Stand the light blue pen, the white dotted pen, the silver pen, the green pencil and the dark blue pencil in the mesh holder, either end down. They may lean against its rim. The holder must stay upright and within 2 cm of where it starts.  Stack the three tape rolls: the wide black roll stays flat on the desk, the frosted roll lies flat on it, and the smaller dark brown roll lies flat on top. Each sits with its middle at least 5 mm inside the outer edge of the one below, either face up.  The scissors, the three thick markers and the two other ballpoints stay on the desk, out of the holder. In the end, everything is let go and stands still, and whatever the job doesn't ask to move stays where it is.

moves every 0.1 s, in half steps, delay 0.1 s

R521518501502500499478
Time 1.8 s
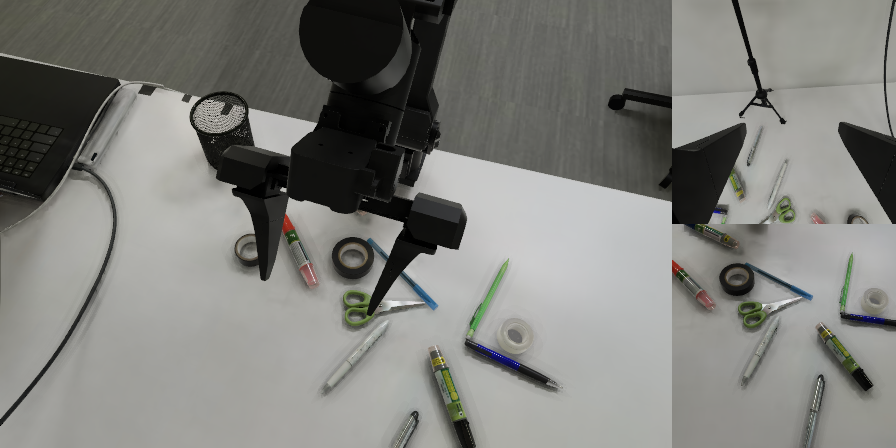C559 R497593286475564428406501533086

R541538503501498497478
R571568500511494494490
R587586495518490490509
R600596490525484487500
R599598489531482486500
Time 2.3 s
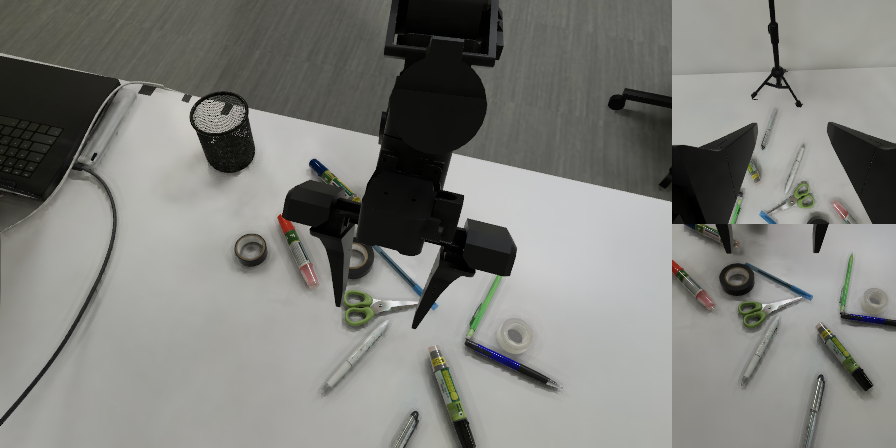C559 R514609286484573434404503527062

R601598492538480488500
R602598498544480488500
R602596511547482489500
R603594519547482491500
R600592530547482497500
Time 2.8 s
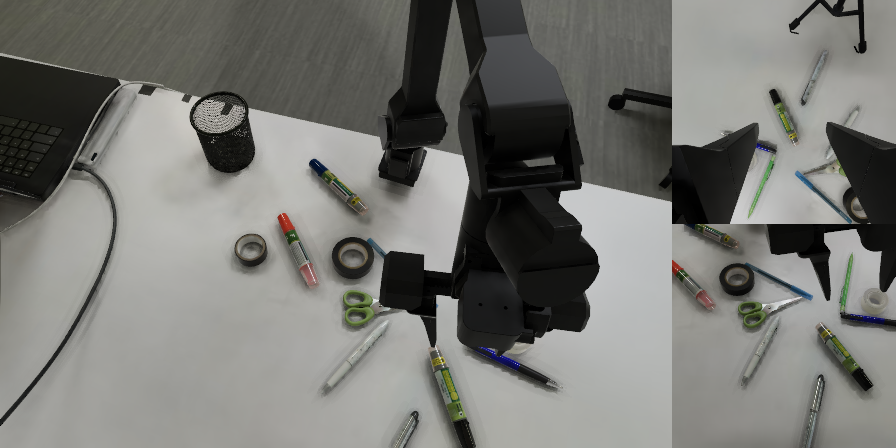C559 R537631287499592461401505514062

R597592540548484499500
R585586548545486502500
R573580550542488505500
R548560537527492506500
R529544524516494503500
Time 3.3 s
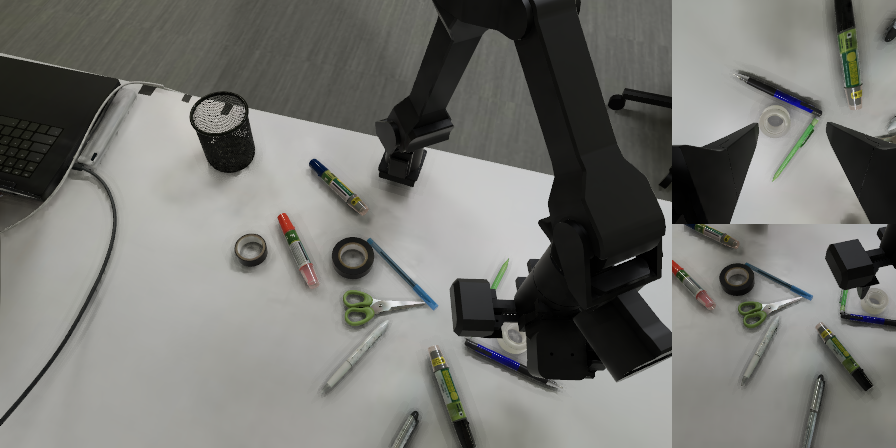C559 R559654299499600501400499502062

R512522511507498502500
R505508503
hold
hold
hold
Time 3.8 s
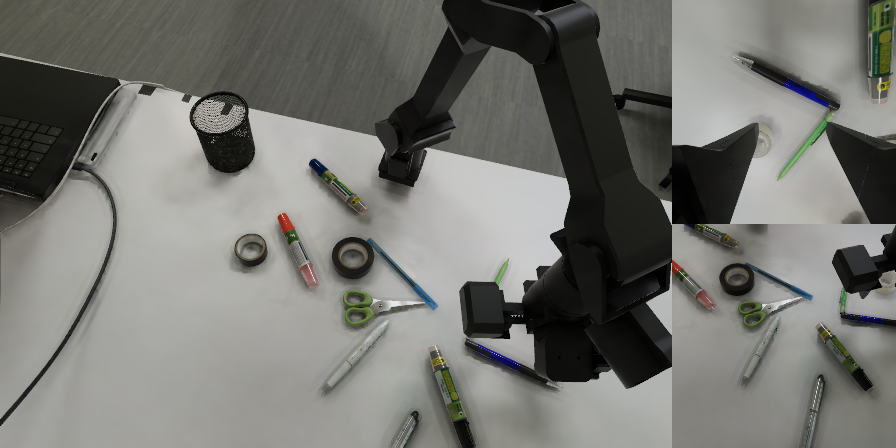C559 R560656300498600504400498501062

hold
R520498517499494498500
R538498534499488498500
R551506546499464498500
R550514545497444499500
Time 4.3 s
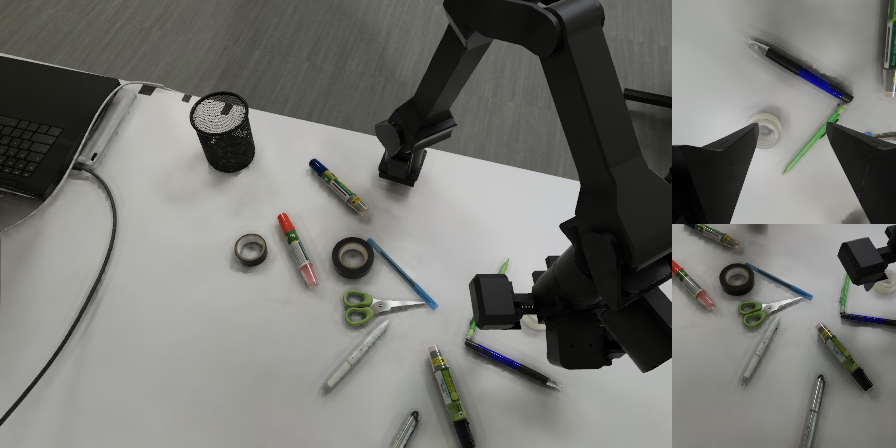C559 R565656304498600503400499494062

R536536532497450499500
R525550517497466499500
R510546505500486500500
R505534503500494500500
R500518500500498500472
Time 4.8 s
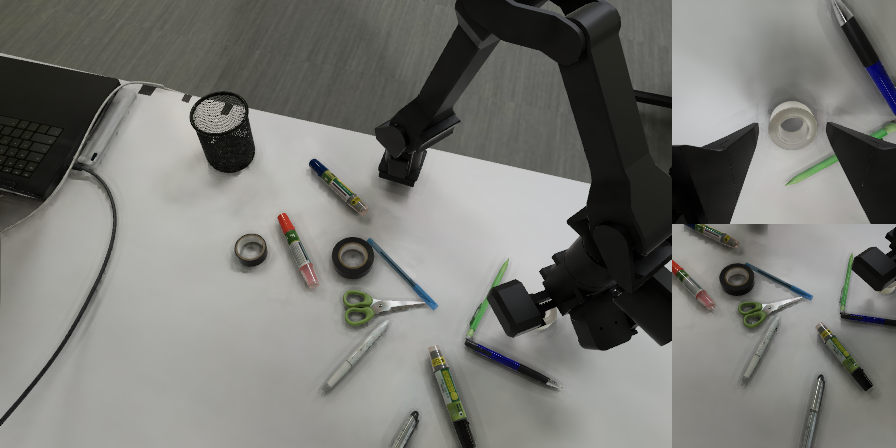C559 R572666310499600502407500464062

R500508500500500500472
R500500500500500500484
R501500502500500500494
R500500500500500500494
R500500500500500500494
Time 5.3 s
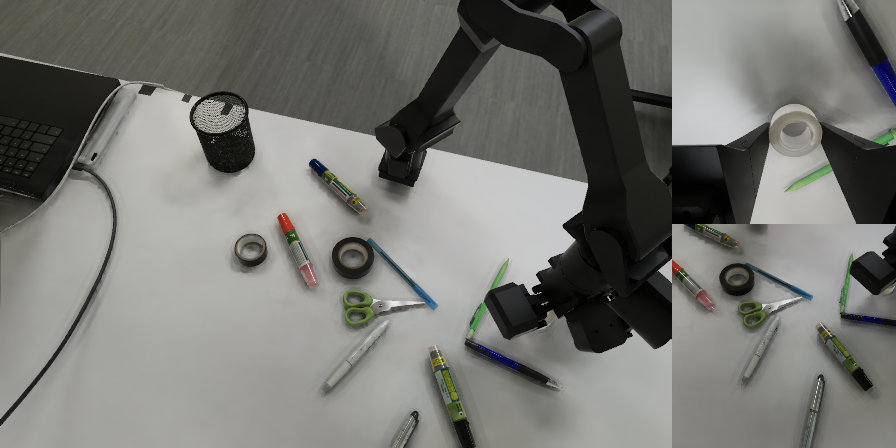C559 R572667310499600502407500465041

R487480498500504500504
R471458495500506500500
R427448490500518500500
R393450489500530500500
R371466498500538500500
R365476511500538500500
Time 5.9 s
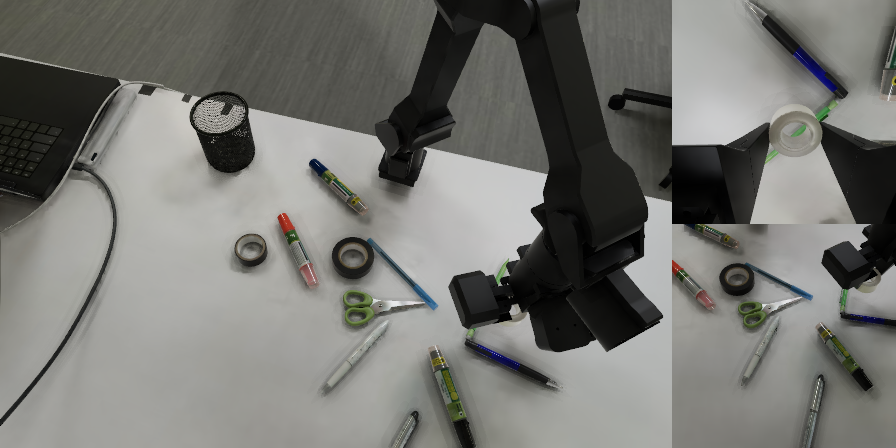C559 R556657308500600502402500480041

R366486527500540500500
R369490537500542500500
R377494555501544502500
R381496568500546500500
R399502577500544500500
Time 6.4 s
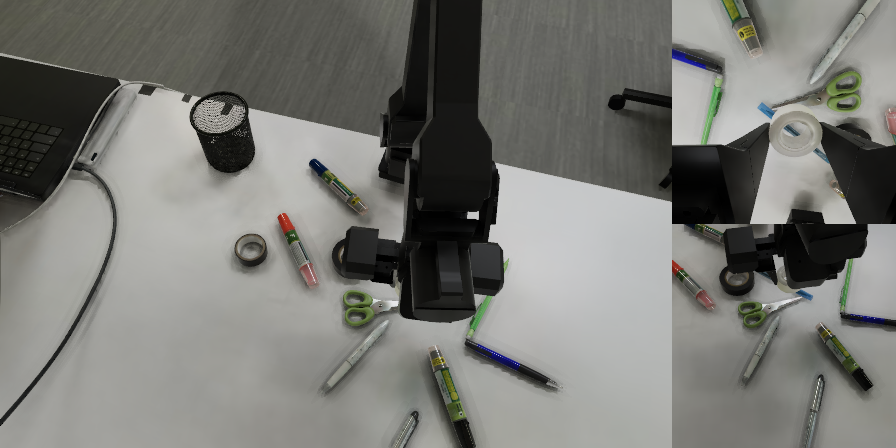C559 R521654318500600502402500521041

R415506580500542500500
R447512562502530499500
R466516545502520499500
R487510519500508500500
R496504508
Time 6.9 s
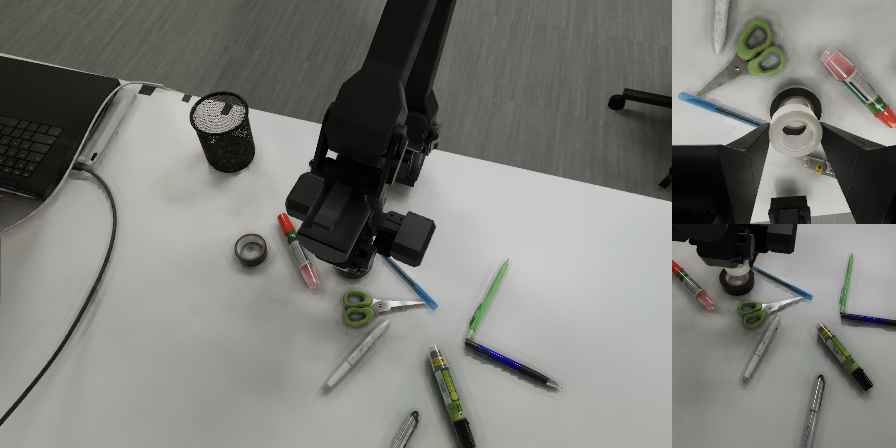C559 R508656332501600502410500544041

hold
hold
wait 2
R497514499
R492528496
R495532497
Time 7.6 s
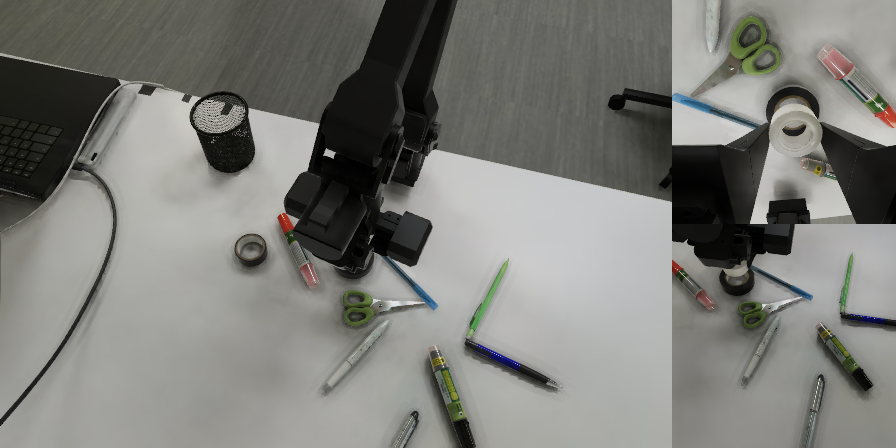C559 R508658331501600502410500543041

R498526501498502501500
R501516502
R500510500
R499504498500500500518
R500502500502500499518
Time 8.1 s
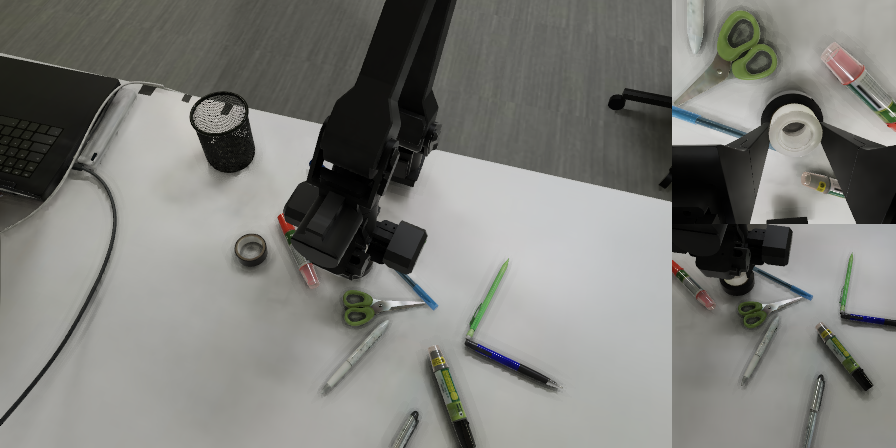C559 R507662331501600501410500544043

R501502502502500499511
hold
hold
hold
hold
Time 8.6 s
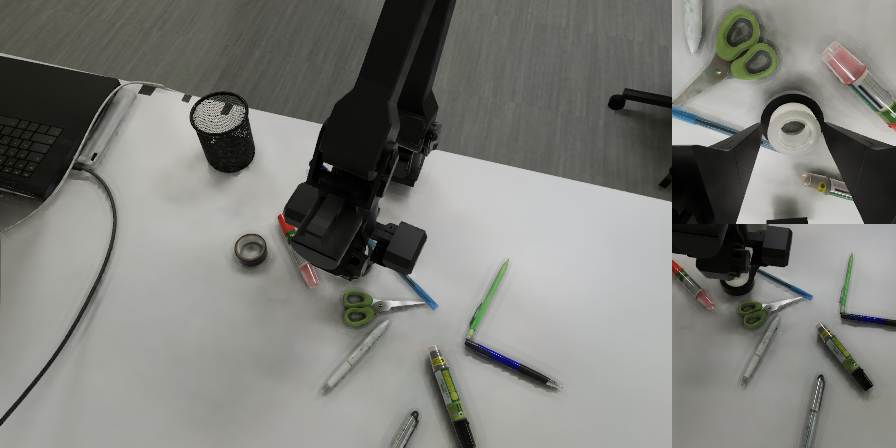C559 R507663331501600502410500544056

R500474500
R503450501500498500500
R521438481509470501500
R539438460517442501500
R555460442523424501474
R562484438526420502474
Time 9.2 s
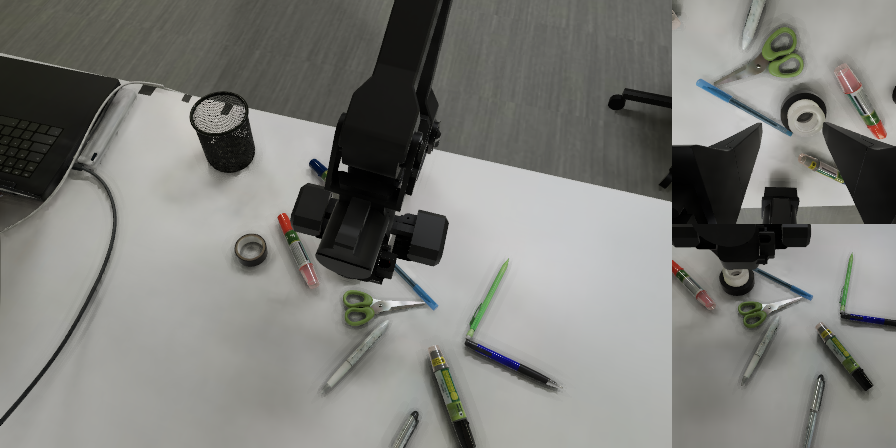C559 R514650325499599511401498513044

R574500438527416504486
R580506442527416504507
R582514454523424505500
R579520464520432504500
R557524481514452504500
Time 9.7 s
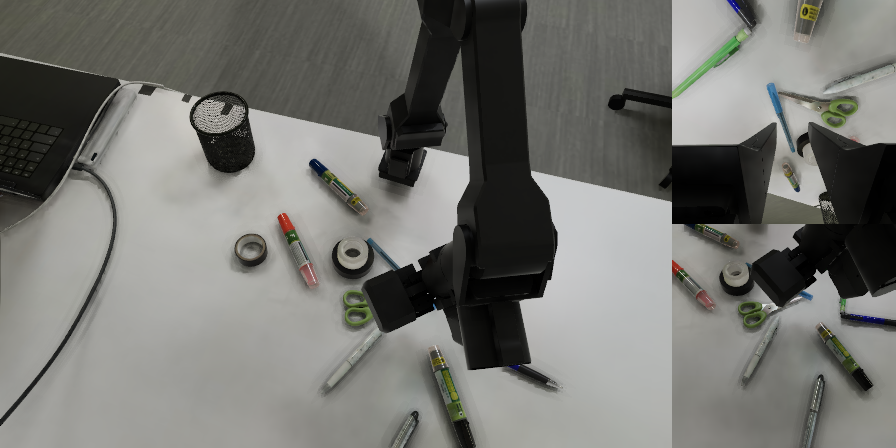C559 R531652312485596525412499452029

R537524490509468503500
R514516498505486503500
R504506499
hold
hold
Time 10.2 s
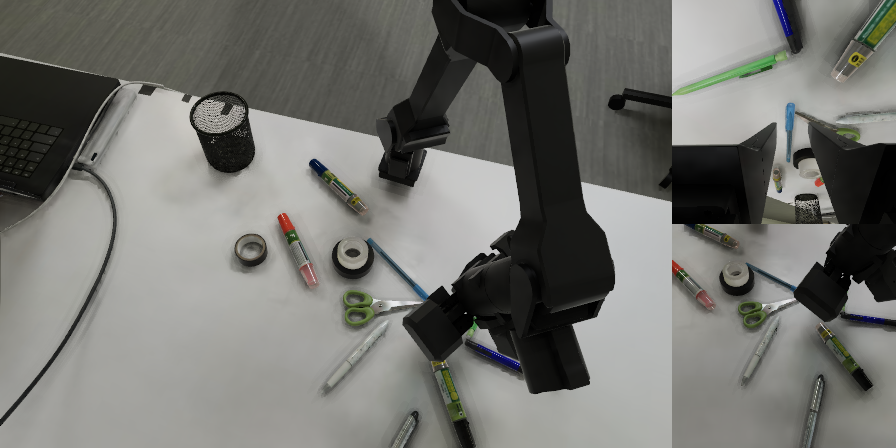C559 R537656311478594527423501436029

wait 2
R497516505
R493532511
R490544514
R489544512
R490534509
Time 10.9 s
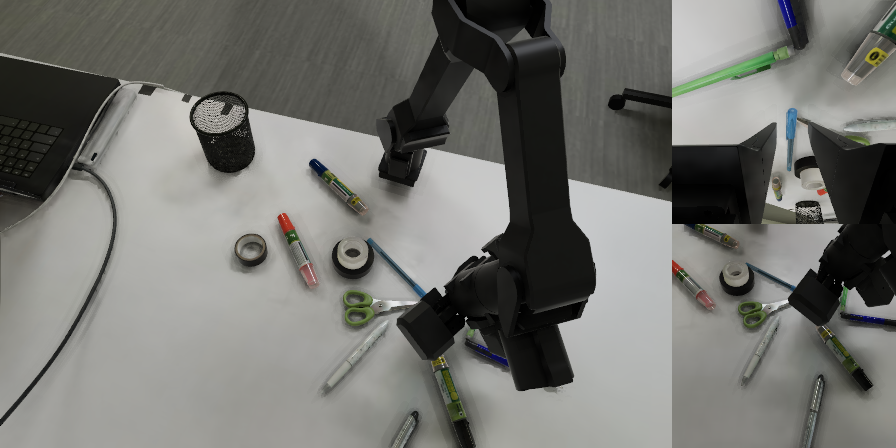C559 R536662312478594527424501436029

R494526506
R495516504
R497510503
R499504503501500502471
R501504502501500502471
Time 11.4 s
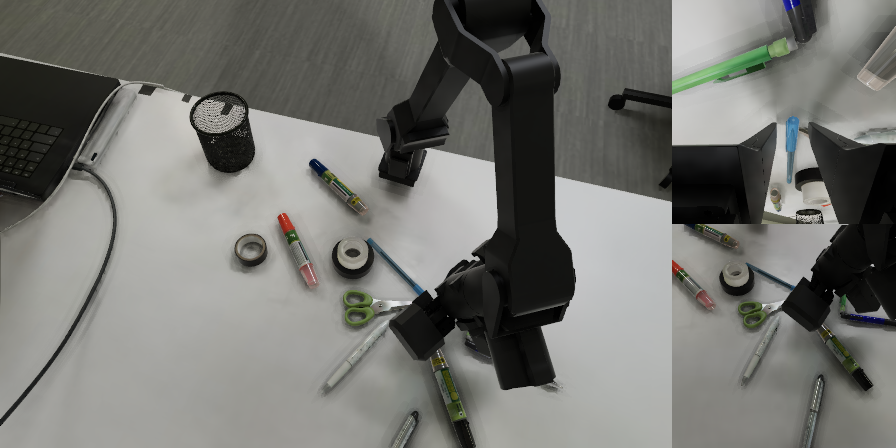C559 R535667314478594527424501436022

R500502500500500500485
R498500501500500500492
R499502503502500499492
R499502503500500500492
hold
R498472501
R494440500500504500492
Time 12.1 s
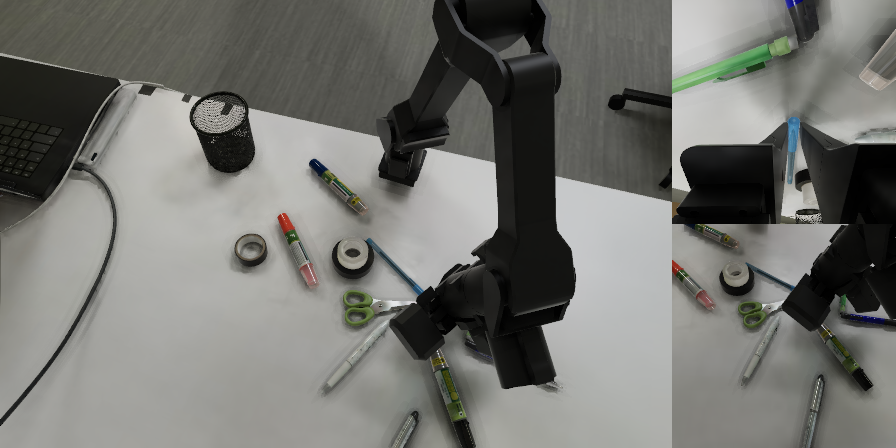C559 R535666314477594527424500435008

R476402497491516497492
R459382497484526497492
R433382495473544496492
R414392494467556496492
R392410499461566498492
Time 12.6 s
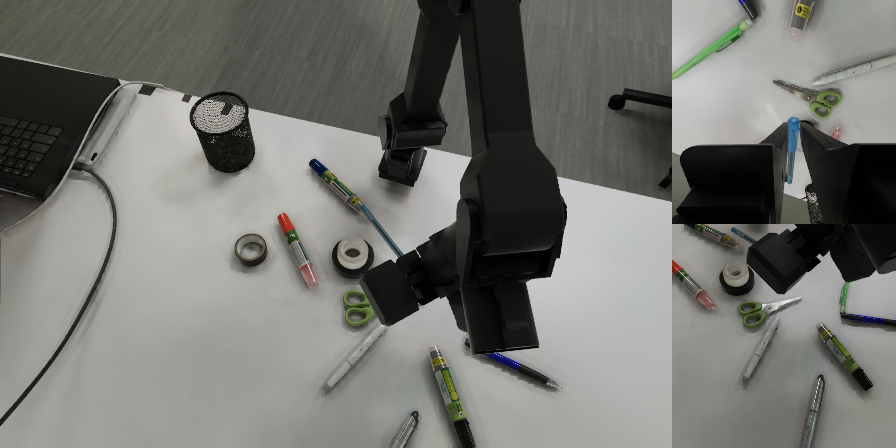C559 R524642313485597519411495455008

R384422506458570501492
R377436517456574506492
R373442525454574509492
R375450541458572512492
R376452551458572514492
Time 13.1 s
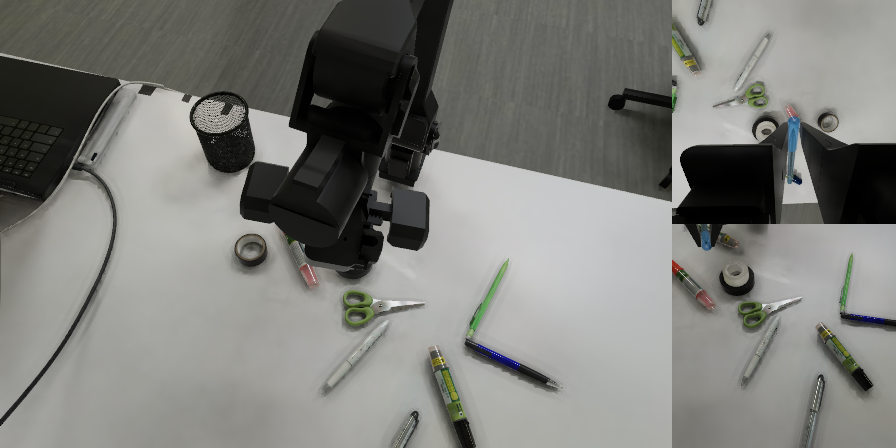C559 R495625316484598491403486519008

R385456565460570519492
R388456575463570523492
R401460589466566524492
R406460600466566526492
R421462612469564529492
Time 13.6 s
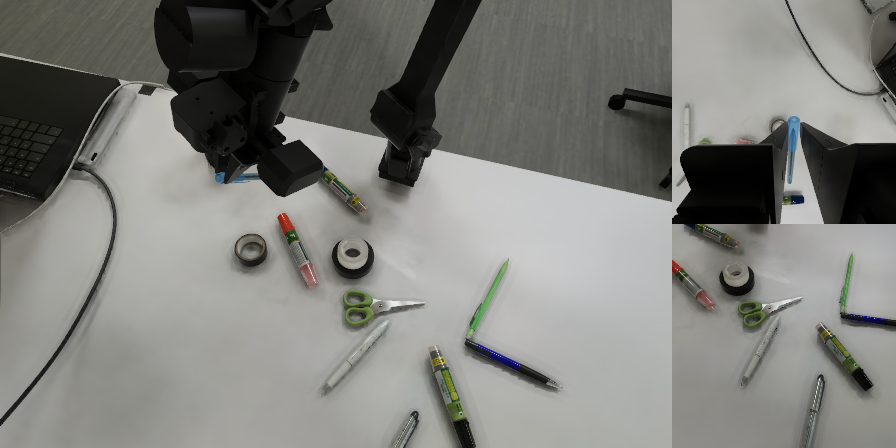C559 R467615334457587478435486575008

R431462617473564532492
R447464627478562535492
R459466631480560536492
R476468626484554535492
R487472620487550532492
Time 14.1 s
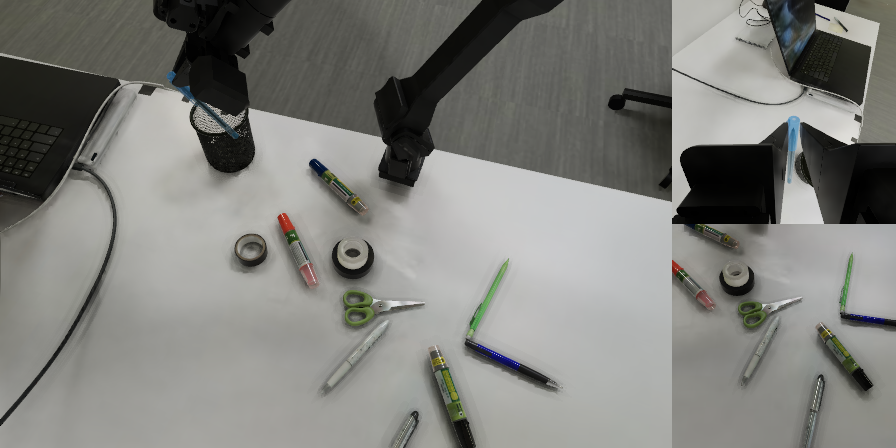C559 R451606368423564497492495600008

R496480590491538524492
R502490563495526518492
R502496527499510509492
R501498508
hold
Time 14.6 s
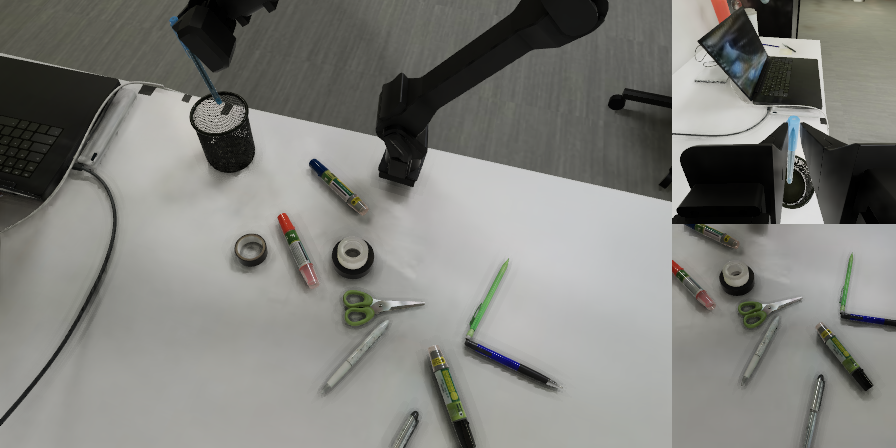C559 R451603381417554510512500599008

hold
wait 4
R501528502
R501558504
R502590506500502500492
R503604503
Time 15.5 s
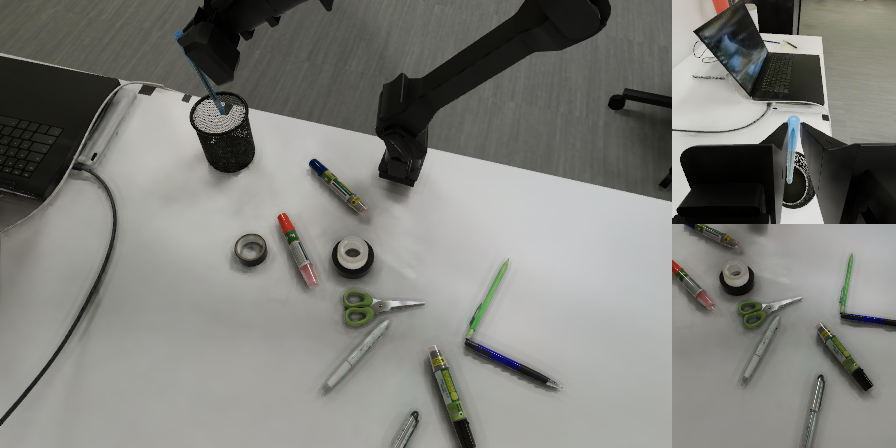C559 R451613382416554510512500599008

R501598504
R503584503500502500492
R501558504
R501542504
R501520502500502500514
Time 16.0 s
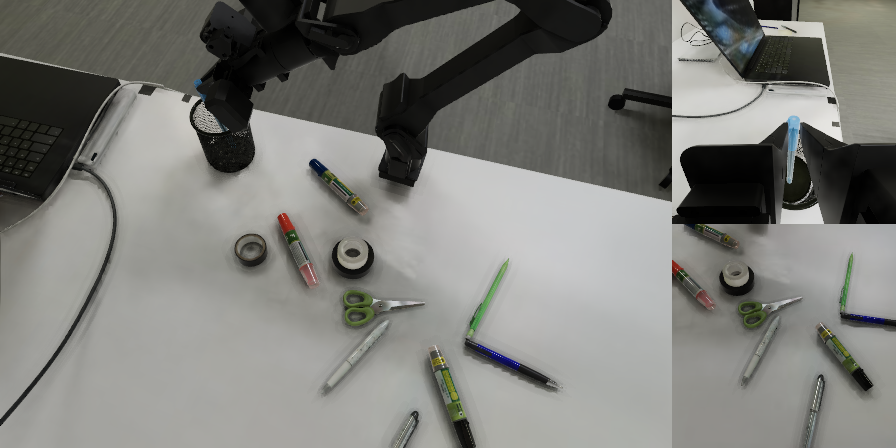C559 R452631382416554511513499599008

R500508500500502500514
R500502500500500500513
hold
hold
hold
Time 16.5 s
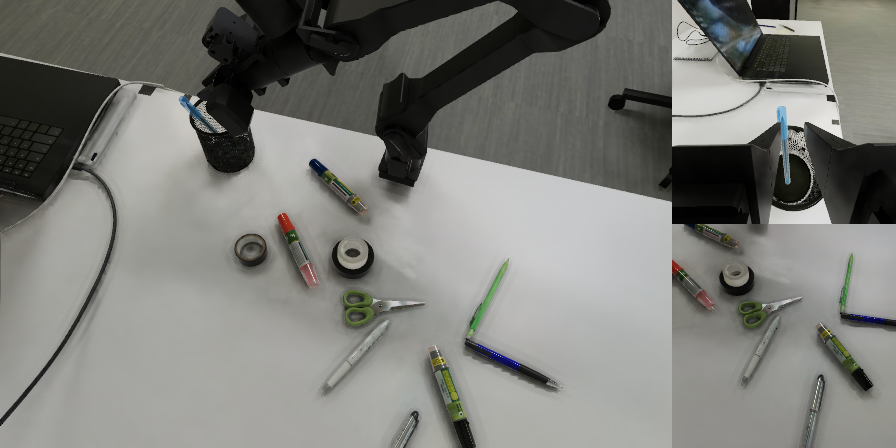C559 R452632383416553512514499599021

hold
R510484491501498496500
R518466484499494492500
R517484437498476467500
R514512396498460444500
R515544373503452432540
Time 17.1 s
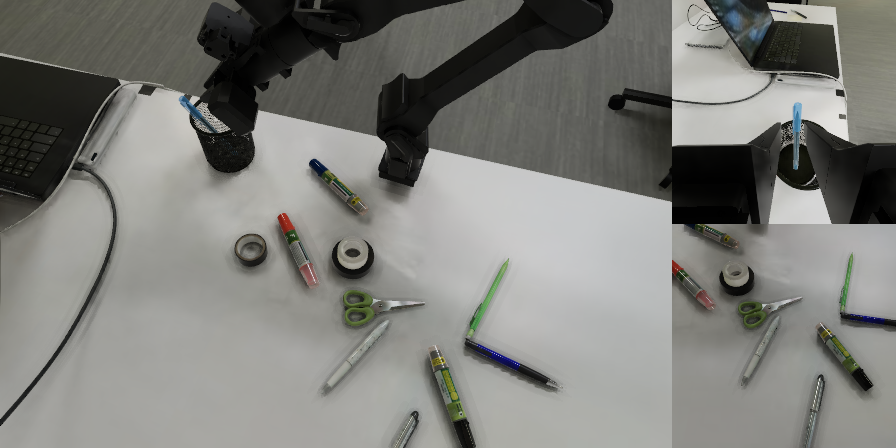C559 R455630371429570499498499600021

R517560377507452430540
R527570382514454432532
R539570386518454433511
R549568398522456440500
R550562414523460448500
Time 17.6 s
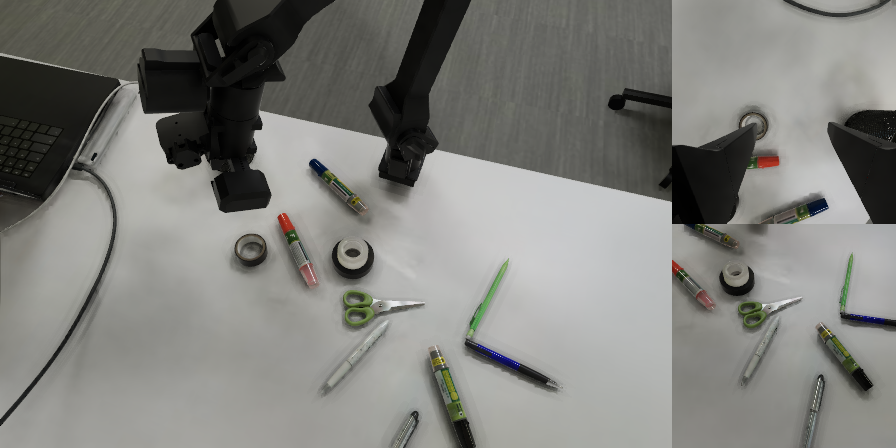C559 R462645345477597491461499592065

R538550443518472465500
R525540467512482479500
R510520486506492492500
R503506495
hold
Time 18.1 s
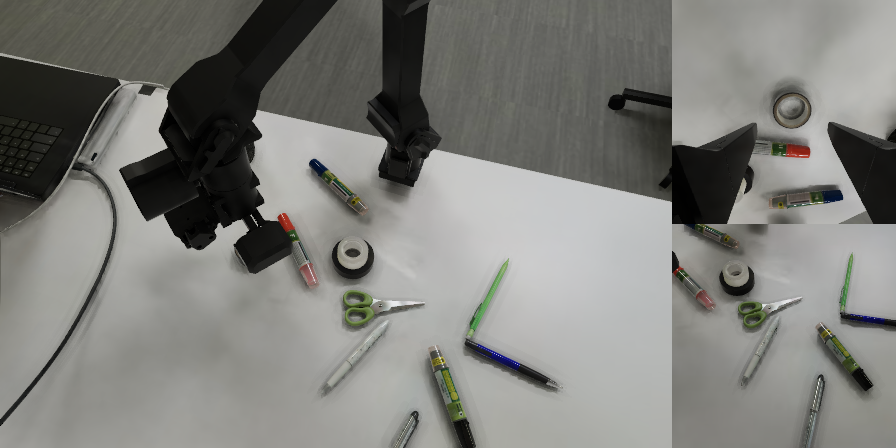C559 R469654334501600501445500584065

hold
hold
R498520501
R496538501498502501500
R498550501
R497550499
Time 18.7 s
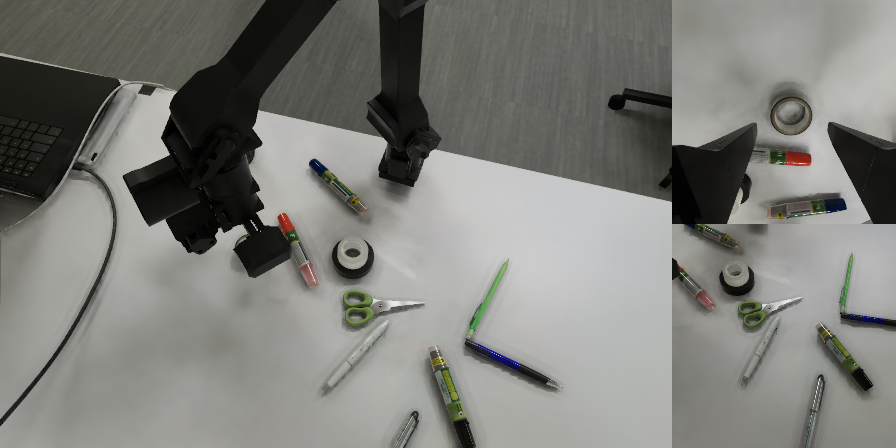C559 R469660335500600501446500584065

R497538499
R499528498
R500514500501500502472
R500506500500500500472
R500500500500500500484
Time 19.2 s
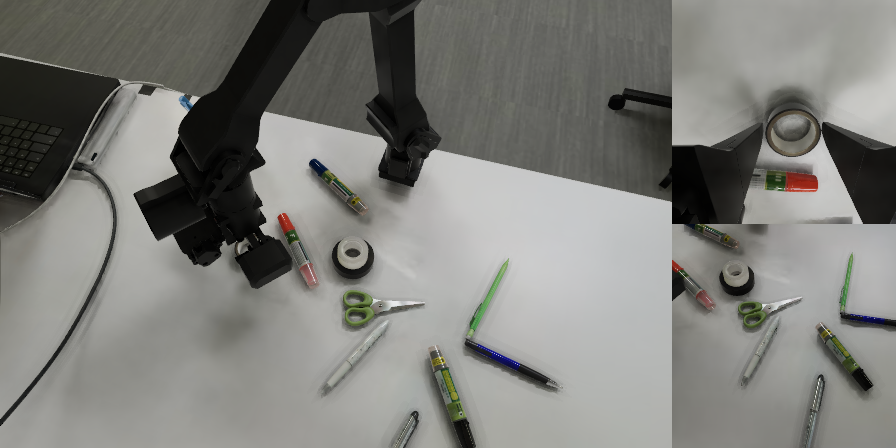C559 R469667335500600501446500584043

R500500500500500500495
R500500500500500500495
R500500500500500500495
R508478498500496500505
R515454495
R553438481500482500500
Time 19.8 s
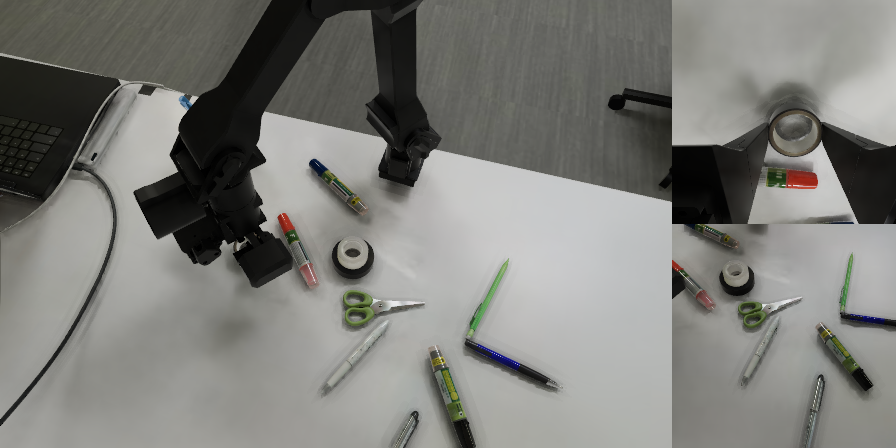C559 R469664334500600500445500583043

R585436470500468500500
R613452473500456500500
R622464481500454500500
R616478496502454499500
R607484505501456497500
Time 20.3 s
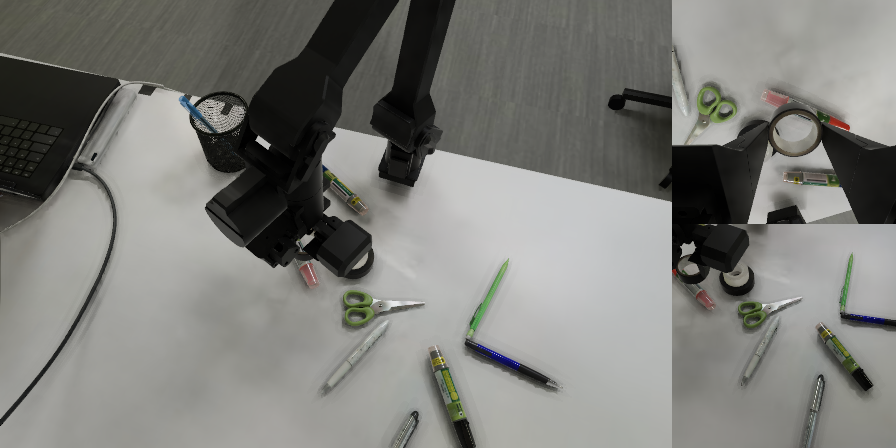C559 R493651329500600501422499562043

R575498509500468500500
R549508509500480500500
R521506506500490500500
R507502502
hold
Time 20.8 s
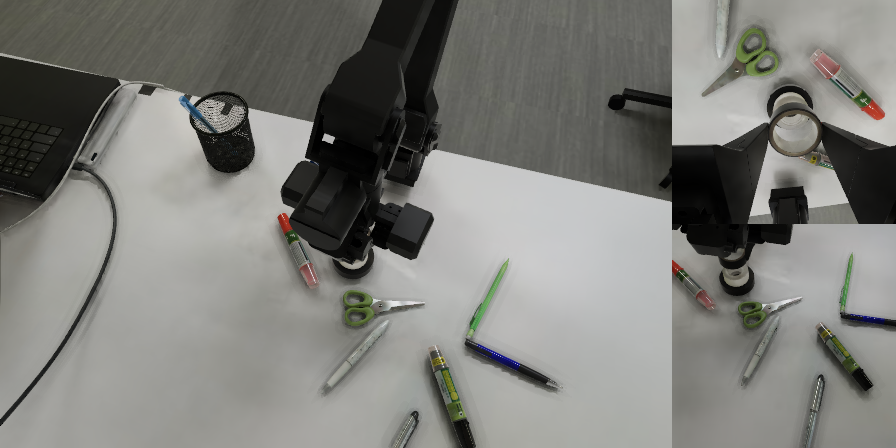C559 R507651331500600502411500545043

hold
hold
R499514498
R499530498
R499532498
R500526500
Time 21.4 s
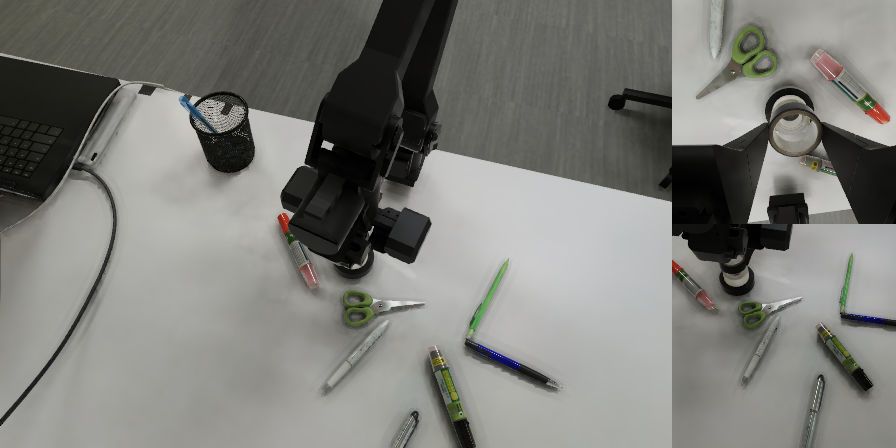C559 R507655331500600501410500545043

R500518500
R500510500
R500504500498500501518
R500502500498500501518
R500502500500500500512
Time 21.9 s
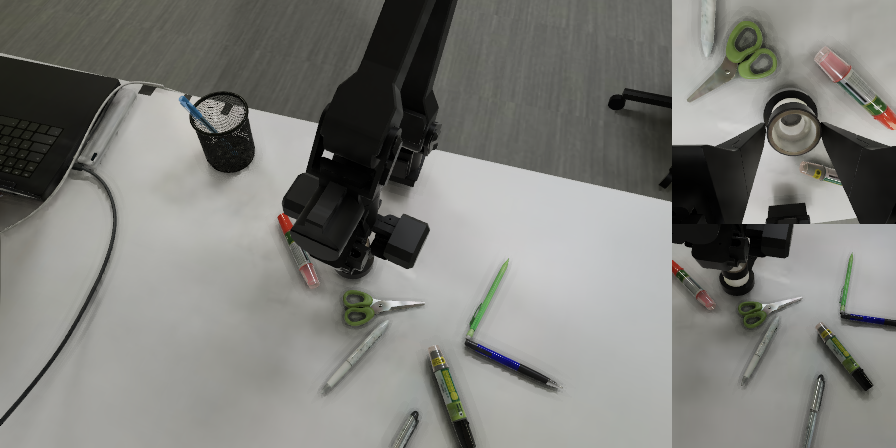C559 R507658331500600501410500544056

hold
hold
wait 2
R502474499
R502448499
R529438465506502492500
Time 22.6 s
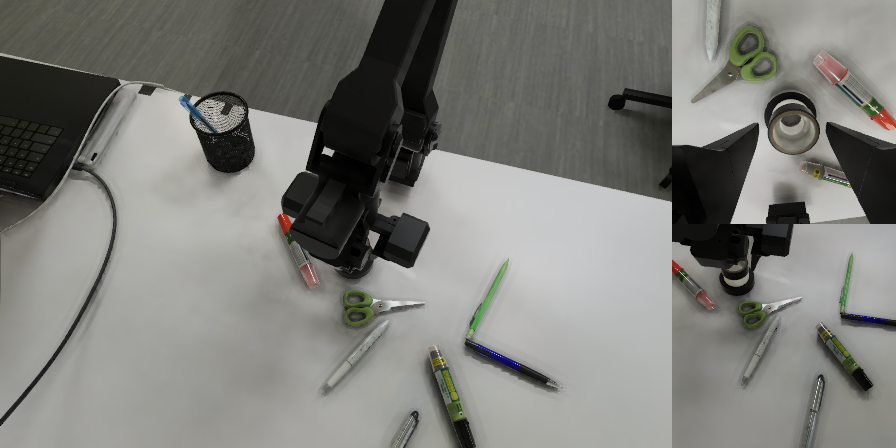C559 R507653331500600501410500544062

R554442434509504482500
R580468409515506480468
R590494408519508481468
R605514415522508484482
R610520426523508486500
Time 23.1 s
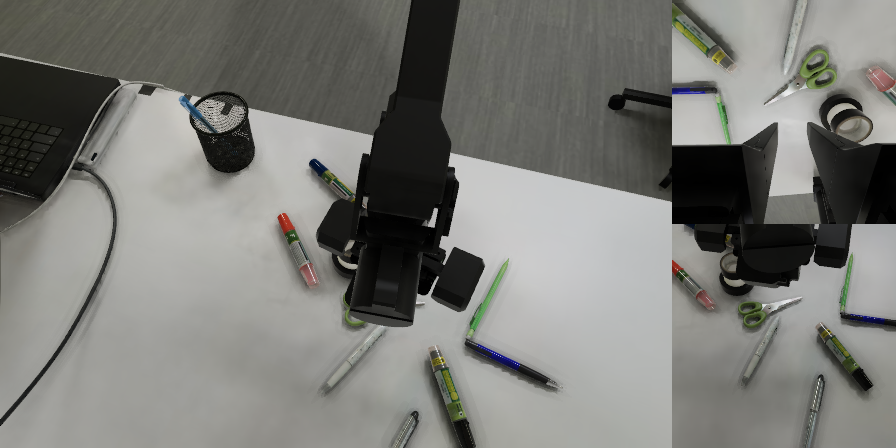C559 R526647311514598514413505549028

R606530444523504493500
R600534459520506496500
R570534477514504498500
R546530491510502499500
R518518498
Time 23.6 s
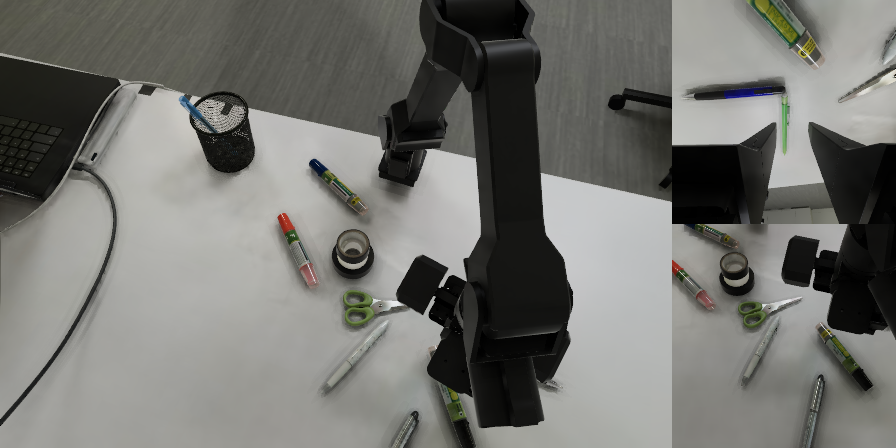C559 R546654303518594528415501553029

R508504499
hold
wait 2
R504518505
R508534510
R511544513
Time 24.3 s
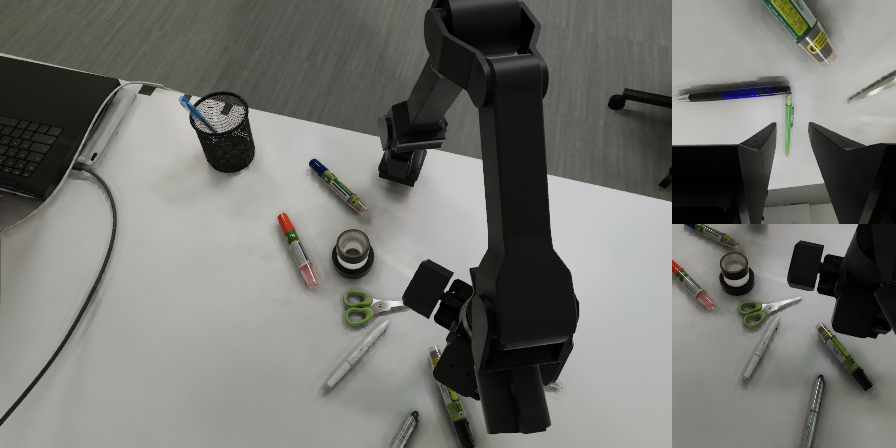C559 R548659304518594529415500552029

R510546511
R508536510
R506526506
R504516505
R501512504
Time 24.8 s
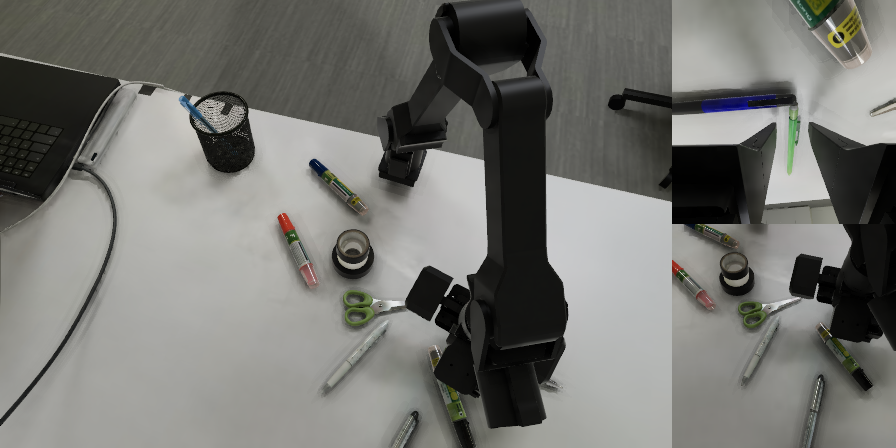C559 R549666306518594529415500552029

R501506502500500500471
R503502501500500500471
R501502502500500500485
R500502500500500500492
R500500500500500500492
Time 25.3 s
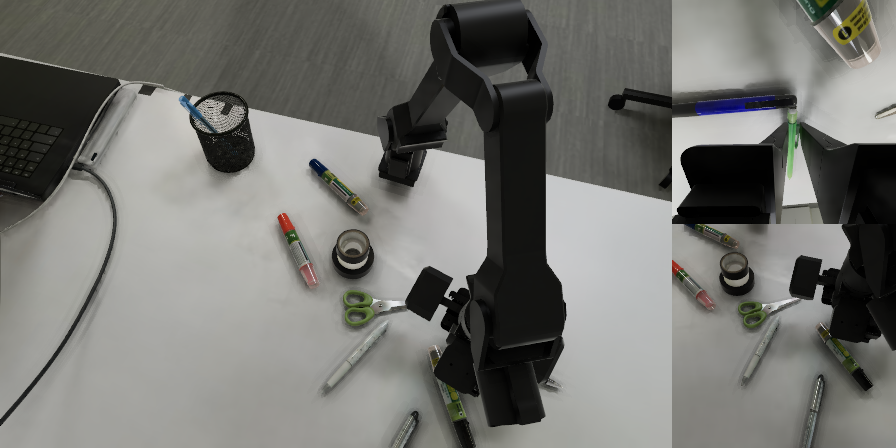C559 R550667306518594529415500552008

R501500502500500500492
hold
R501470502
R499440503
R485398505496504499492
R473376507491506499492
R431388495479516499492
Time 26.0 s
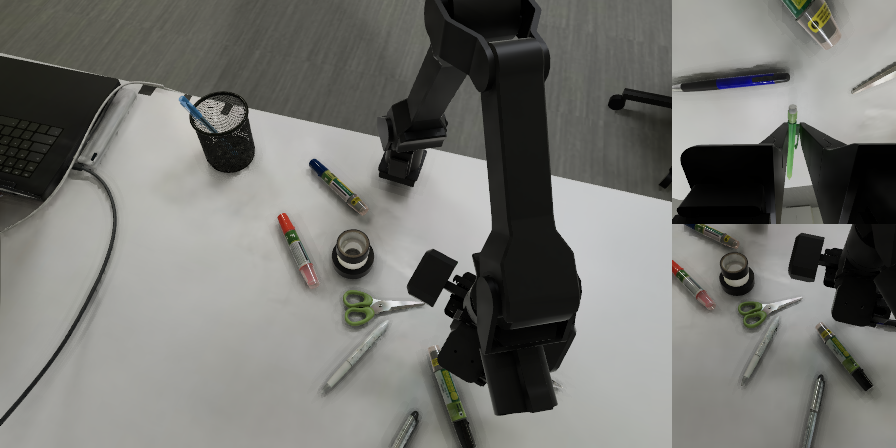C559 R548653307519594527416501554008

R396414486468524500492
R370444482460532507492
R365458485459532511492
R358468498461532517492
R357468507464532520492
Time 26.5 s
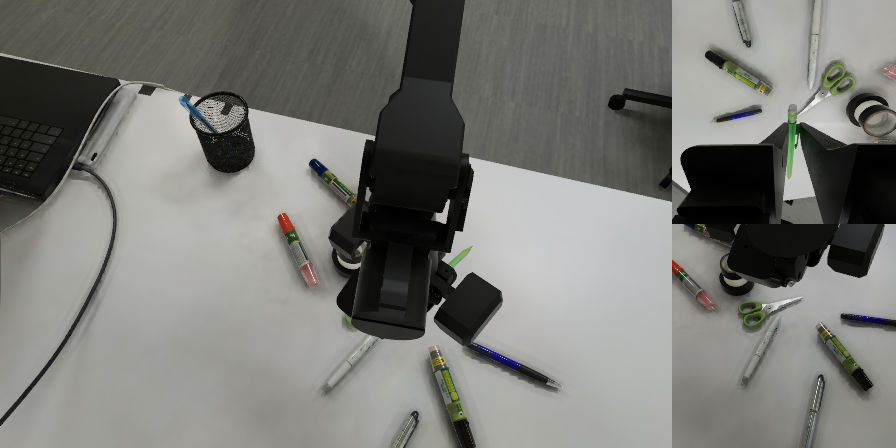C559 R520636304517598495430516569008

R359470525468534525492
R363468537469532527492
R369468551475532531492
R373466563477534533492
R382466576482534535492
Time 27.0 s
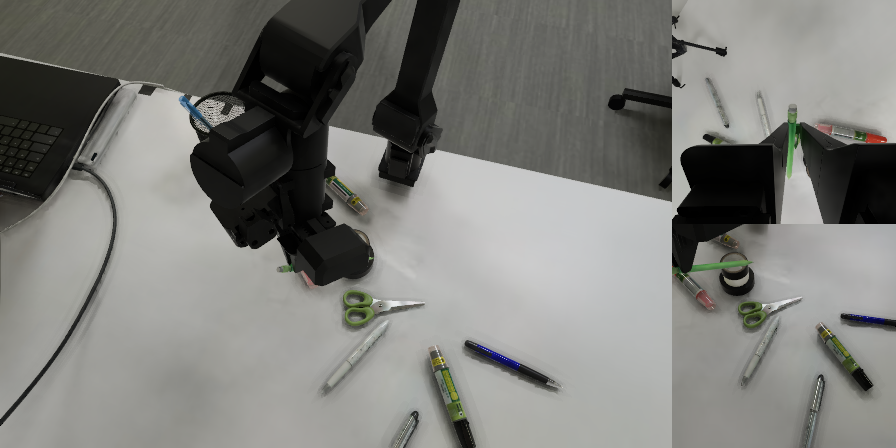C559 R486628312490594468447523582008

R388464589485536537492
R402462599492536539492
R410460610494536540492
R423458620499536540492
R434458627502538539492
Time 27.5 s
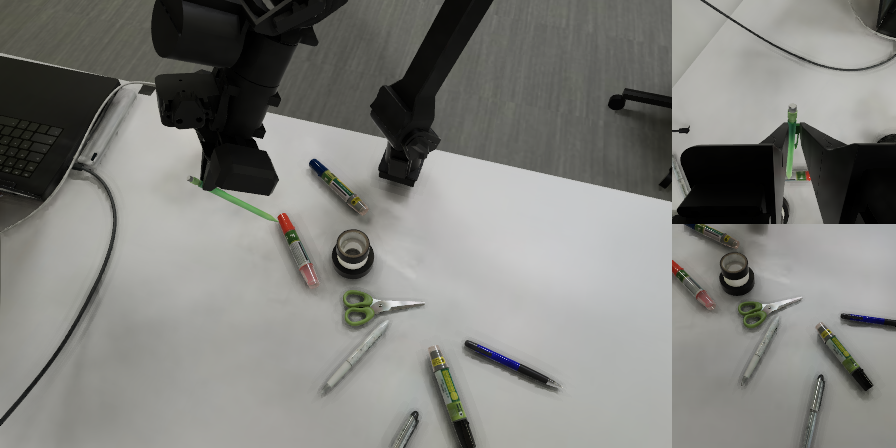C559 R459618338447579469470516594008

R452456631506540538492
R464456636511540539492
R482460630514538535492
R492462625514536531492
R500474590512526523492
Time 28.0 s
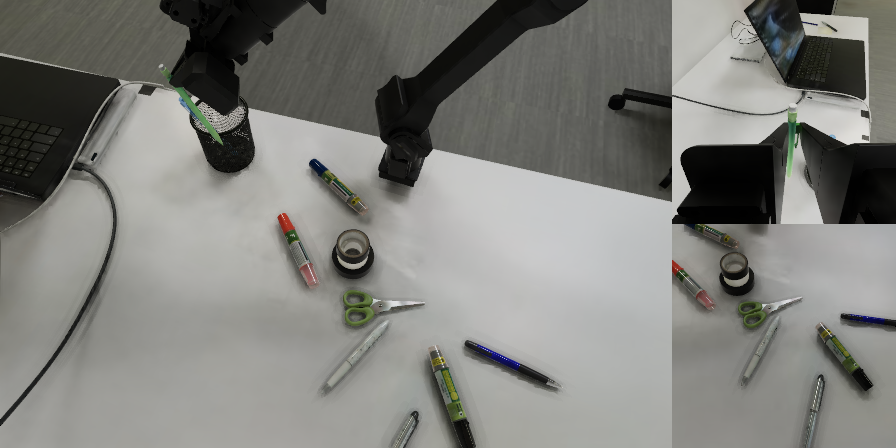C559 R450609367421561494496504600008

R504482564509520516492
R503492528504510507492
R501496510
hold
hold
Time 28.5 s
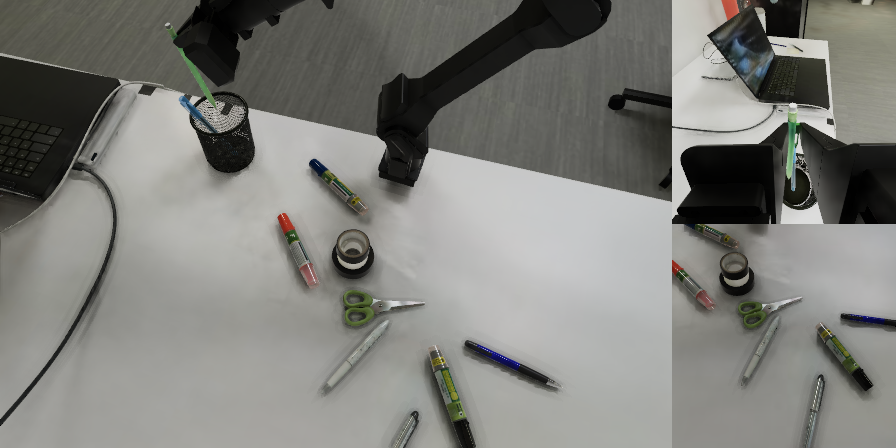C559 R451606378416553507508499600008

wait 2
R500528500
R502558499
R503592497
R503604497
R503598497
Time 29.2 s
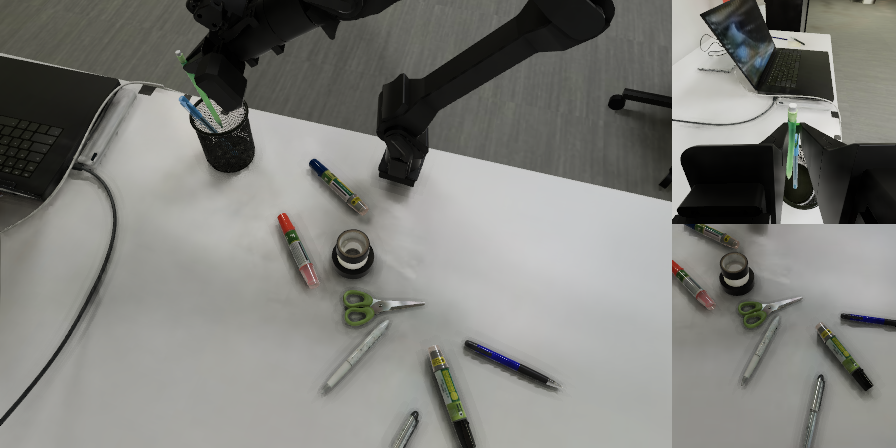C559 R451619378416553507507499600008

R504584499
R502560499
R502544499
R499520498500498500514
R500508500500500500514
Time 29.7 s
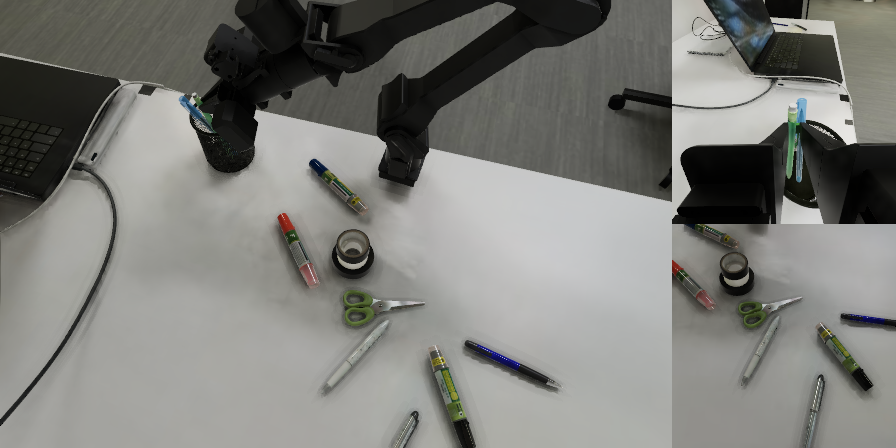C559 R452635378415553507507499600008

R500500500500500500514
hold
hold
hold
hold
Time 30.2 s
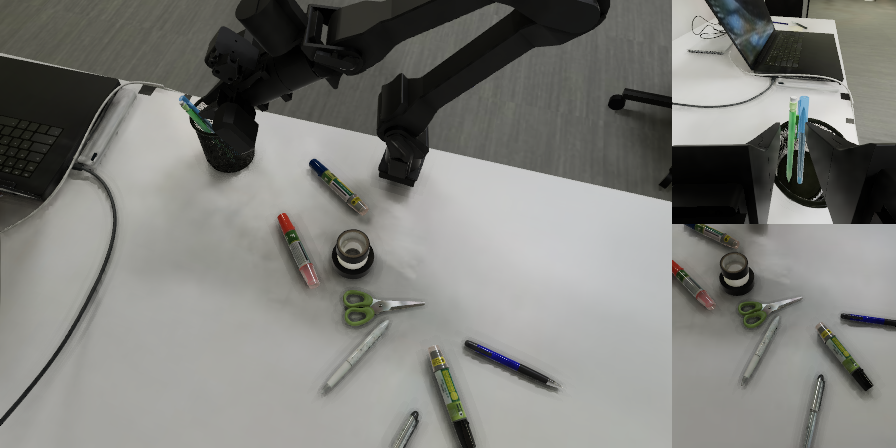C559 R452636378415553507507499600022

hold
hold
hold
hold
R507480483510490497500
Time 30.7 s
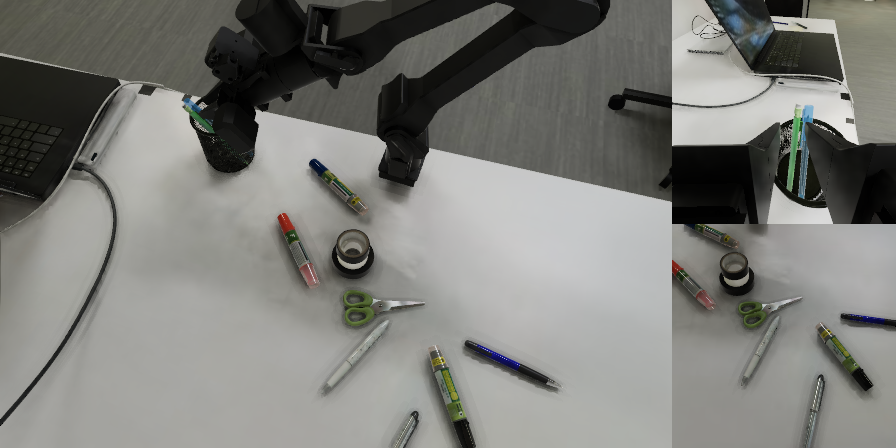C559 R452636378416553507507499600022

R512460467517478494500
R511460429536452488500
R507472405551434483500
R506486389559422487508
R506494389560422489508
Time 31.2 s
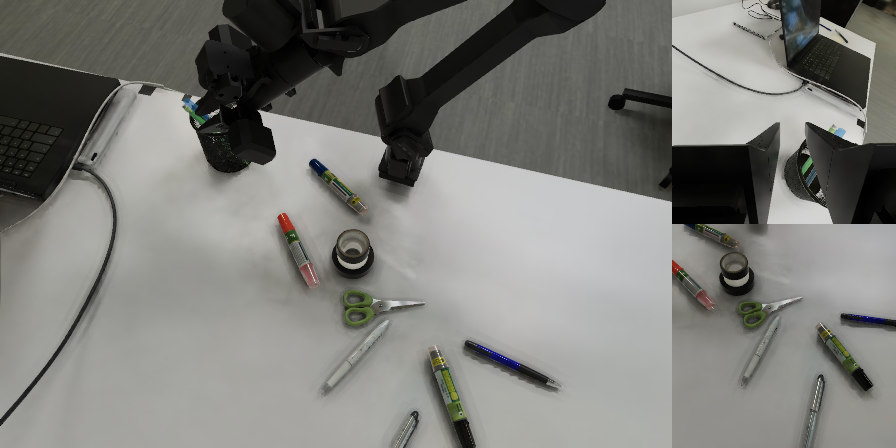C559 R454629362421560491470474592024

R511504387559420493505
R516506388558420496500
R523512389556418498500
R528512388554416503500
R539518388552416506500
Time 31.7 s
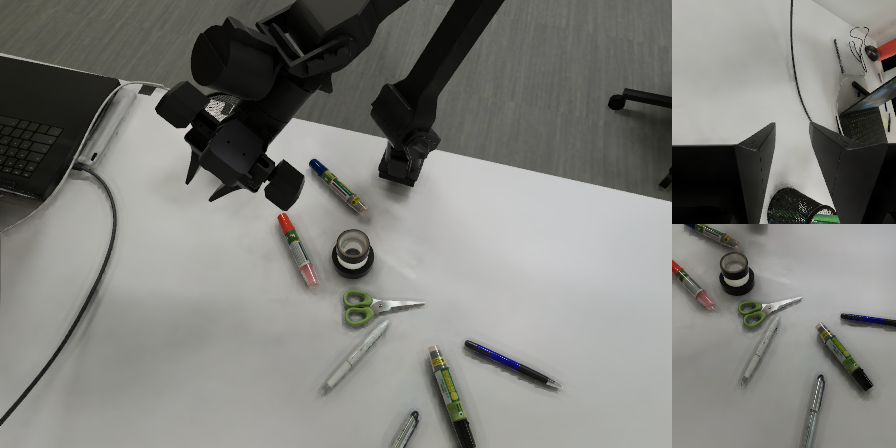C559 R459630332439574471421443520031

R546520390551416509500
R556522393550414511500
R561522396548414512500
R571524401547414514500
R578526405543412515500
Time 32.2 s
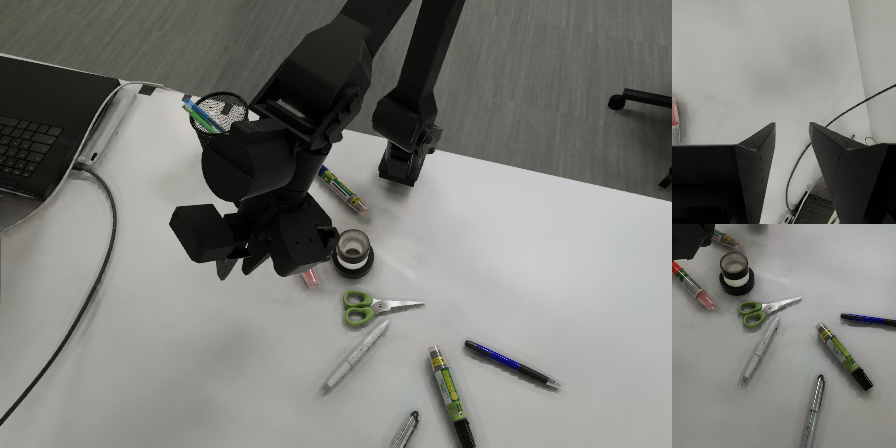C559 R474636305458583464442445440031

R587528413542412518500
R591530418540412519500
R602532425538412521500
R605534430537412522500
R610536439537410522500
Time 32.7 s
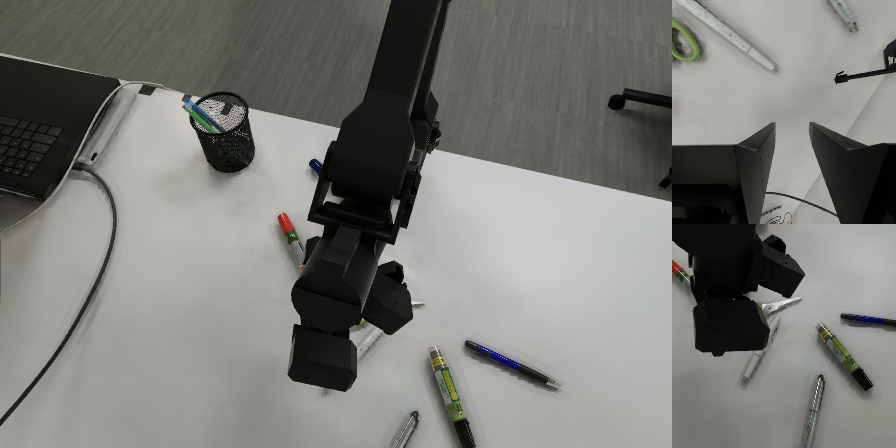C559 R495643287471589465506465406031

R615538446535408522500
R615540458530414522500
R610540464528420520500
R579536476520442517500
R552530485512460511500
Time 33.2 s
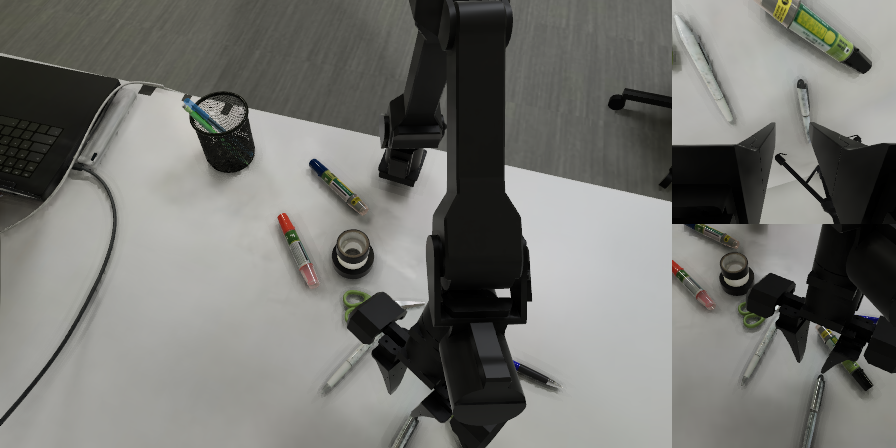C559 R524653276480594472577497436031

R523516493506482504500
R508506498503494501500
hold
hold
hold
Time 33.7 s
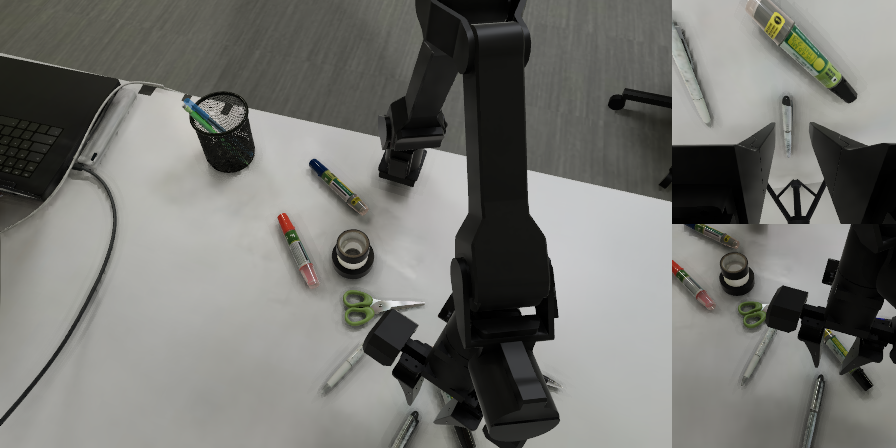C559 R527655275480594472582500442031

R495518497500498500500
R490536495500494500500
R486546490
R487544487
R491536490
R495526491
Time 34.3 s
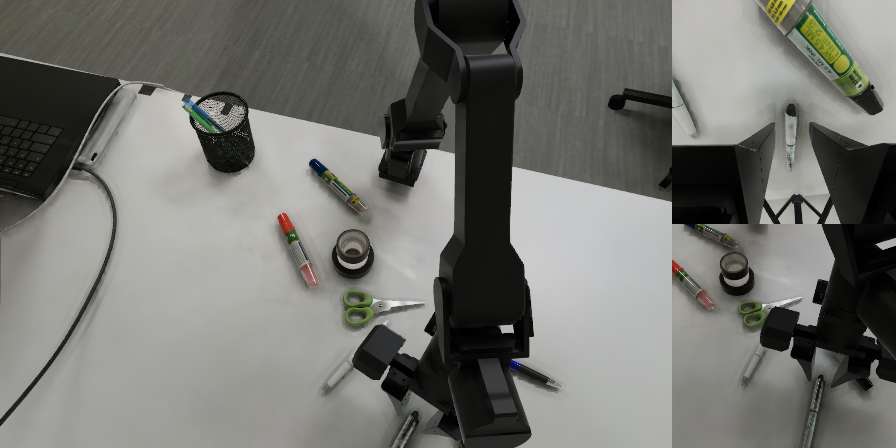C559 R524665273481594472583500444031

R496516495
R497510497
R499506498501498502469
R499502498500498500469
R500500500500500500484
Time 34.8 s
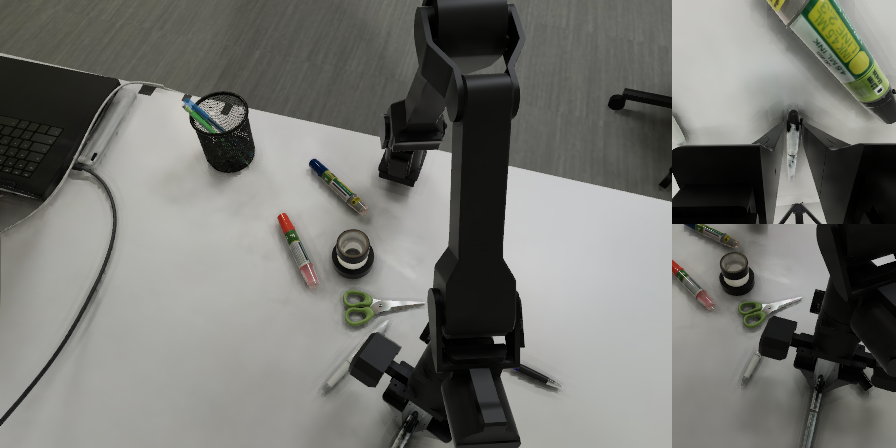C559 R524667272481594472583500444009

R500502500500500500491
R500500500500500500491
R500500500500500500491
R488474502497508499491
R475446502494516496491
R435422508486542490491
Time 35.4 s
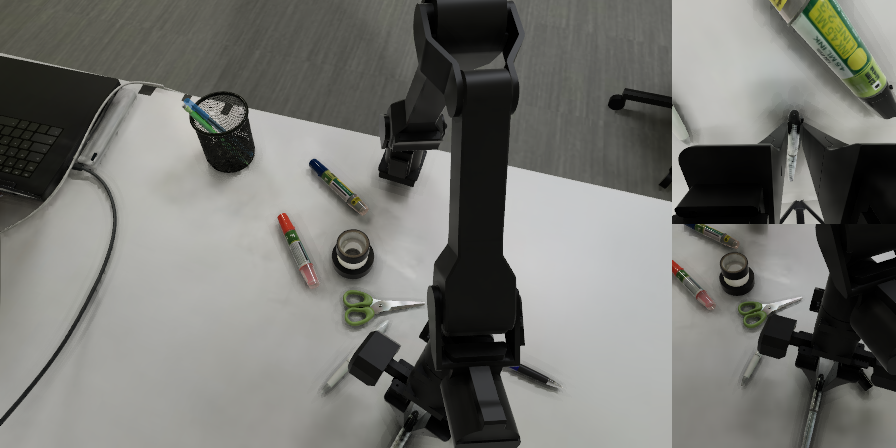C559 R522664272480594472582499442009

R404412515478564484491
R385414527473580482491
R383420534472582480491
R381428547470584480491
R383432555467586481491
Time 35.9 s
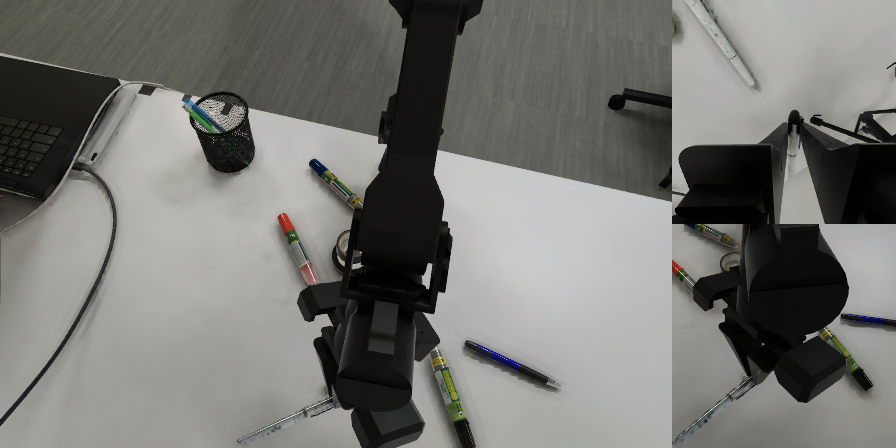C559 R498644278474591467533477409009

R386438569465588482491
R391438578463588483491
R398444586461586483491
R402446593459586484491
R413448602458586486491
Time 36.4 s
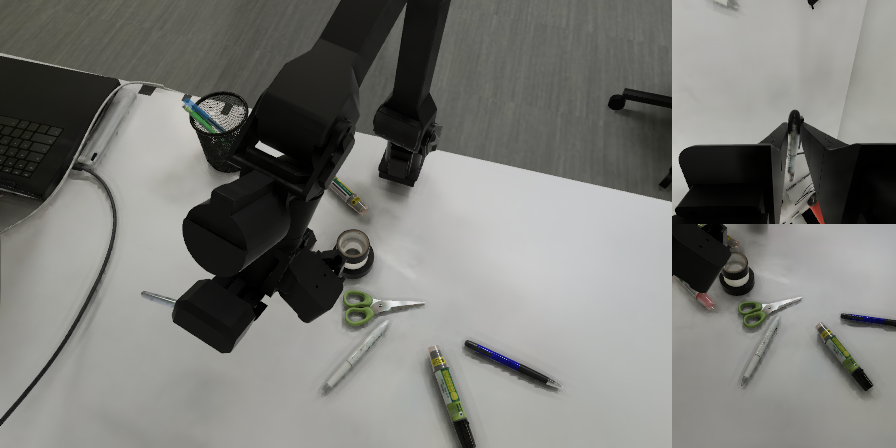C559 R467628298458584466453448429009

R420448608456588487491
R432454613455586490491
R437454617453586492491
R449460622452584495491
R456460624448584496491
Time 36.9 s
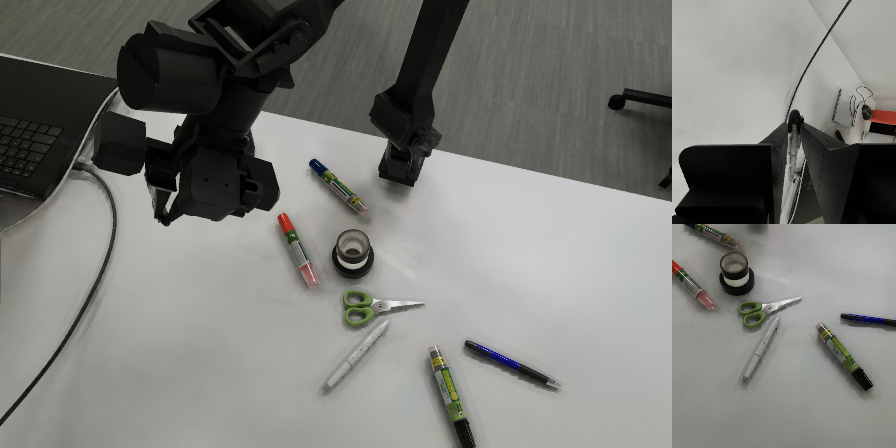C559 R450616326441576474421439504009

R470464626448582500491
R478464627448582502491
R491468627447580505491
R500470628446580509491
R512476627444580514491
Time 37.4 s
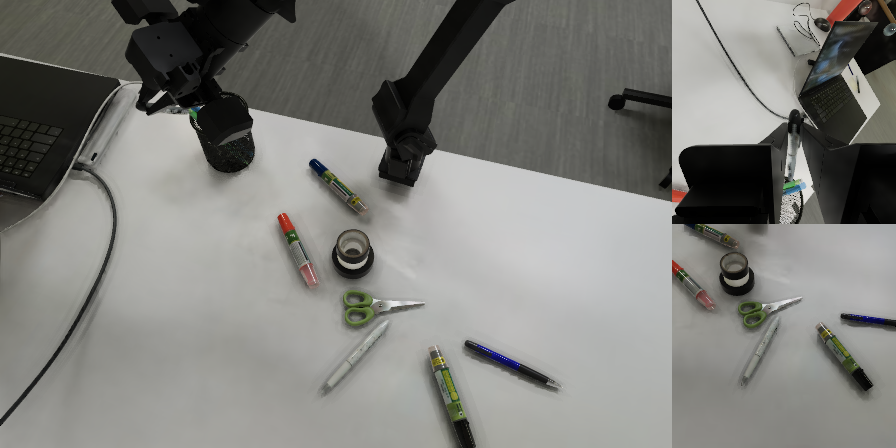C559 R445608355426567489448454572009

R518480625444578516491
R527488613447574519491
R530494606451568522491
R526508574464548518491
R518518549477532512491
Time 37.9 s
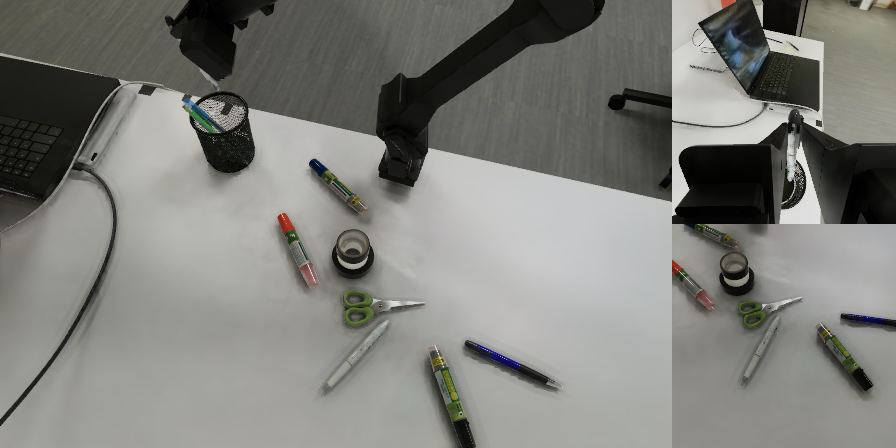C559 R450605383418555513510492599009

R507514516491514505491
R502504506
hold
hold
hold
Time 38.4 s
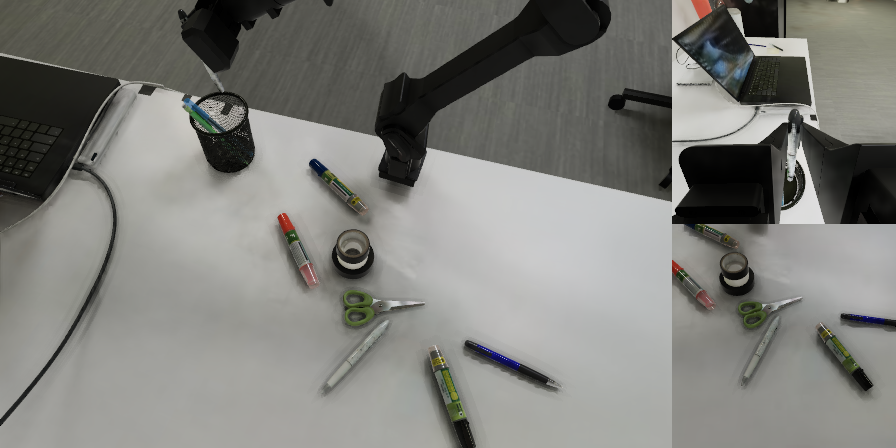C559 R452607387417553518520499598009

hold
R503528501
R503558501
R503592501
R503604503
R505600503
R504584501
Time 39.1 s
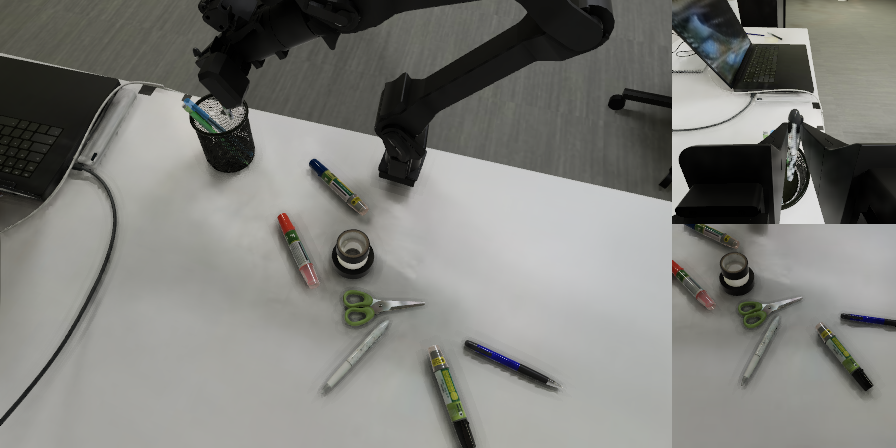C559 R453627388417553518521499598009

R502560499
R502544499
R501522502500500500514
R501510502500500500513
R500504500500500500513
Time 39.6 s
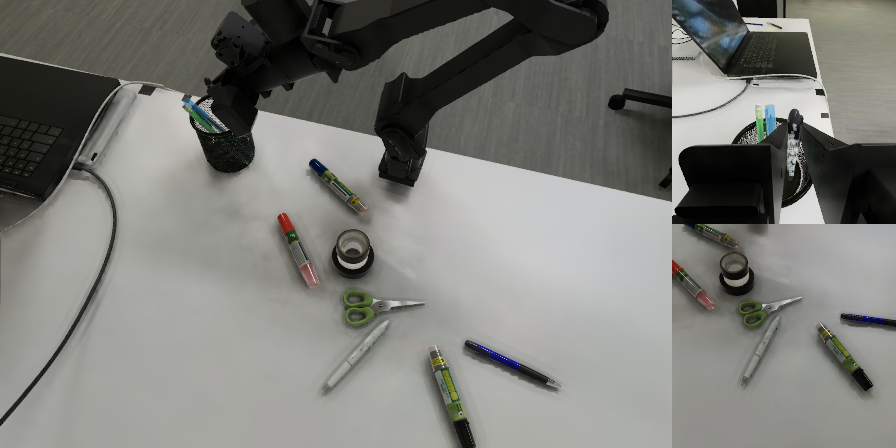C559 R453636388417553518521499598017

hold
hold
hold
hold
hold
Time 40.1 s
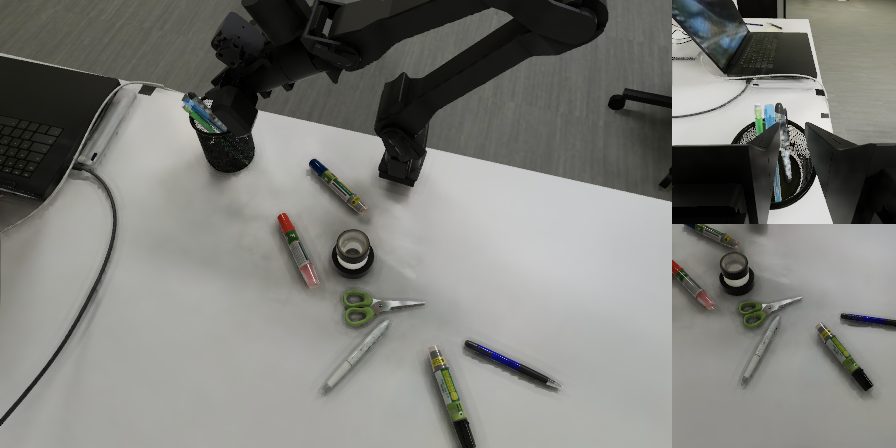C559 R453637388417553518521499598023

R504482488499496496500
R509462476498492492500
R498452431491478478500
R487456391486464465500
R482470367488458456508
R482486363491458453508
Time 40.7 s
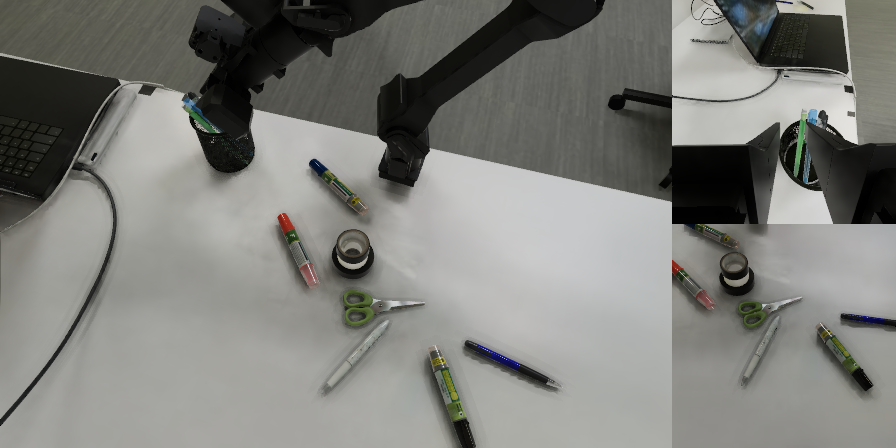C559 R452628368429571496499504600025

R493502361495458451505
R499510361500460454500
R512520362504462454500
R520522363507464456500
R535528369512466458500
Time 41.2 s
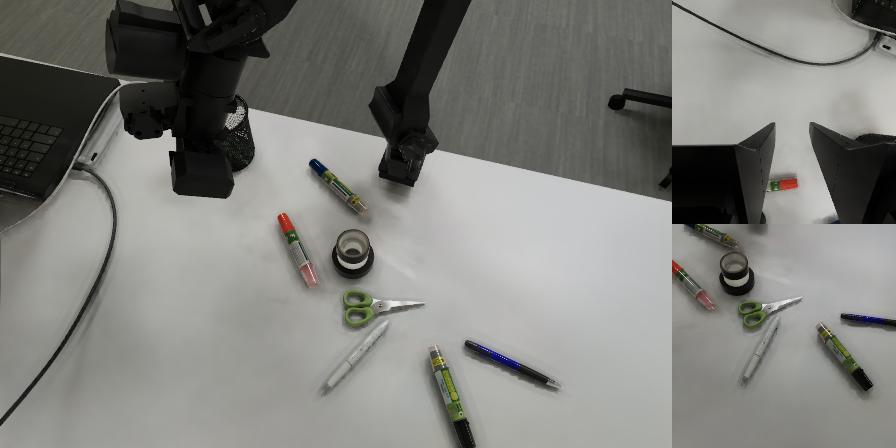C559 R453630334468592479468510594031

R542530371515468462500
R555534379518468465500
R565536384520468464500
R576542393523470467500
R585544399526472470500
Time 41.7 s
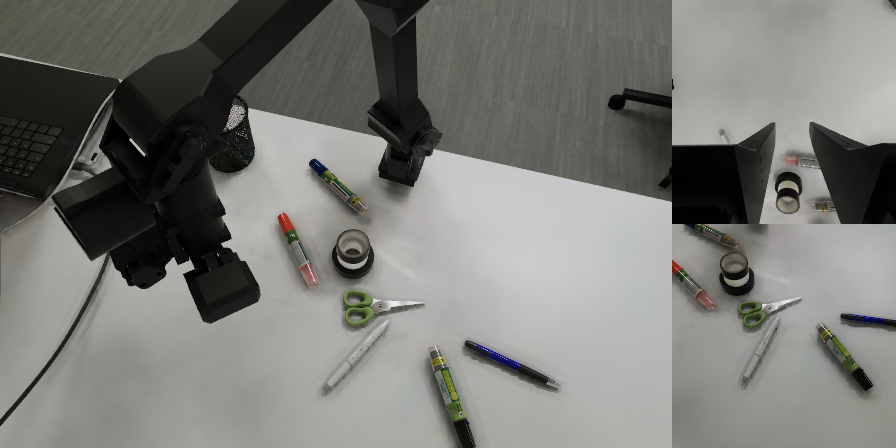C559 R466638307500599489448509585031

R593546413527472474500
R600548421528472476500
R600550438529474480500
R596550447528478482500
R570540469520484489500
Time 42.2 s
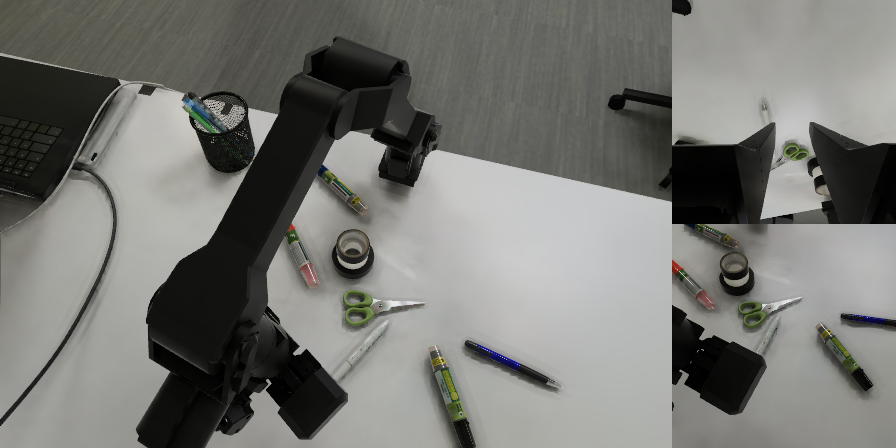C559 R492652286521596519429502570031

R546530485513490494500
R520516496506496498500
R505506496
hold
hold
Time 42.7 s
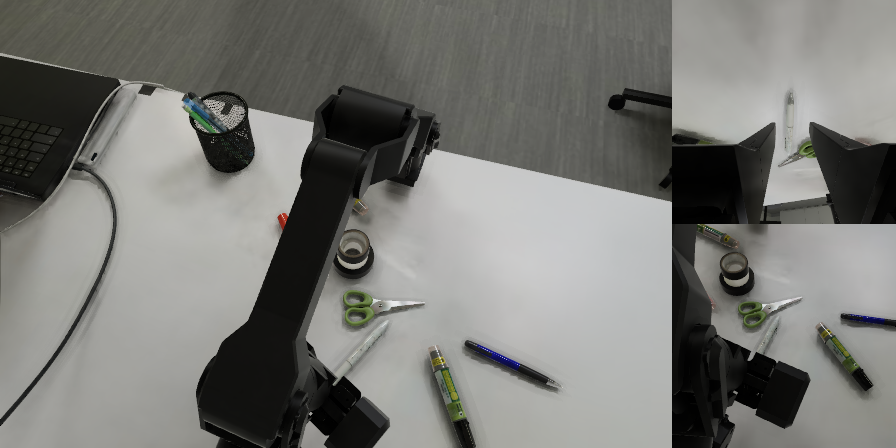C559 R498656284523594525426500567031

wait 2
R504516505
R509534510
R510546511
R510546511
R508536510
R506526506
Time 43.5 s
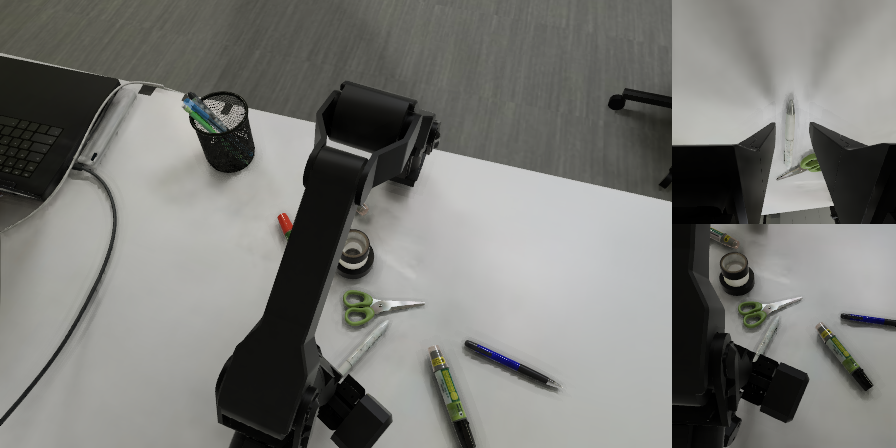C559 R500664287523594525426500567031

R505516503
R503510501
R501506502500500500469
R500504500500500500469
R500502500500500500484
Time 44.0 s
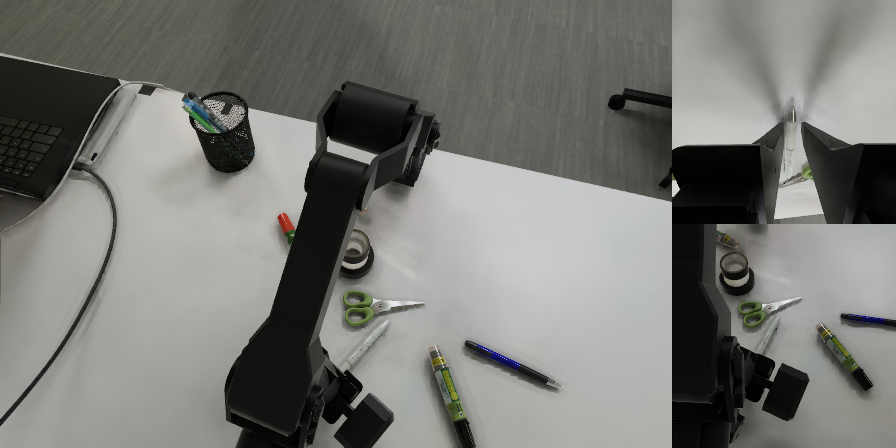C559 R500667288523594525426500568007

R500500500500500500493
R500500500500500500493
R500500500500500500493
R492476502498502501493
R483450506496504501493
R447422517484512507493
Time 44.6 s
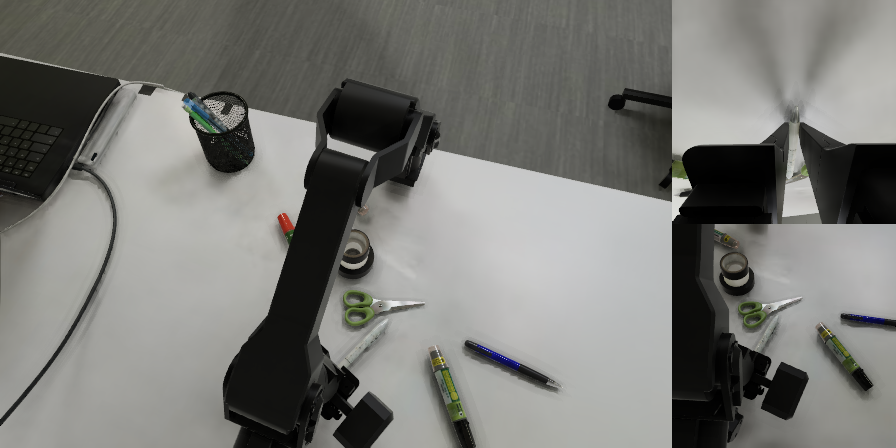C559 R499665288523594524427500568007

R420412531475518513493
R402416547470524518493
R398426556470526523493
R400434568471526526493
R403436578471526528493
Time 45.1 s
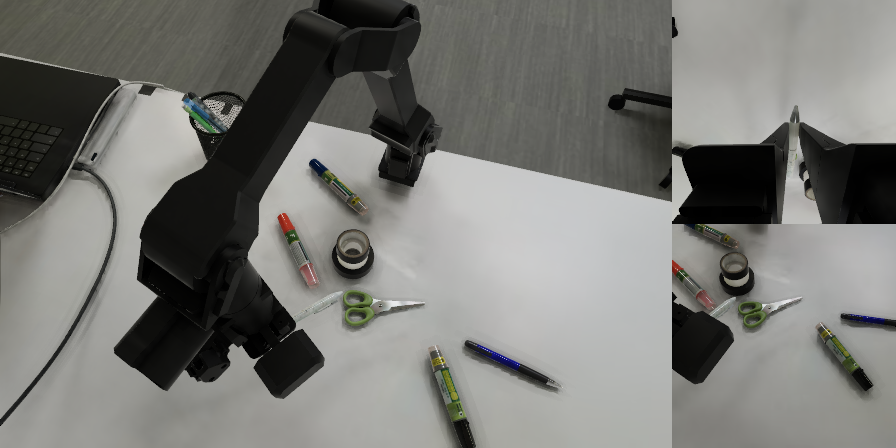C559 R479645298512599499440508580007

R411440588475528531493
R417442594475528533493
R427444604478530537493
R434446612483530539493
R444446619486530540493
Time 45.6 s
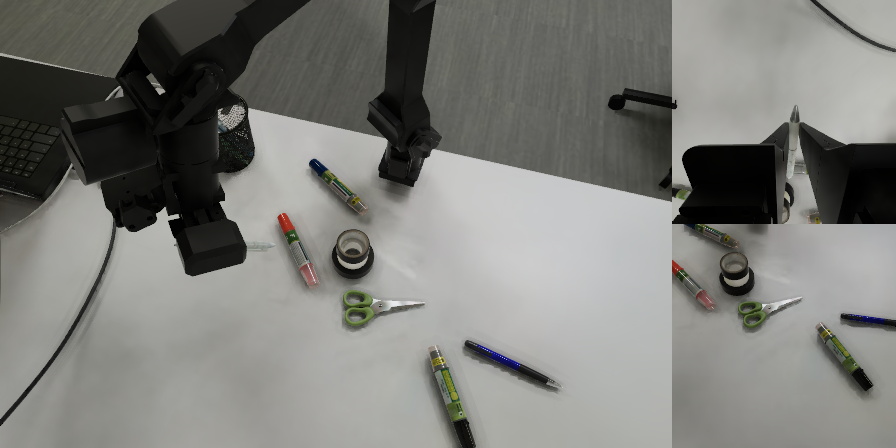C559 R456629323477595478461512591007

R456448622488532542493
R470448628493534544493
R480450631496534546493
R493450633500536546493
R504452635503538547493
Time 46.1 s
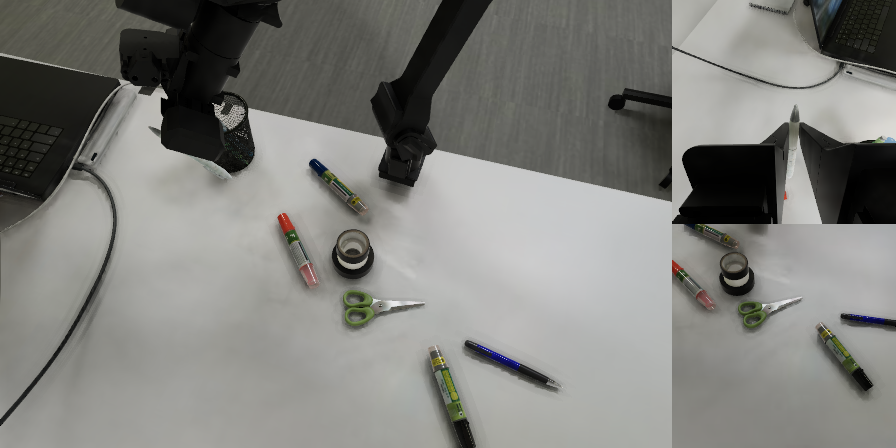C559 R448616355437576485485507599007

R517460623508536544493
R525466614511534541493
R522476581510524530493
R519488557507518521493
R510496524503508510493
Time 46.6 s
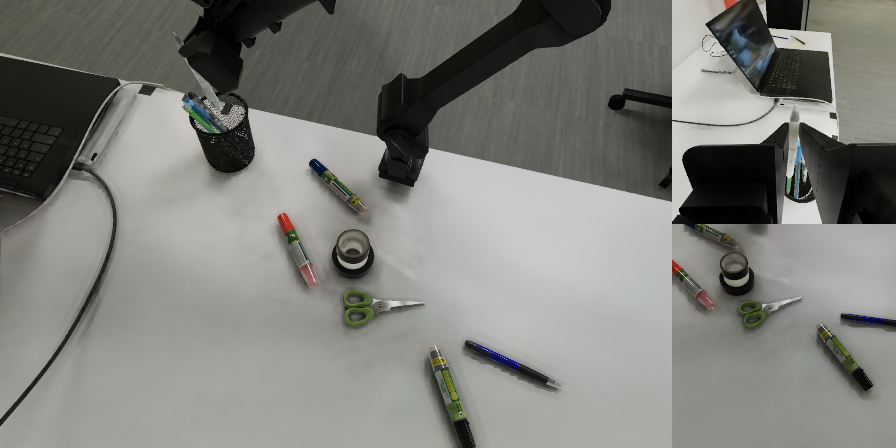C559 R452609379417555507508500600007

R504498507
hold
hold
hold
R503526501
R504554501
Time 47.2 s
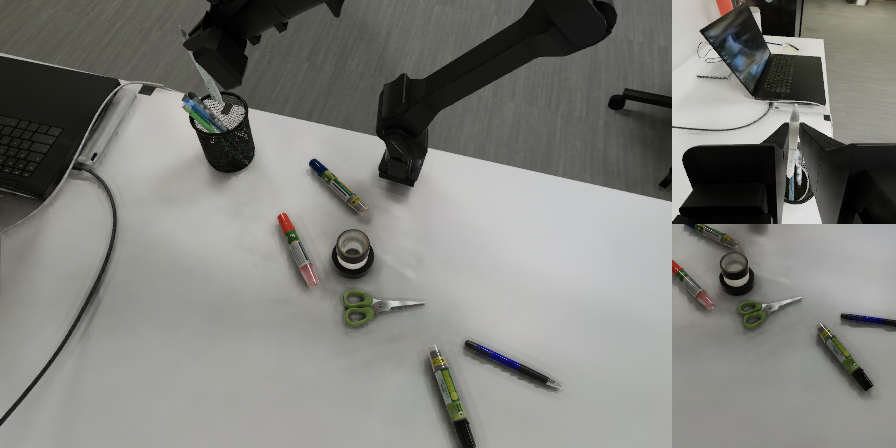C559 R453611380415552509510499599007

R506588498
R508602498
R508594498
R508580498
R505556496
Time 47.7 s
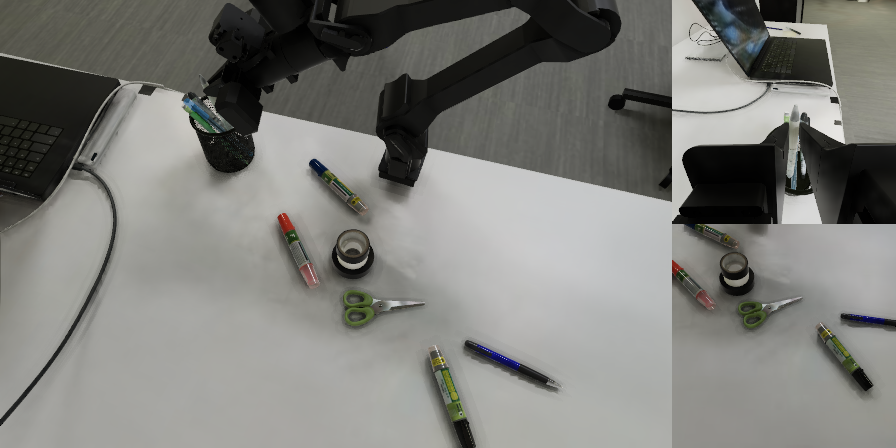C559 R455631380416553509510499599007

R504542499
R502520499500500500515
R502508499500500500515
R500500500500500500515
hold
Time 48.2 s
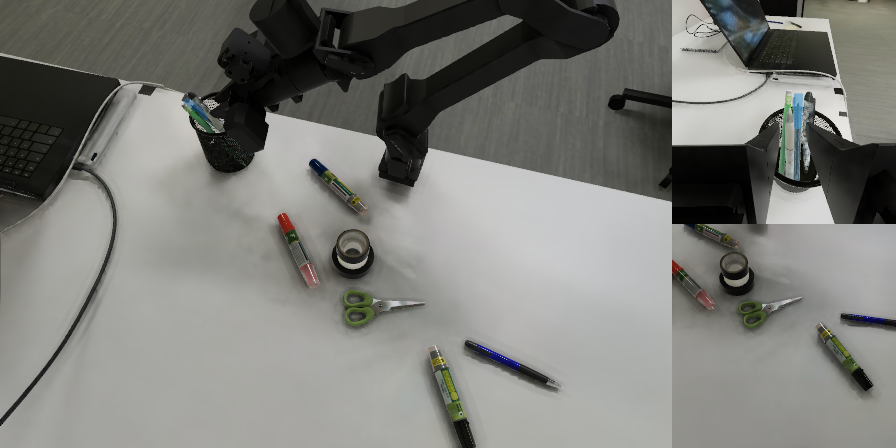C559 R455638380415552509510499600024

hold
hold
hold
R508482485493498498500
R517464467486496496500
R521464417466486486500
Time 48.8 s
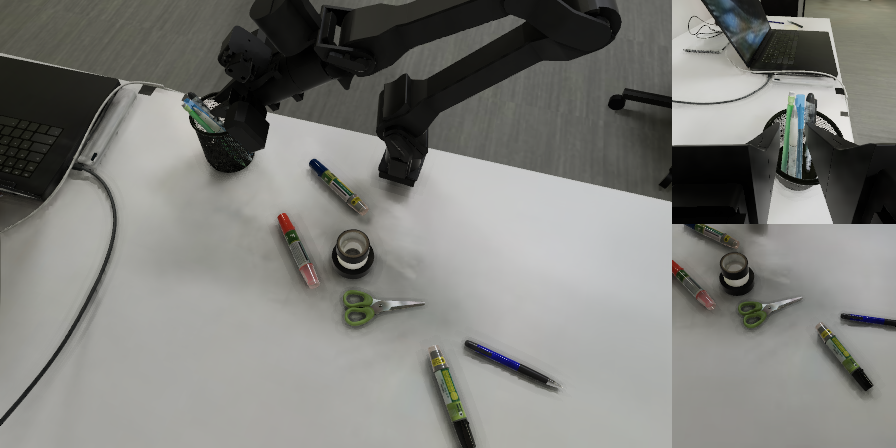C559 R456635378416553507509501600023

R525474378450480476500
R536490358444478464507
R541500356446480459507
R555508360455482452505
R565510365460486448500
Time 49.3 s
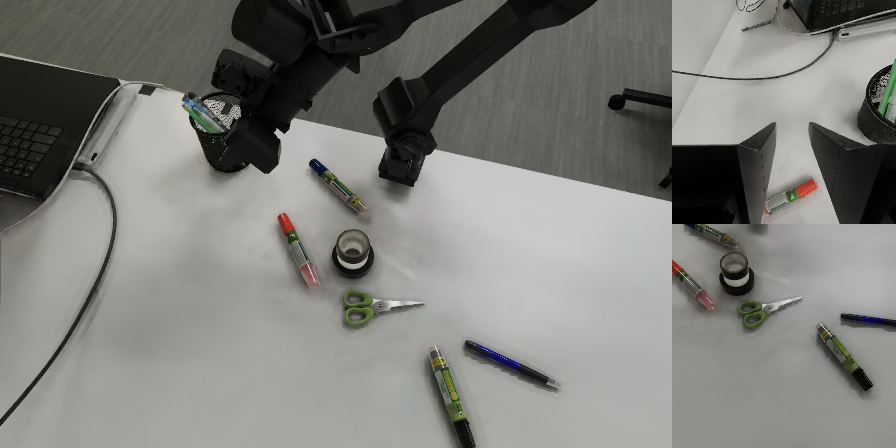C559 R467632344438571467502543590029

R579512375469490443500
R587514381474490441500
R602514393485494440500
R611514403493496439500
R621514418504498442500
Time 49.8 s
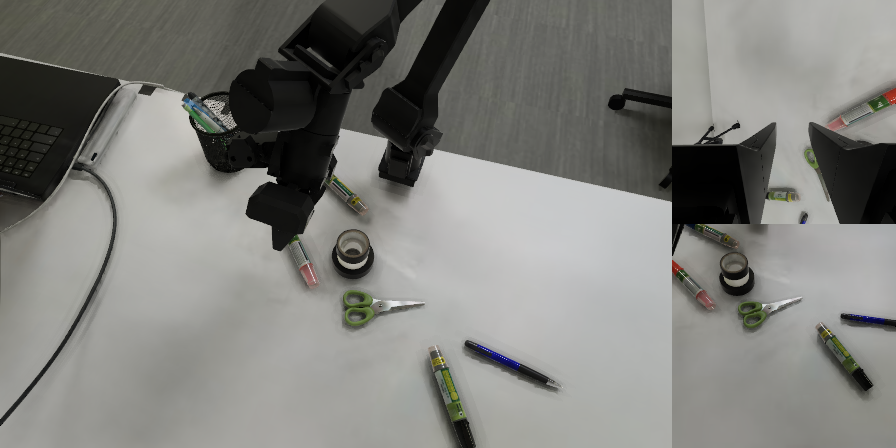C559 R487635318476584451519553583029

R628516429509500442500
R635520443519502448500
R638522453524502450500
R638532465531504458500
R636538472532504464500
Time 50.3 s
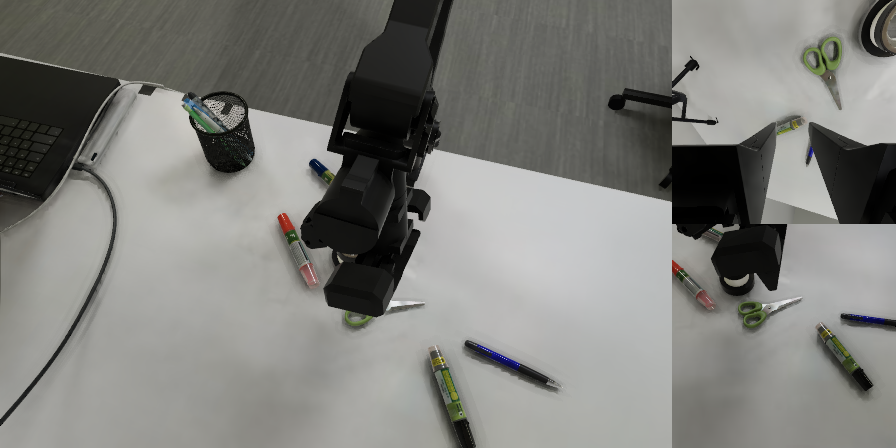C559 R520639304515592465539527588029

R624556480529504474500
R608568484525504481500
R570564488516504491500
R541552491507502496500
R513530496
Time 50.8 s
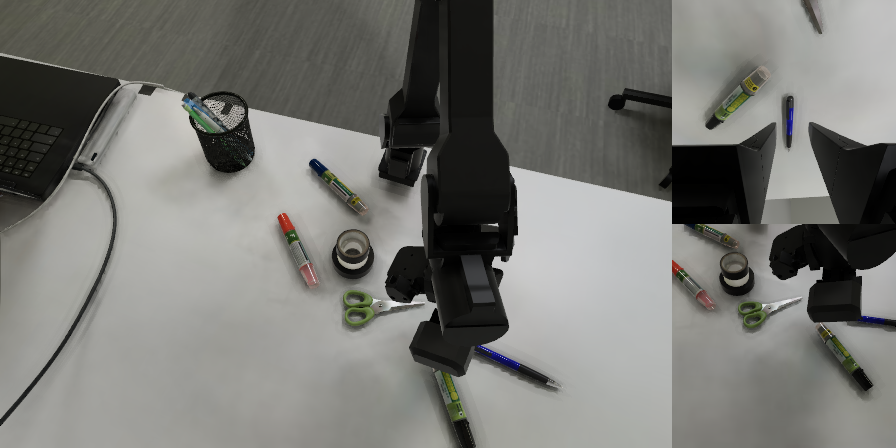C559 R545653300530594484545501589029

R504510499
hold
hold
hold
R508518498
R515534493
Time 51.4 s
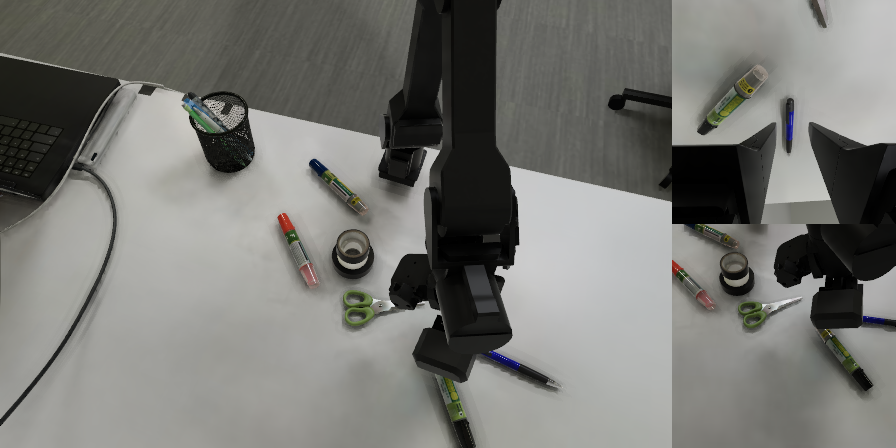C559 R546656299530594484545501589029

R516544491
R514544491
R512534492
R509526495
R505516496
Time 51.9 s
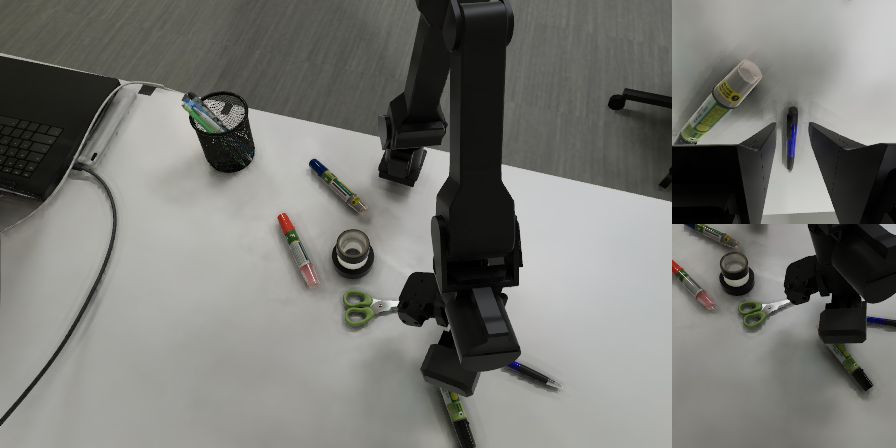C559 R549665297530594484545501589029

R502510499
R500504500500500500471
R500504500500498500471
R500502500500500500485
R500502500500500500493
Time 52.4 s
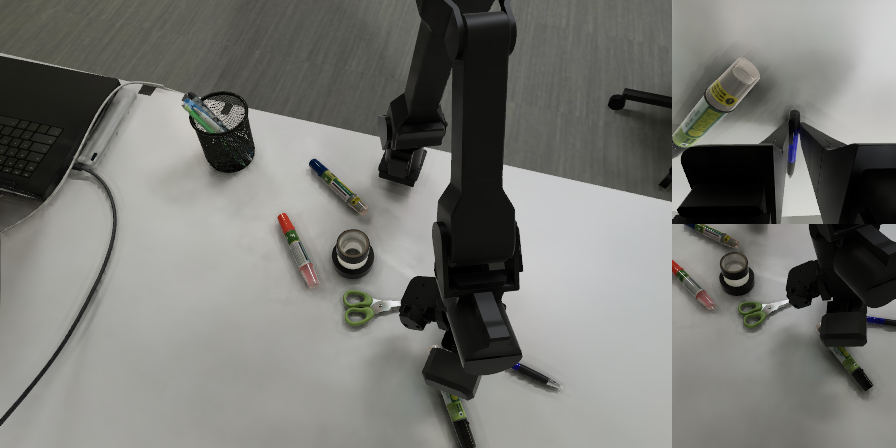C559 R550667297530594484545501589008

R500502500502500499493
R498502501502500499493
hold
hold
hold
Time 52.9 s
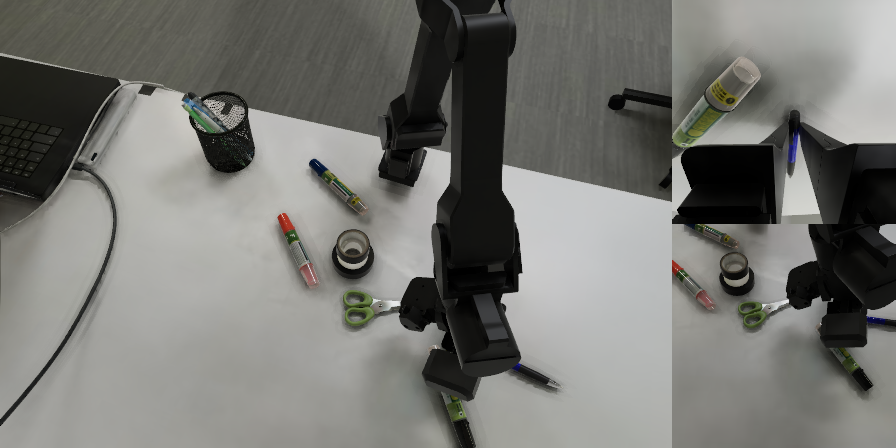C559 R550667297531594484545500589008

hold
R496468501498500501493
R492438501
R464402499489500506493
R439384501484498509493
R406390501475498514493
R387406503471498520493
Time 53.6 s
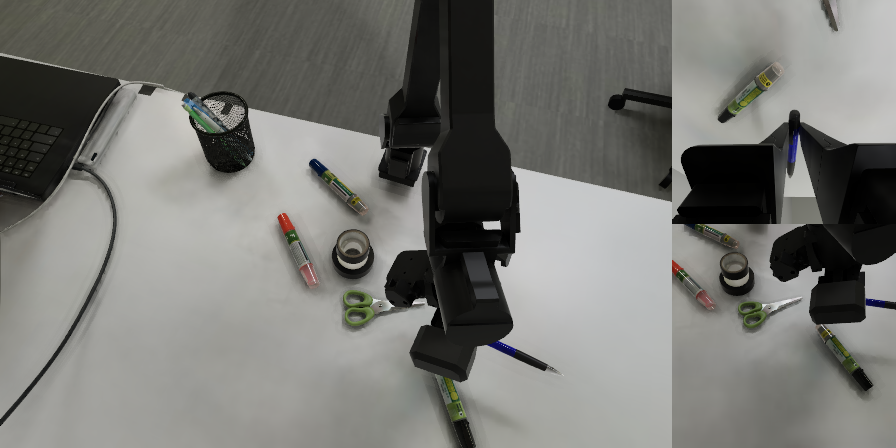C559 R541648297527594477544509589008

R370430509471498528493
R365440513473498532493
R361452525476500537493
R361456533480500542493
R364464549486502547493
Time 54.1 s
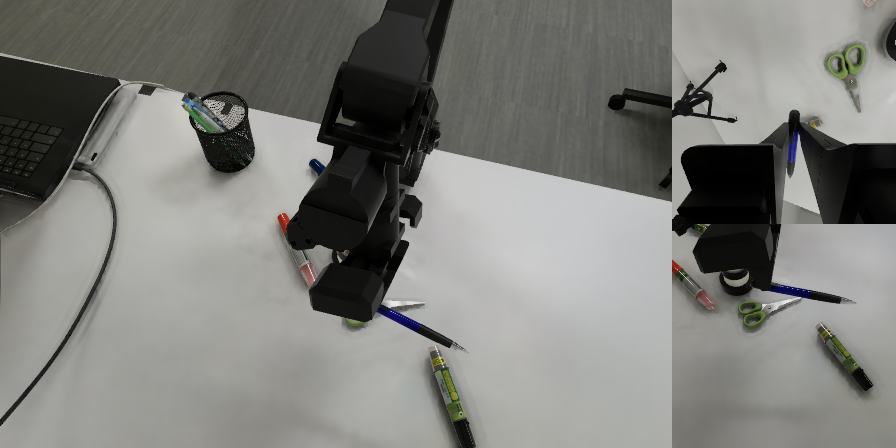C559 R505631301501589454535543584008

R367464556490502547493
R374468571497504549493
R379468582504506549493
R388468596510508549493
R397466603514508548493
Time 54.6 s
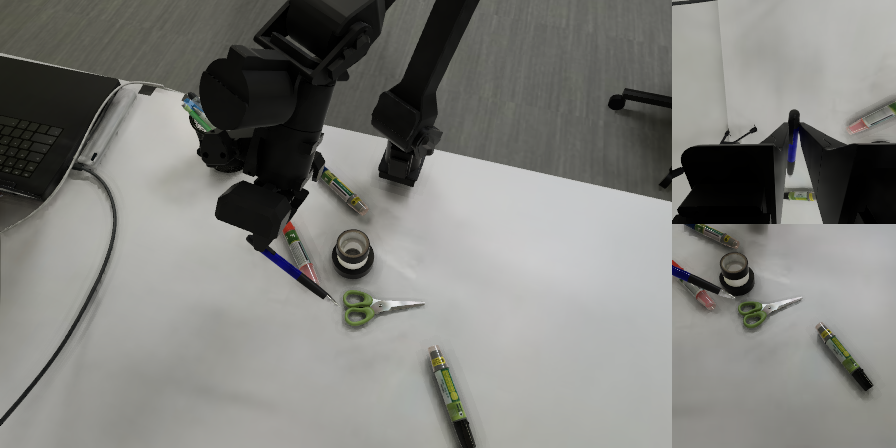C559 R474624319464580453516555582008

R411466615522510548493
R420466623528512546493
R436466632533514544493
R447466635536514541493
R464466640543516534493
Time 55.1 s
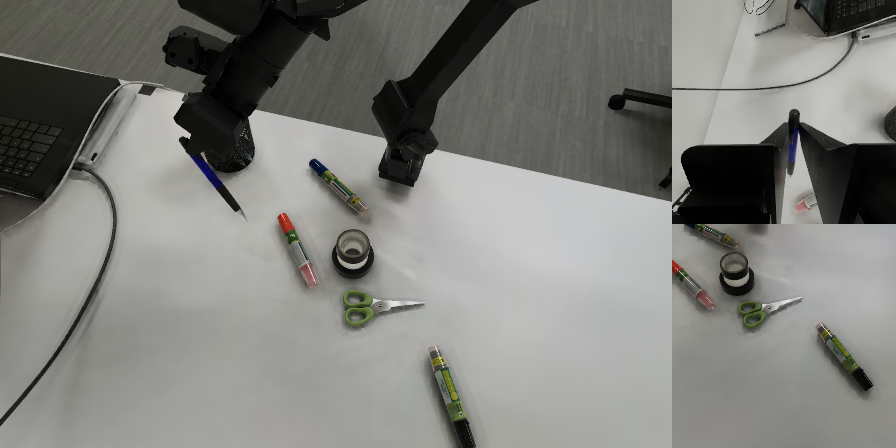C559 R455616349431568475505539592008

R476464645548520531493
R492468637548520524493
R502470630547520521493
R510480594536516513493
R510488564526512508493
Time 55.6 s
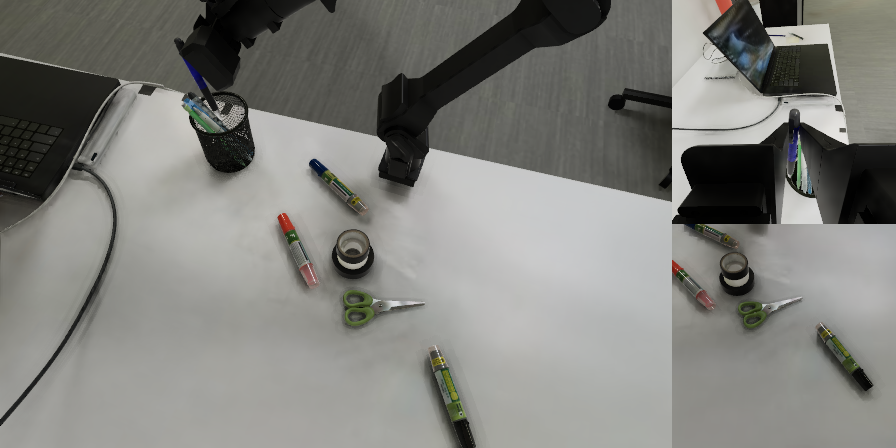C559 R452609381417555510515504599008

R506494530511506503493
R502496512
R500496500
hold
hold
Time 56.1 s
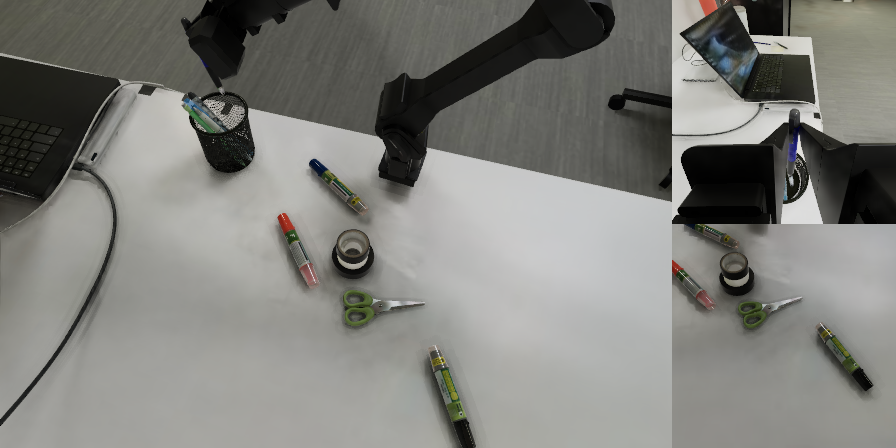C559 R453608385417554515518499598008

R502526499
R504554499
R508588499
R508600498
R508594499
R506578500
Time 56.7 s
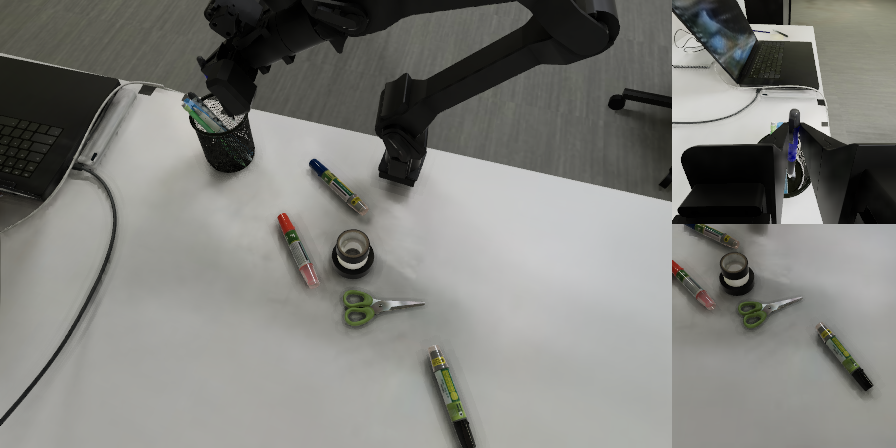C559 R455628385417554515517499598008

R504554499
R504540499
R502520499500498500515
R500508500500498500515
R500500500501500502514
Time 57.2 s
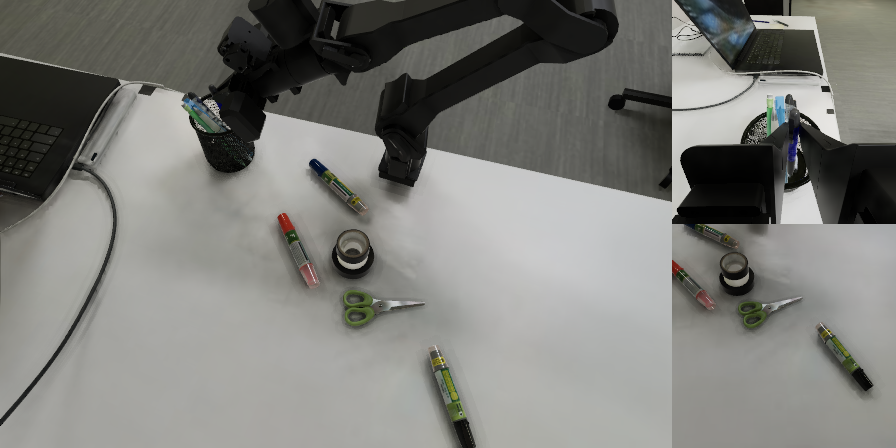C559 R456637384417553514517500599025

hold
hold
hold
hold
R508476499
R518454498
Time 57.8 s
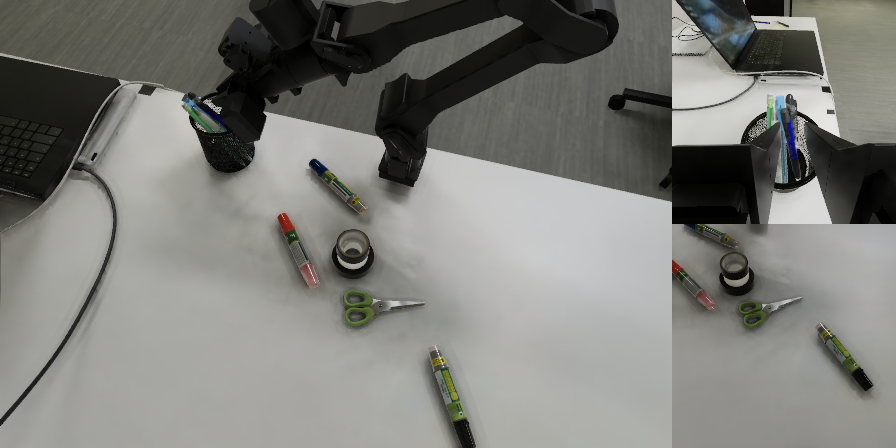C559 R456636384416553515517499599021

R530426494500500500540
R535412493500500500540
R530424494500500500534
R522446495500500500513
R510476499
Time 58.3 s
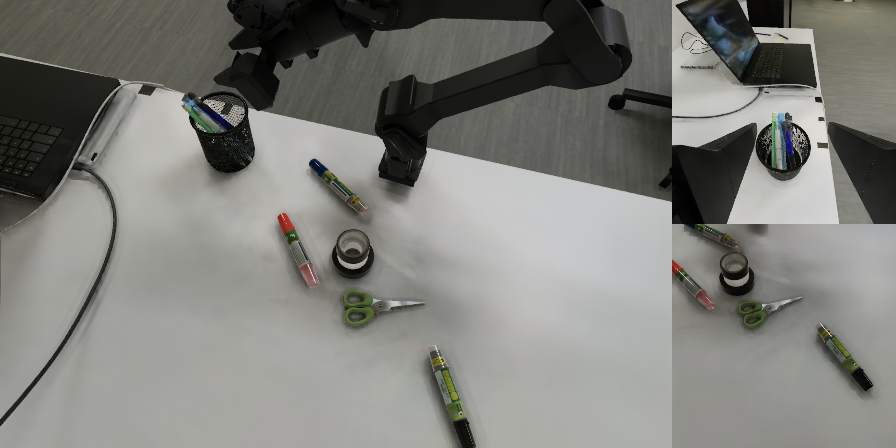C559 R462619383417553515517499599067

R502490499
R500500500
hold
hold
hold
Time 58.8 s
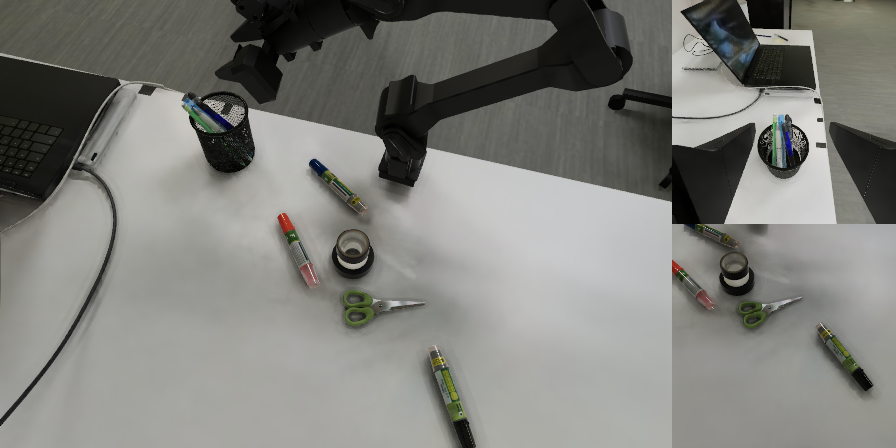C559 R463617383417553515517499599069

hold
hold
hold
hold
hold
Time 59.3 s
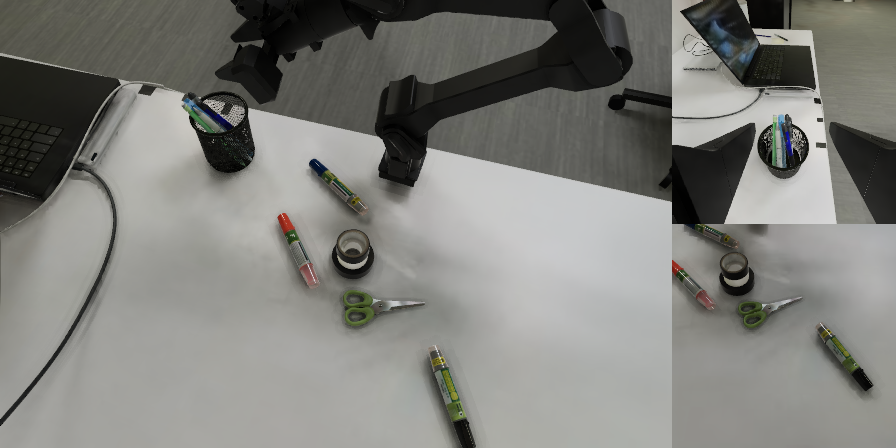C559 R463617383417553515517499599069

hold
hold
hold
hold
hold
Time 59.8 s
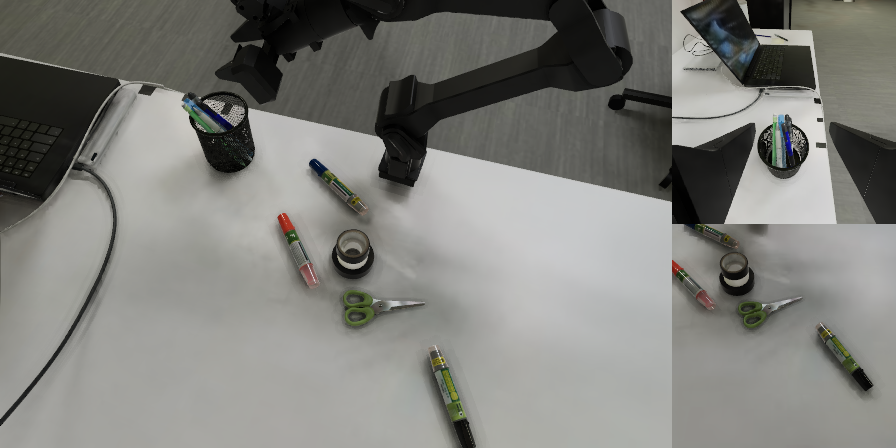C559 R463617383417553515517499599069

hold
hold
hold
hold
hold
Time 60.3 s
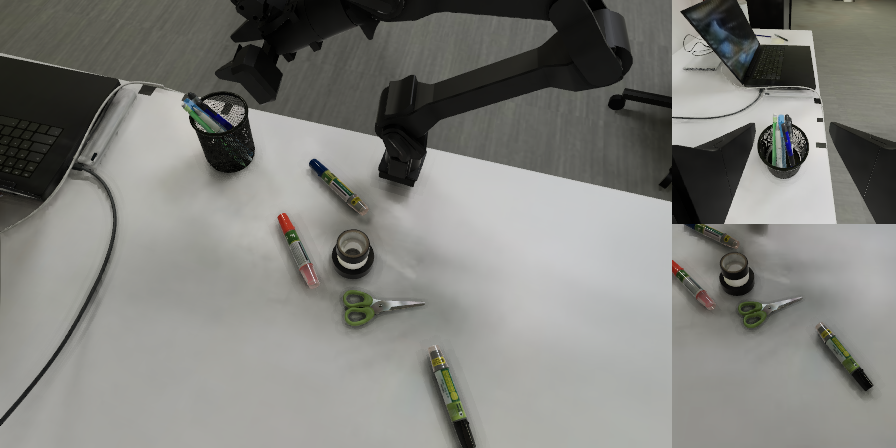C559 R463617383417553515517499599069

done
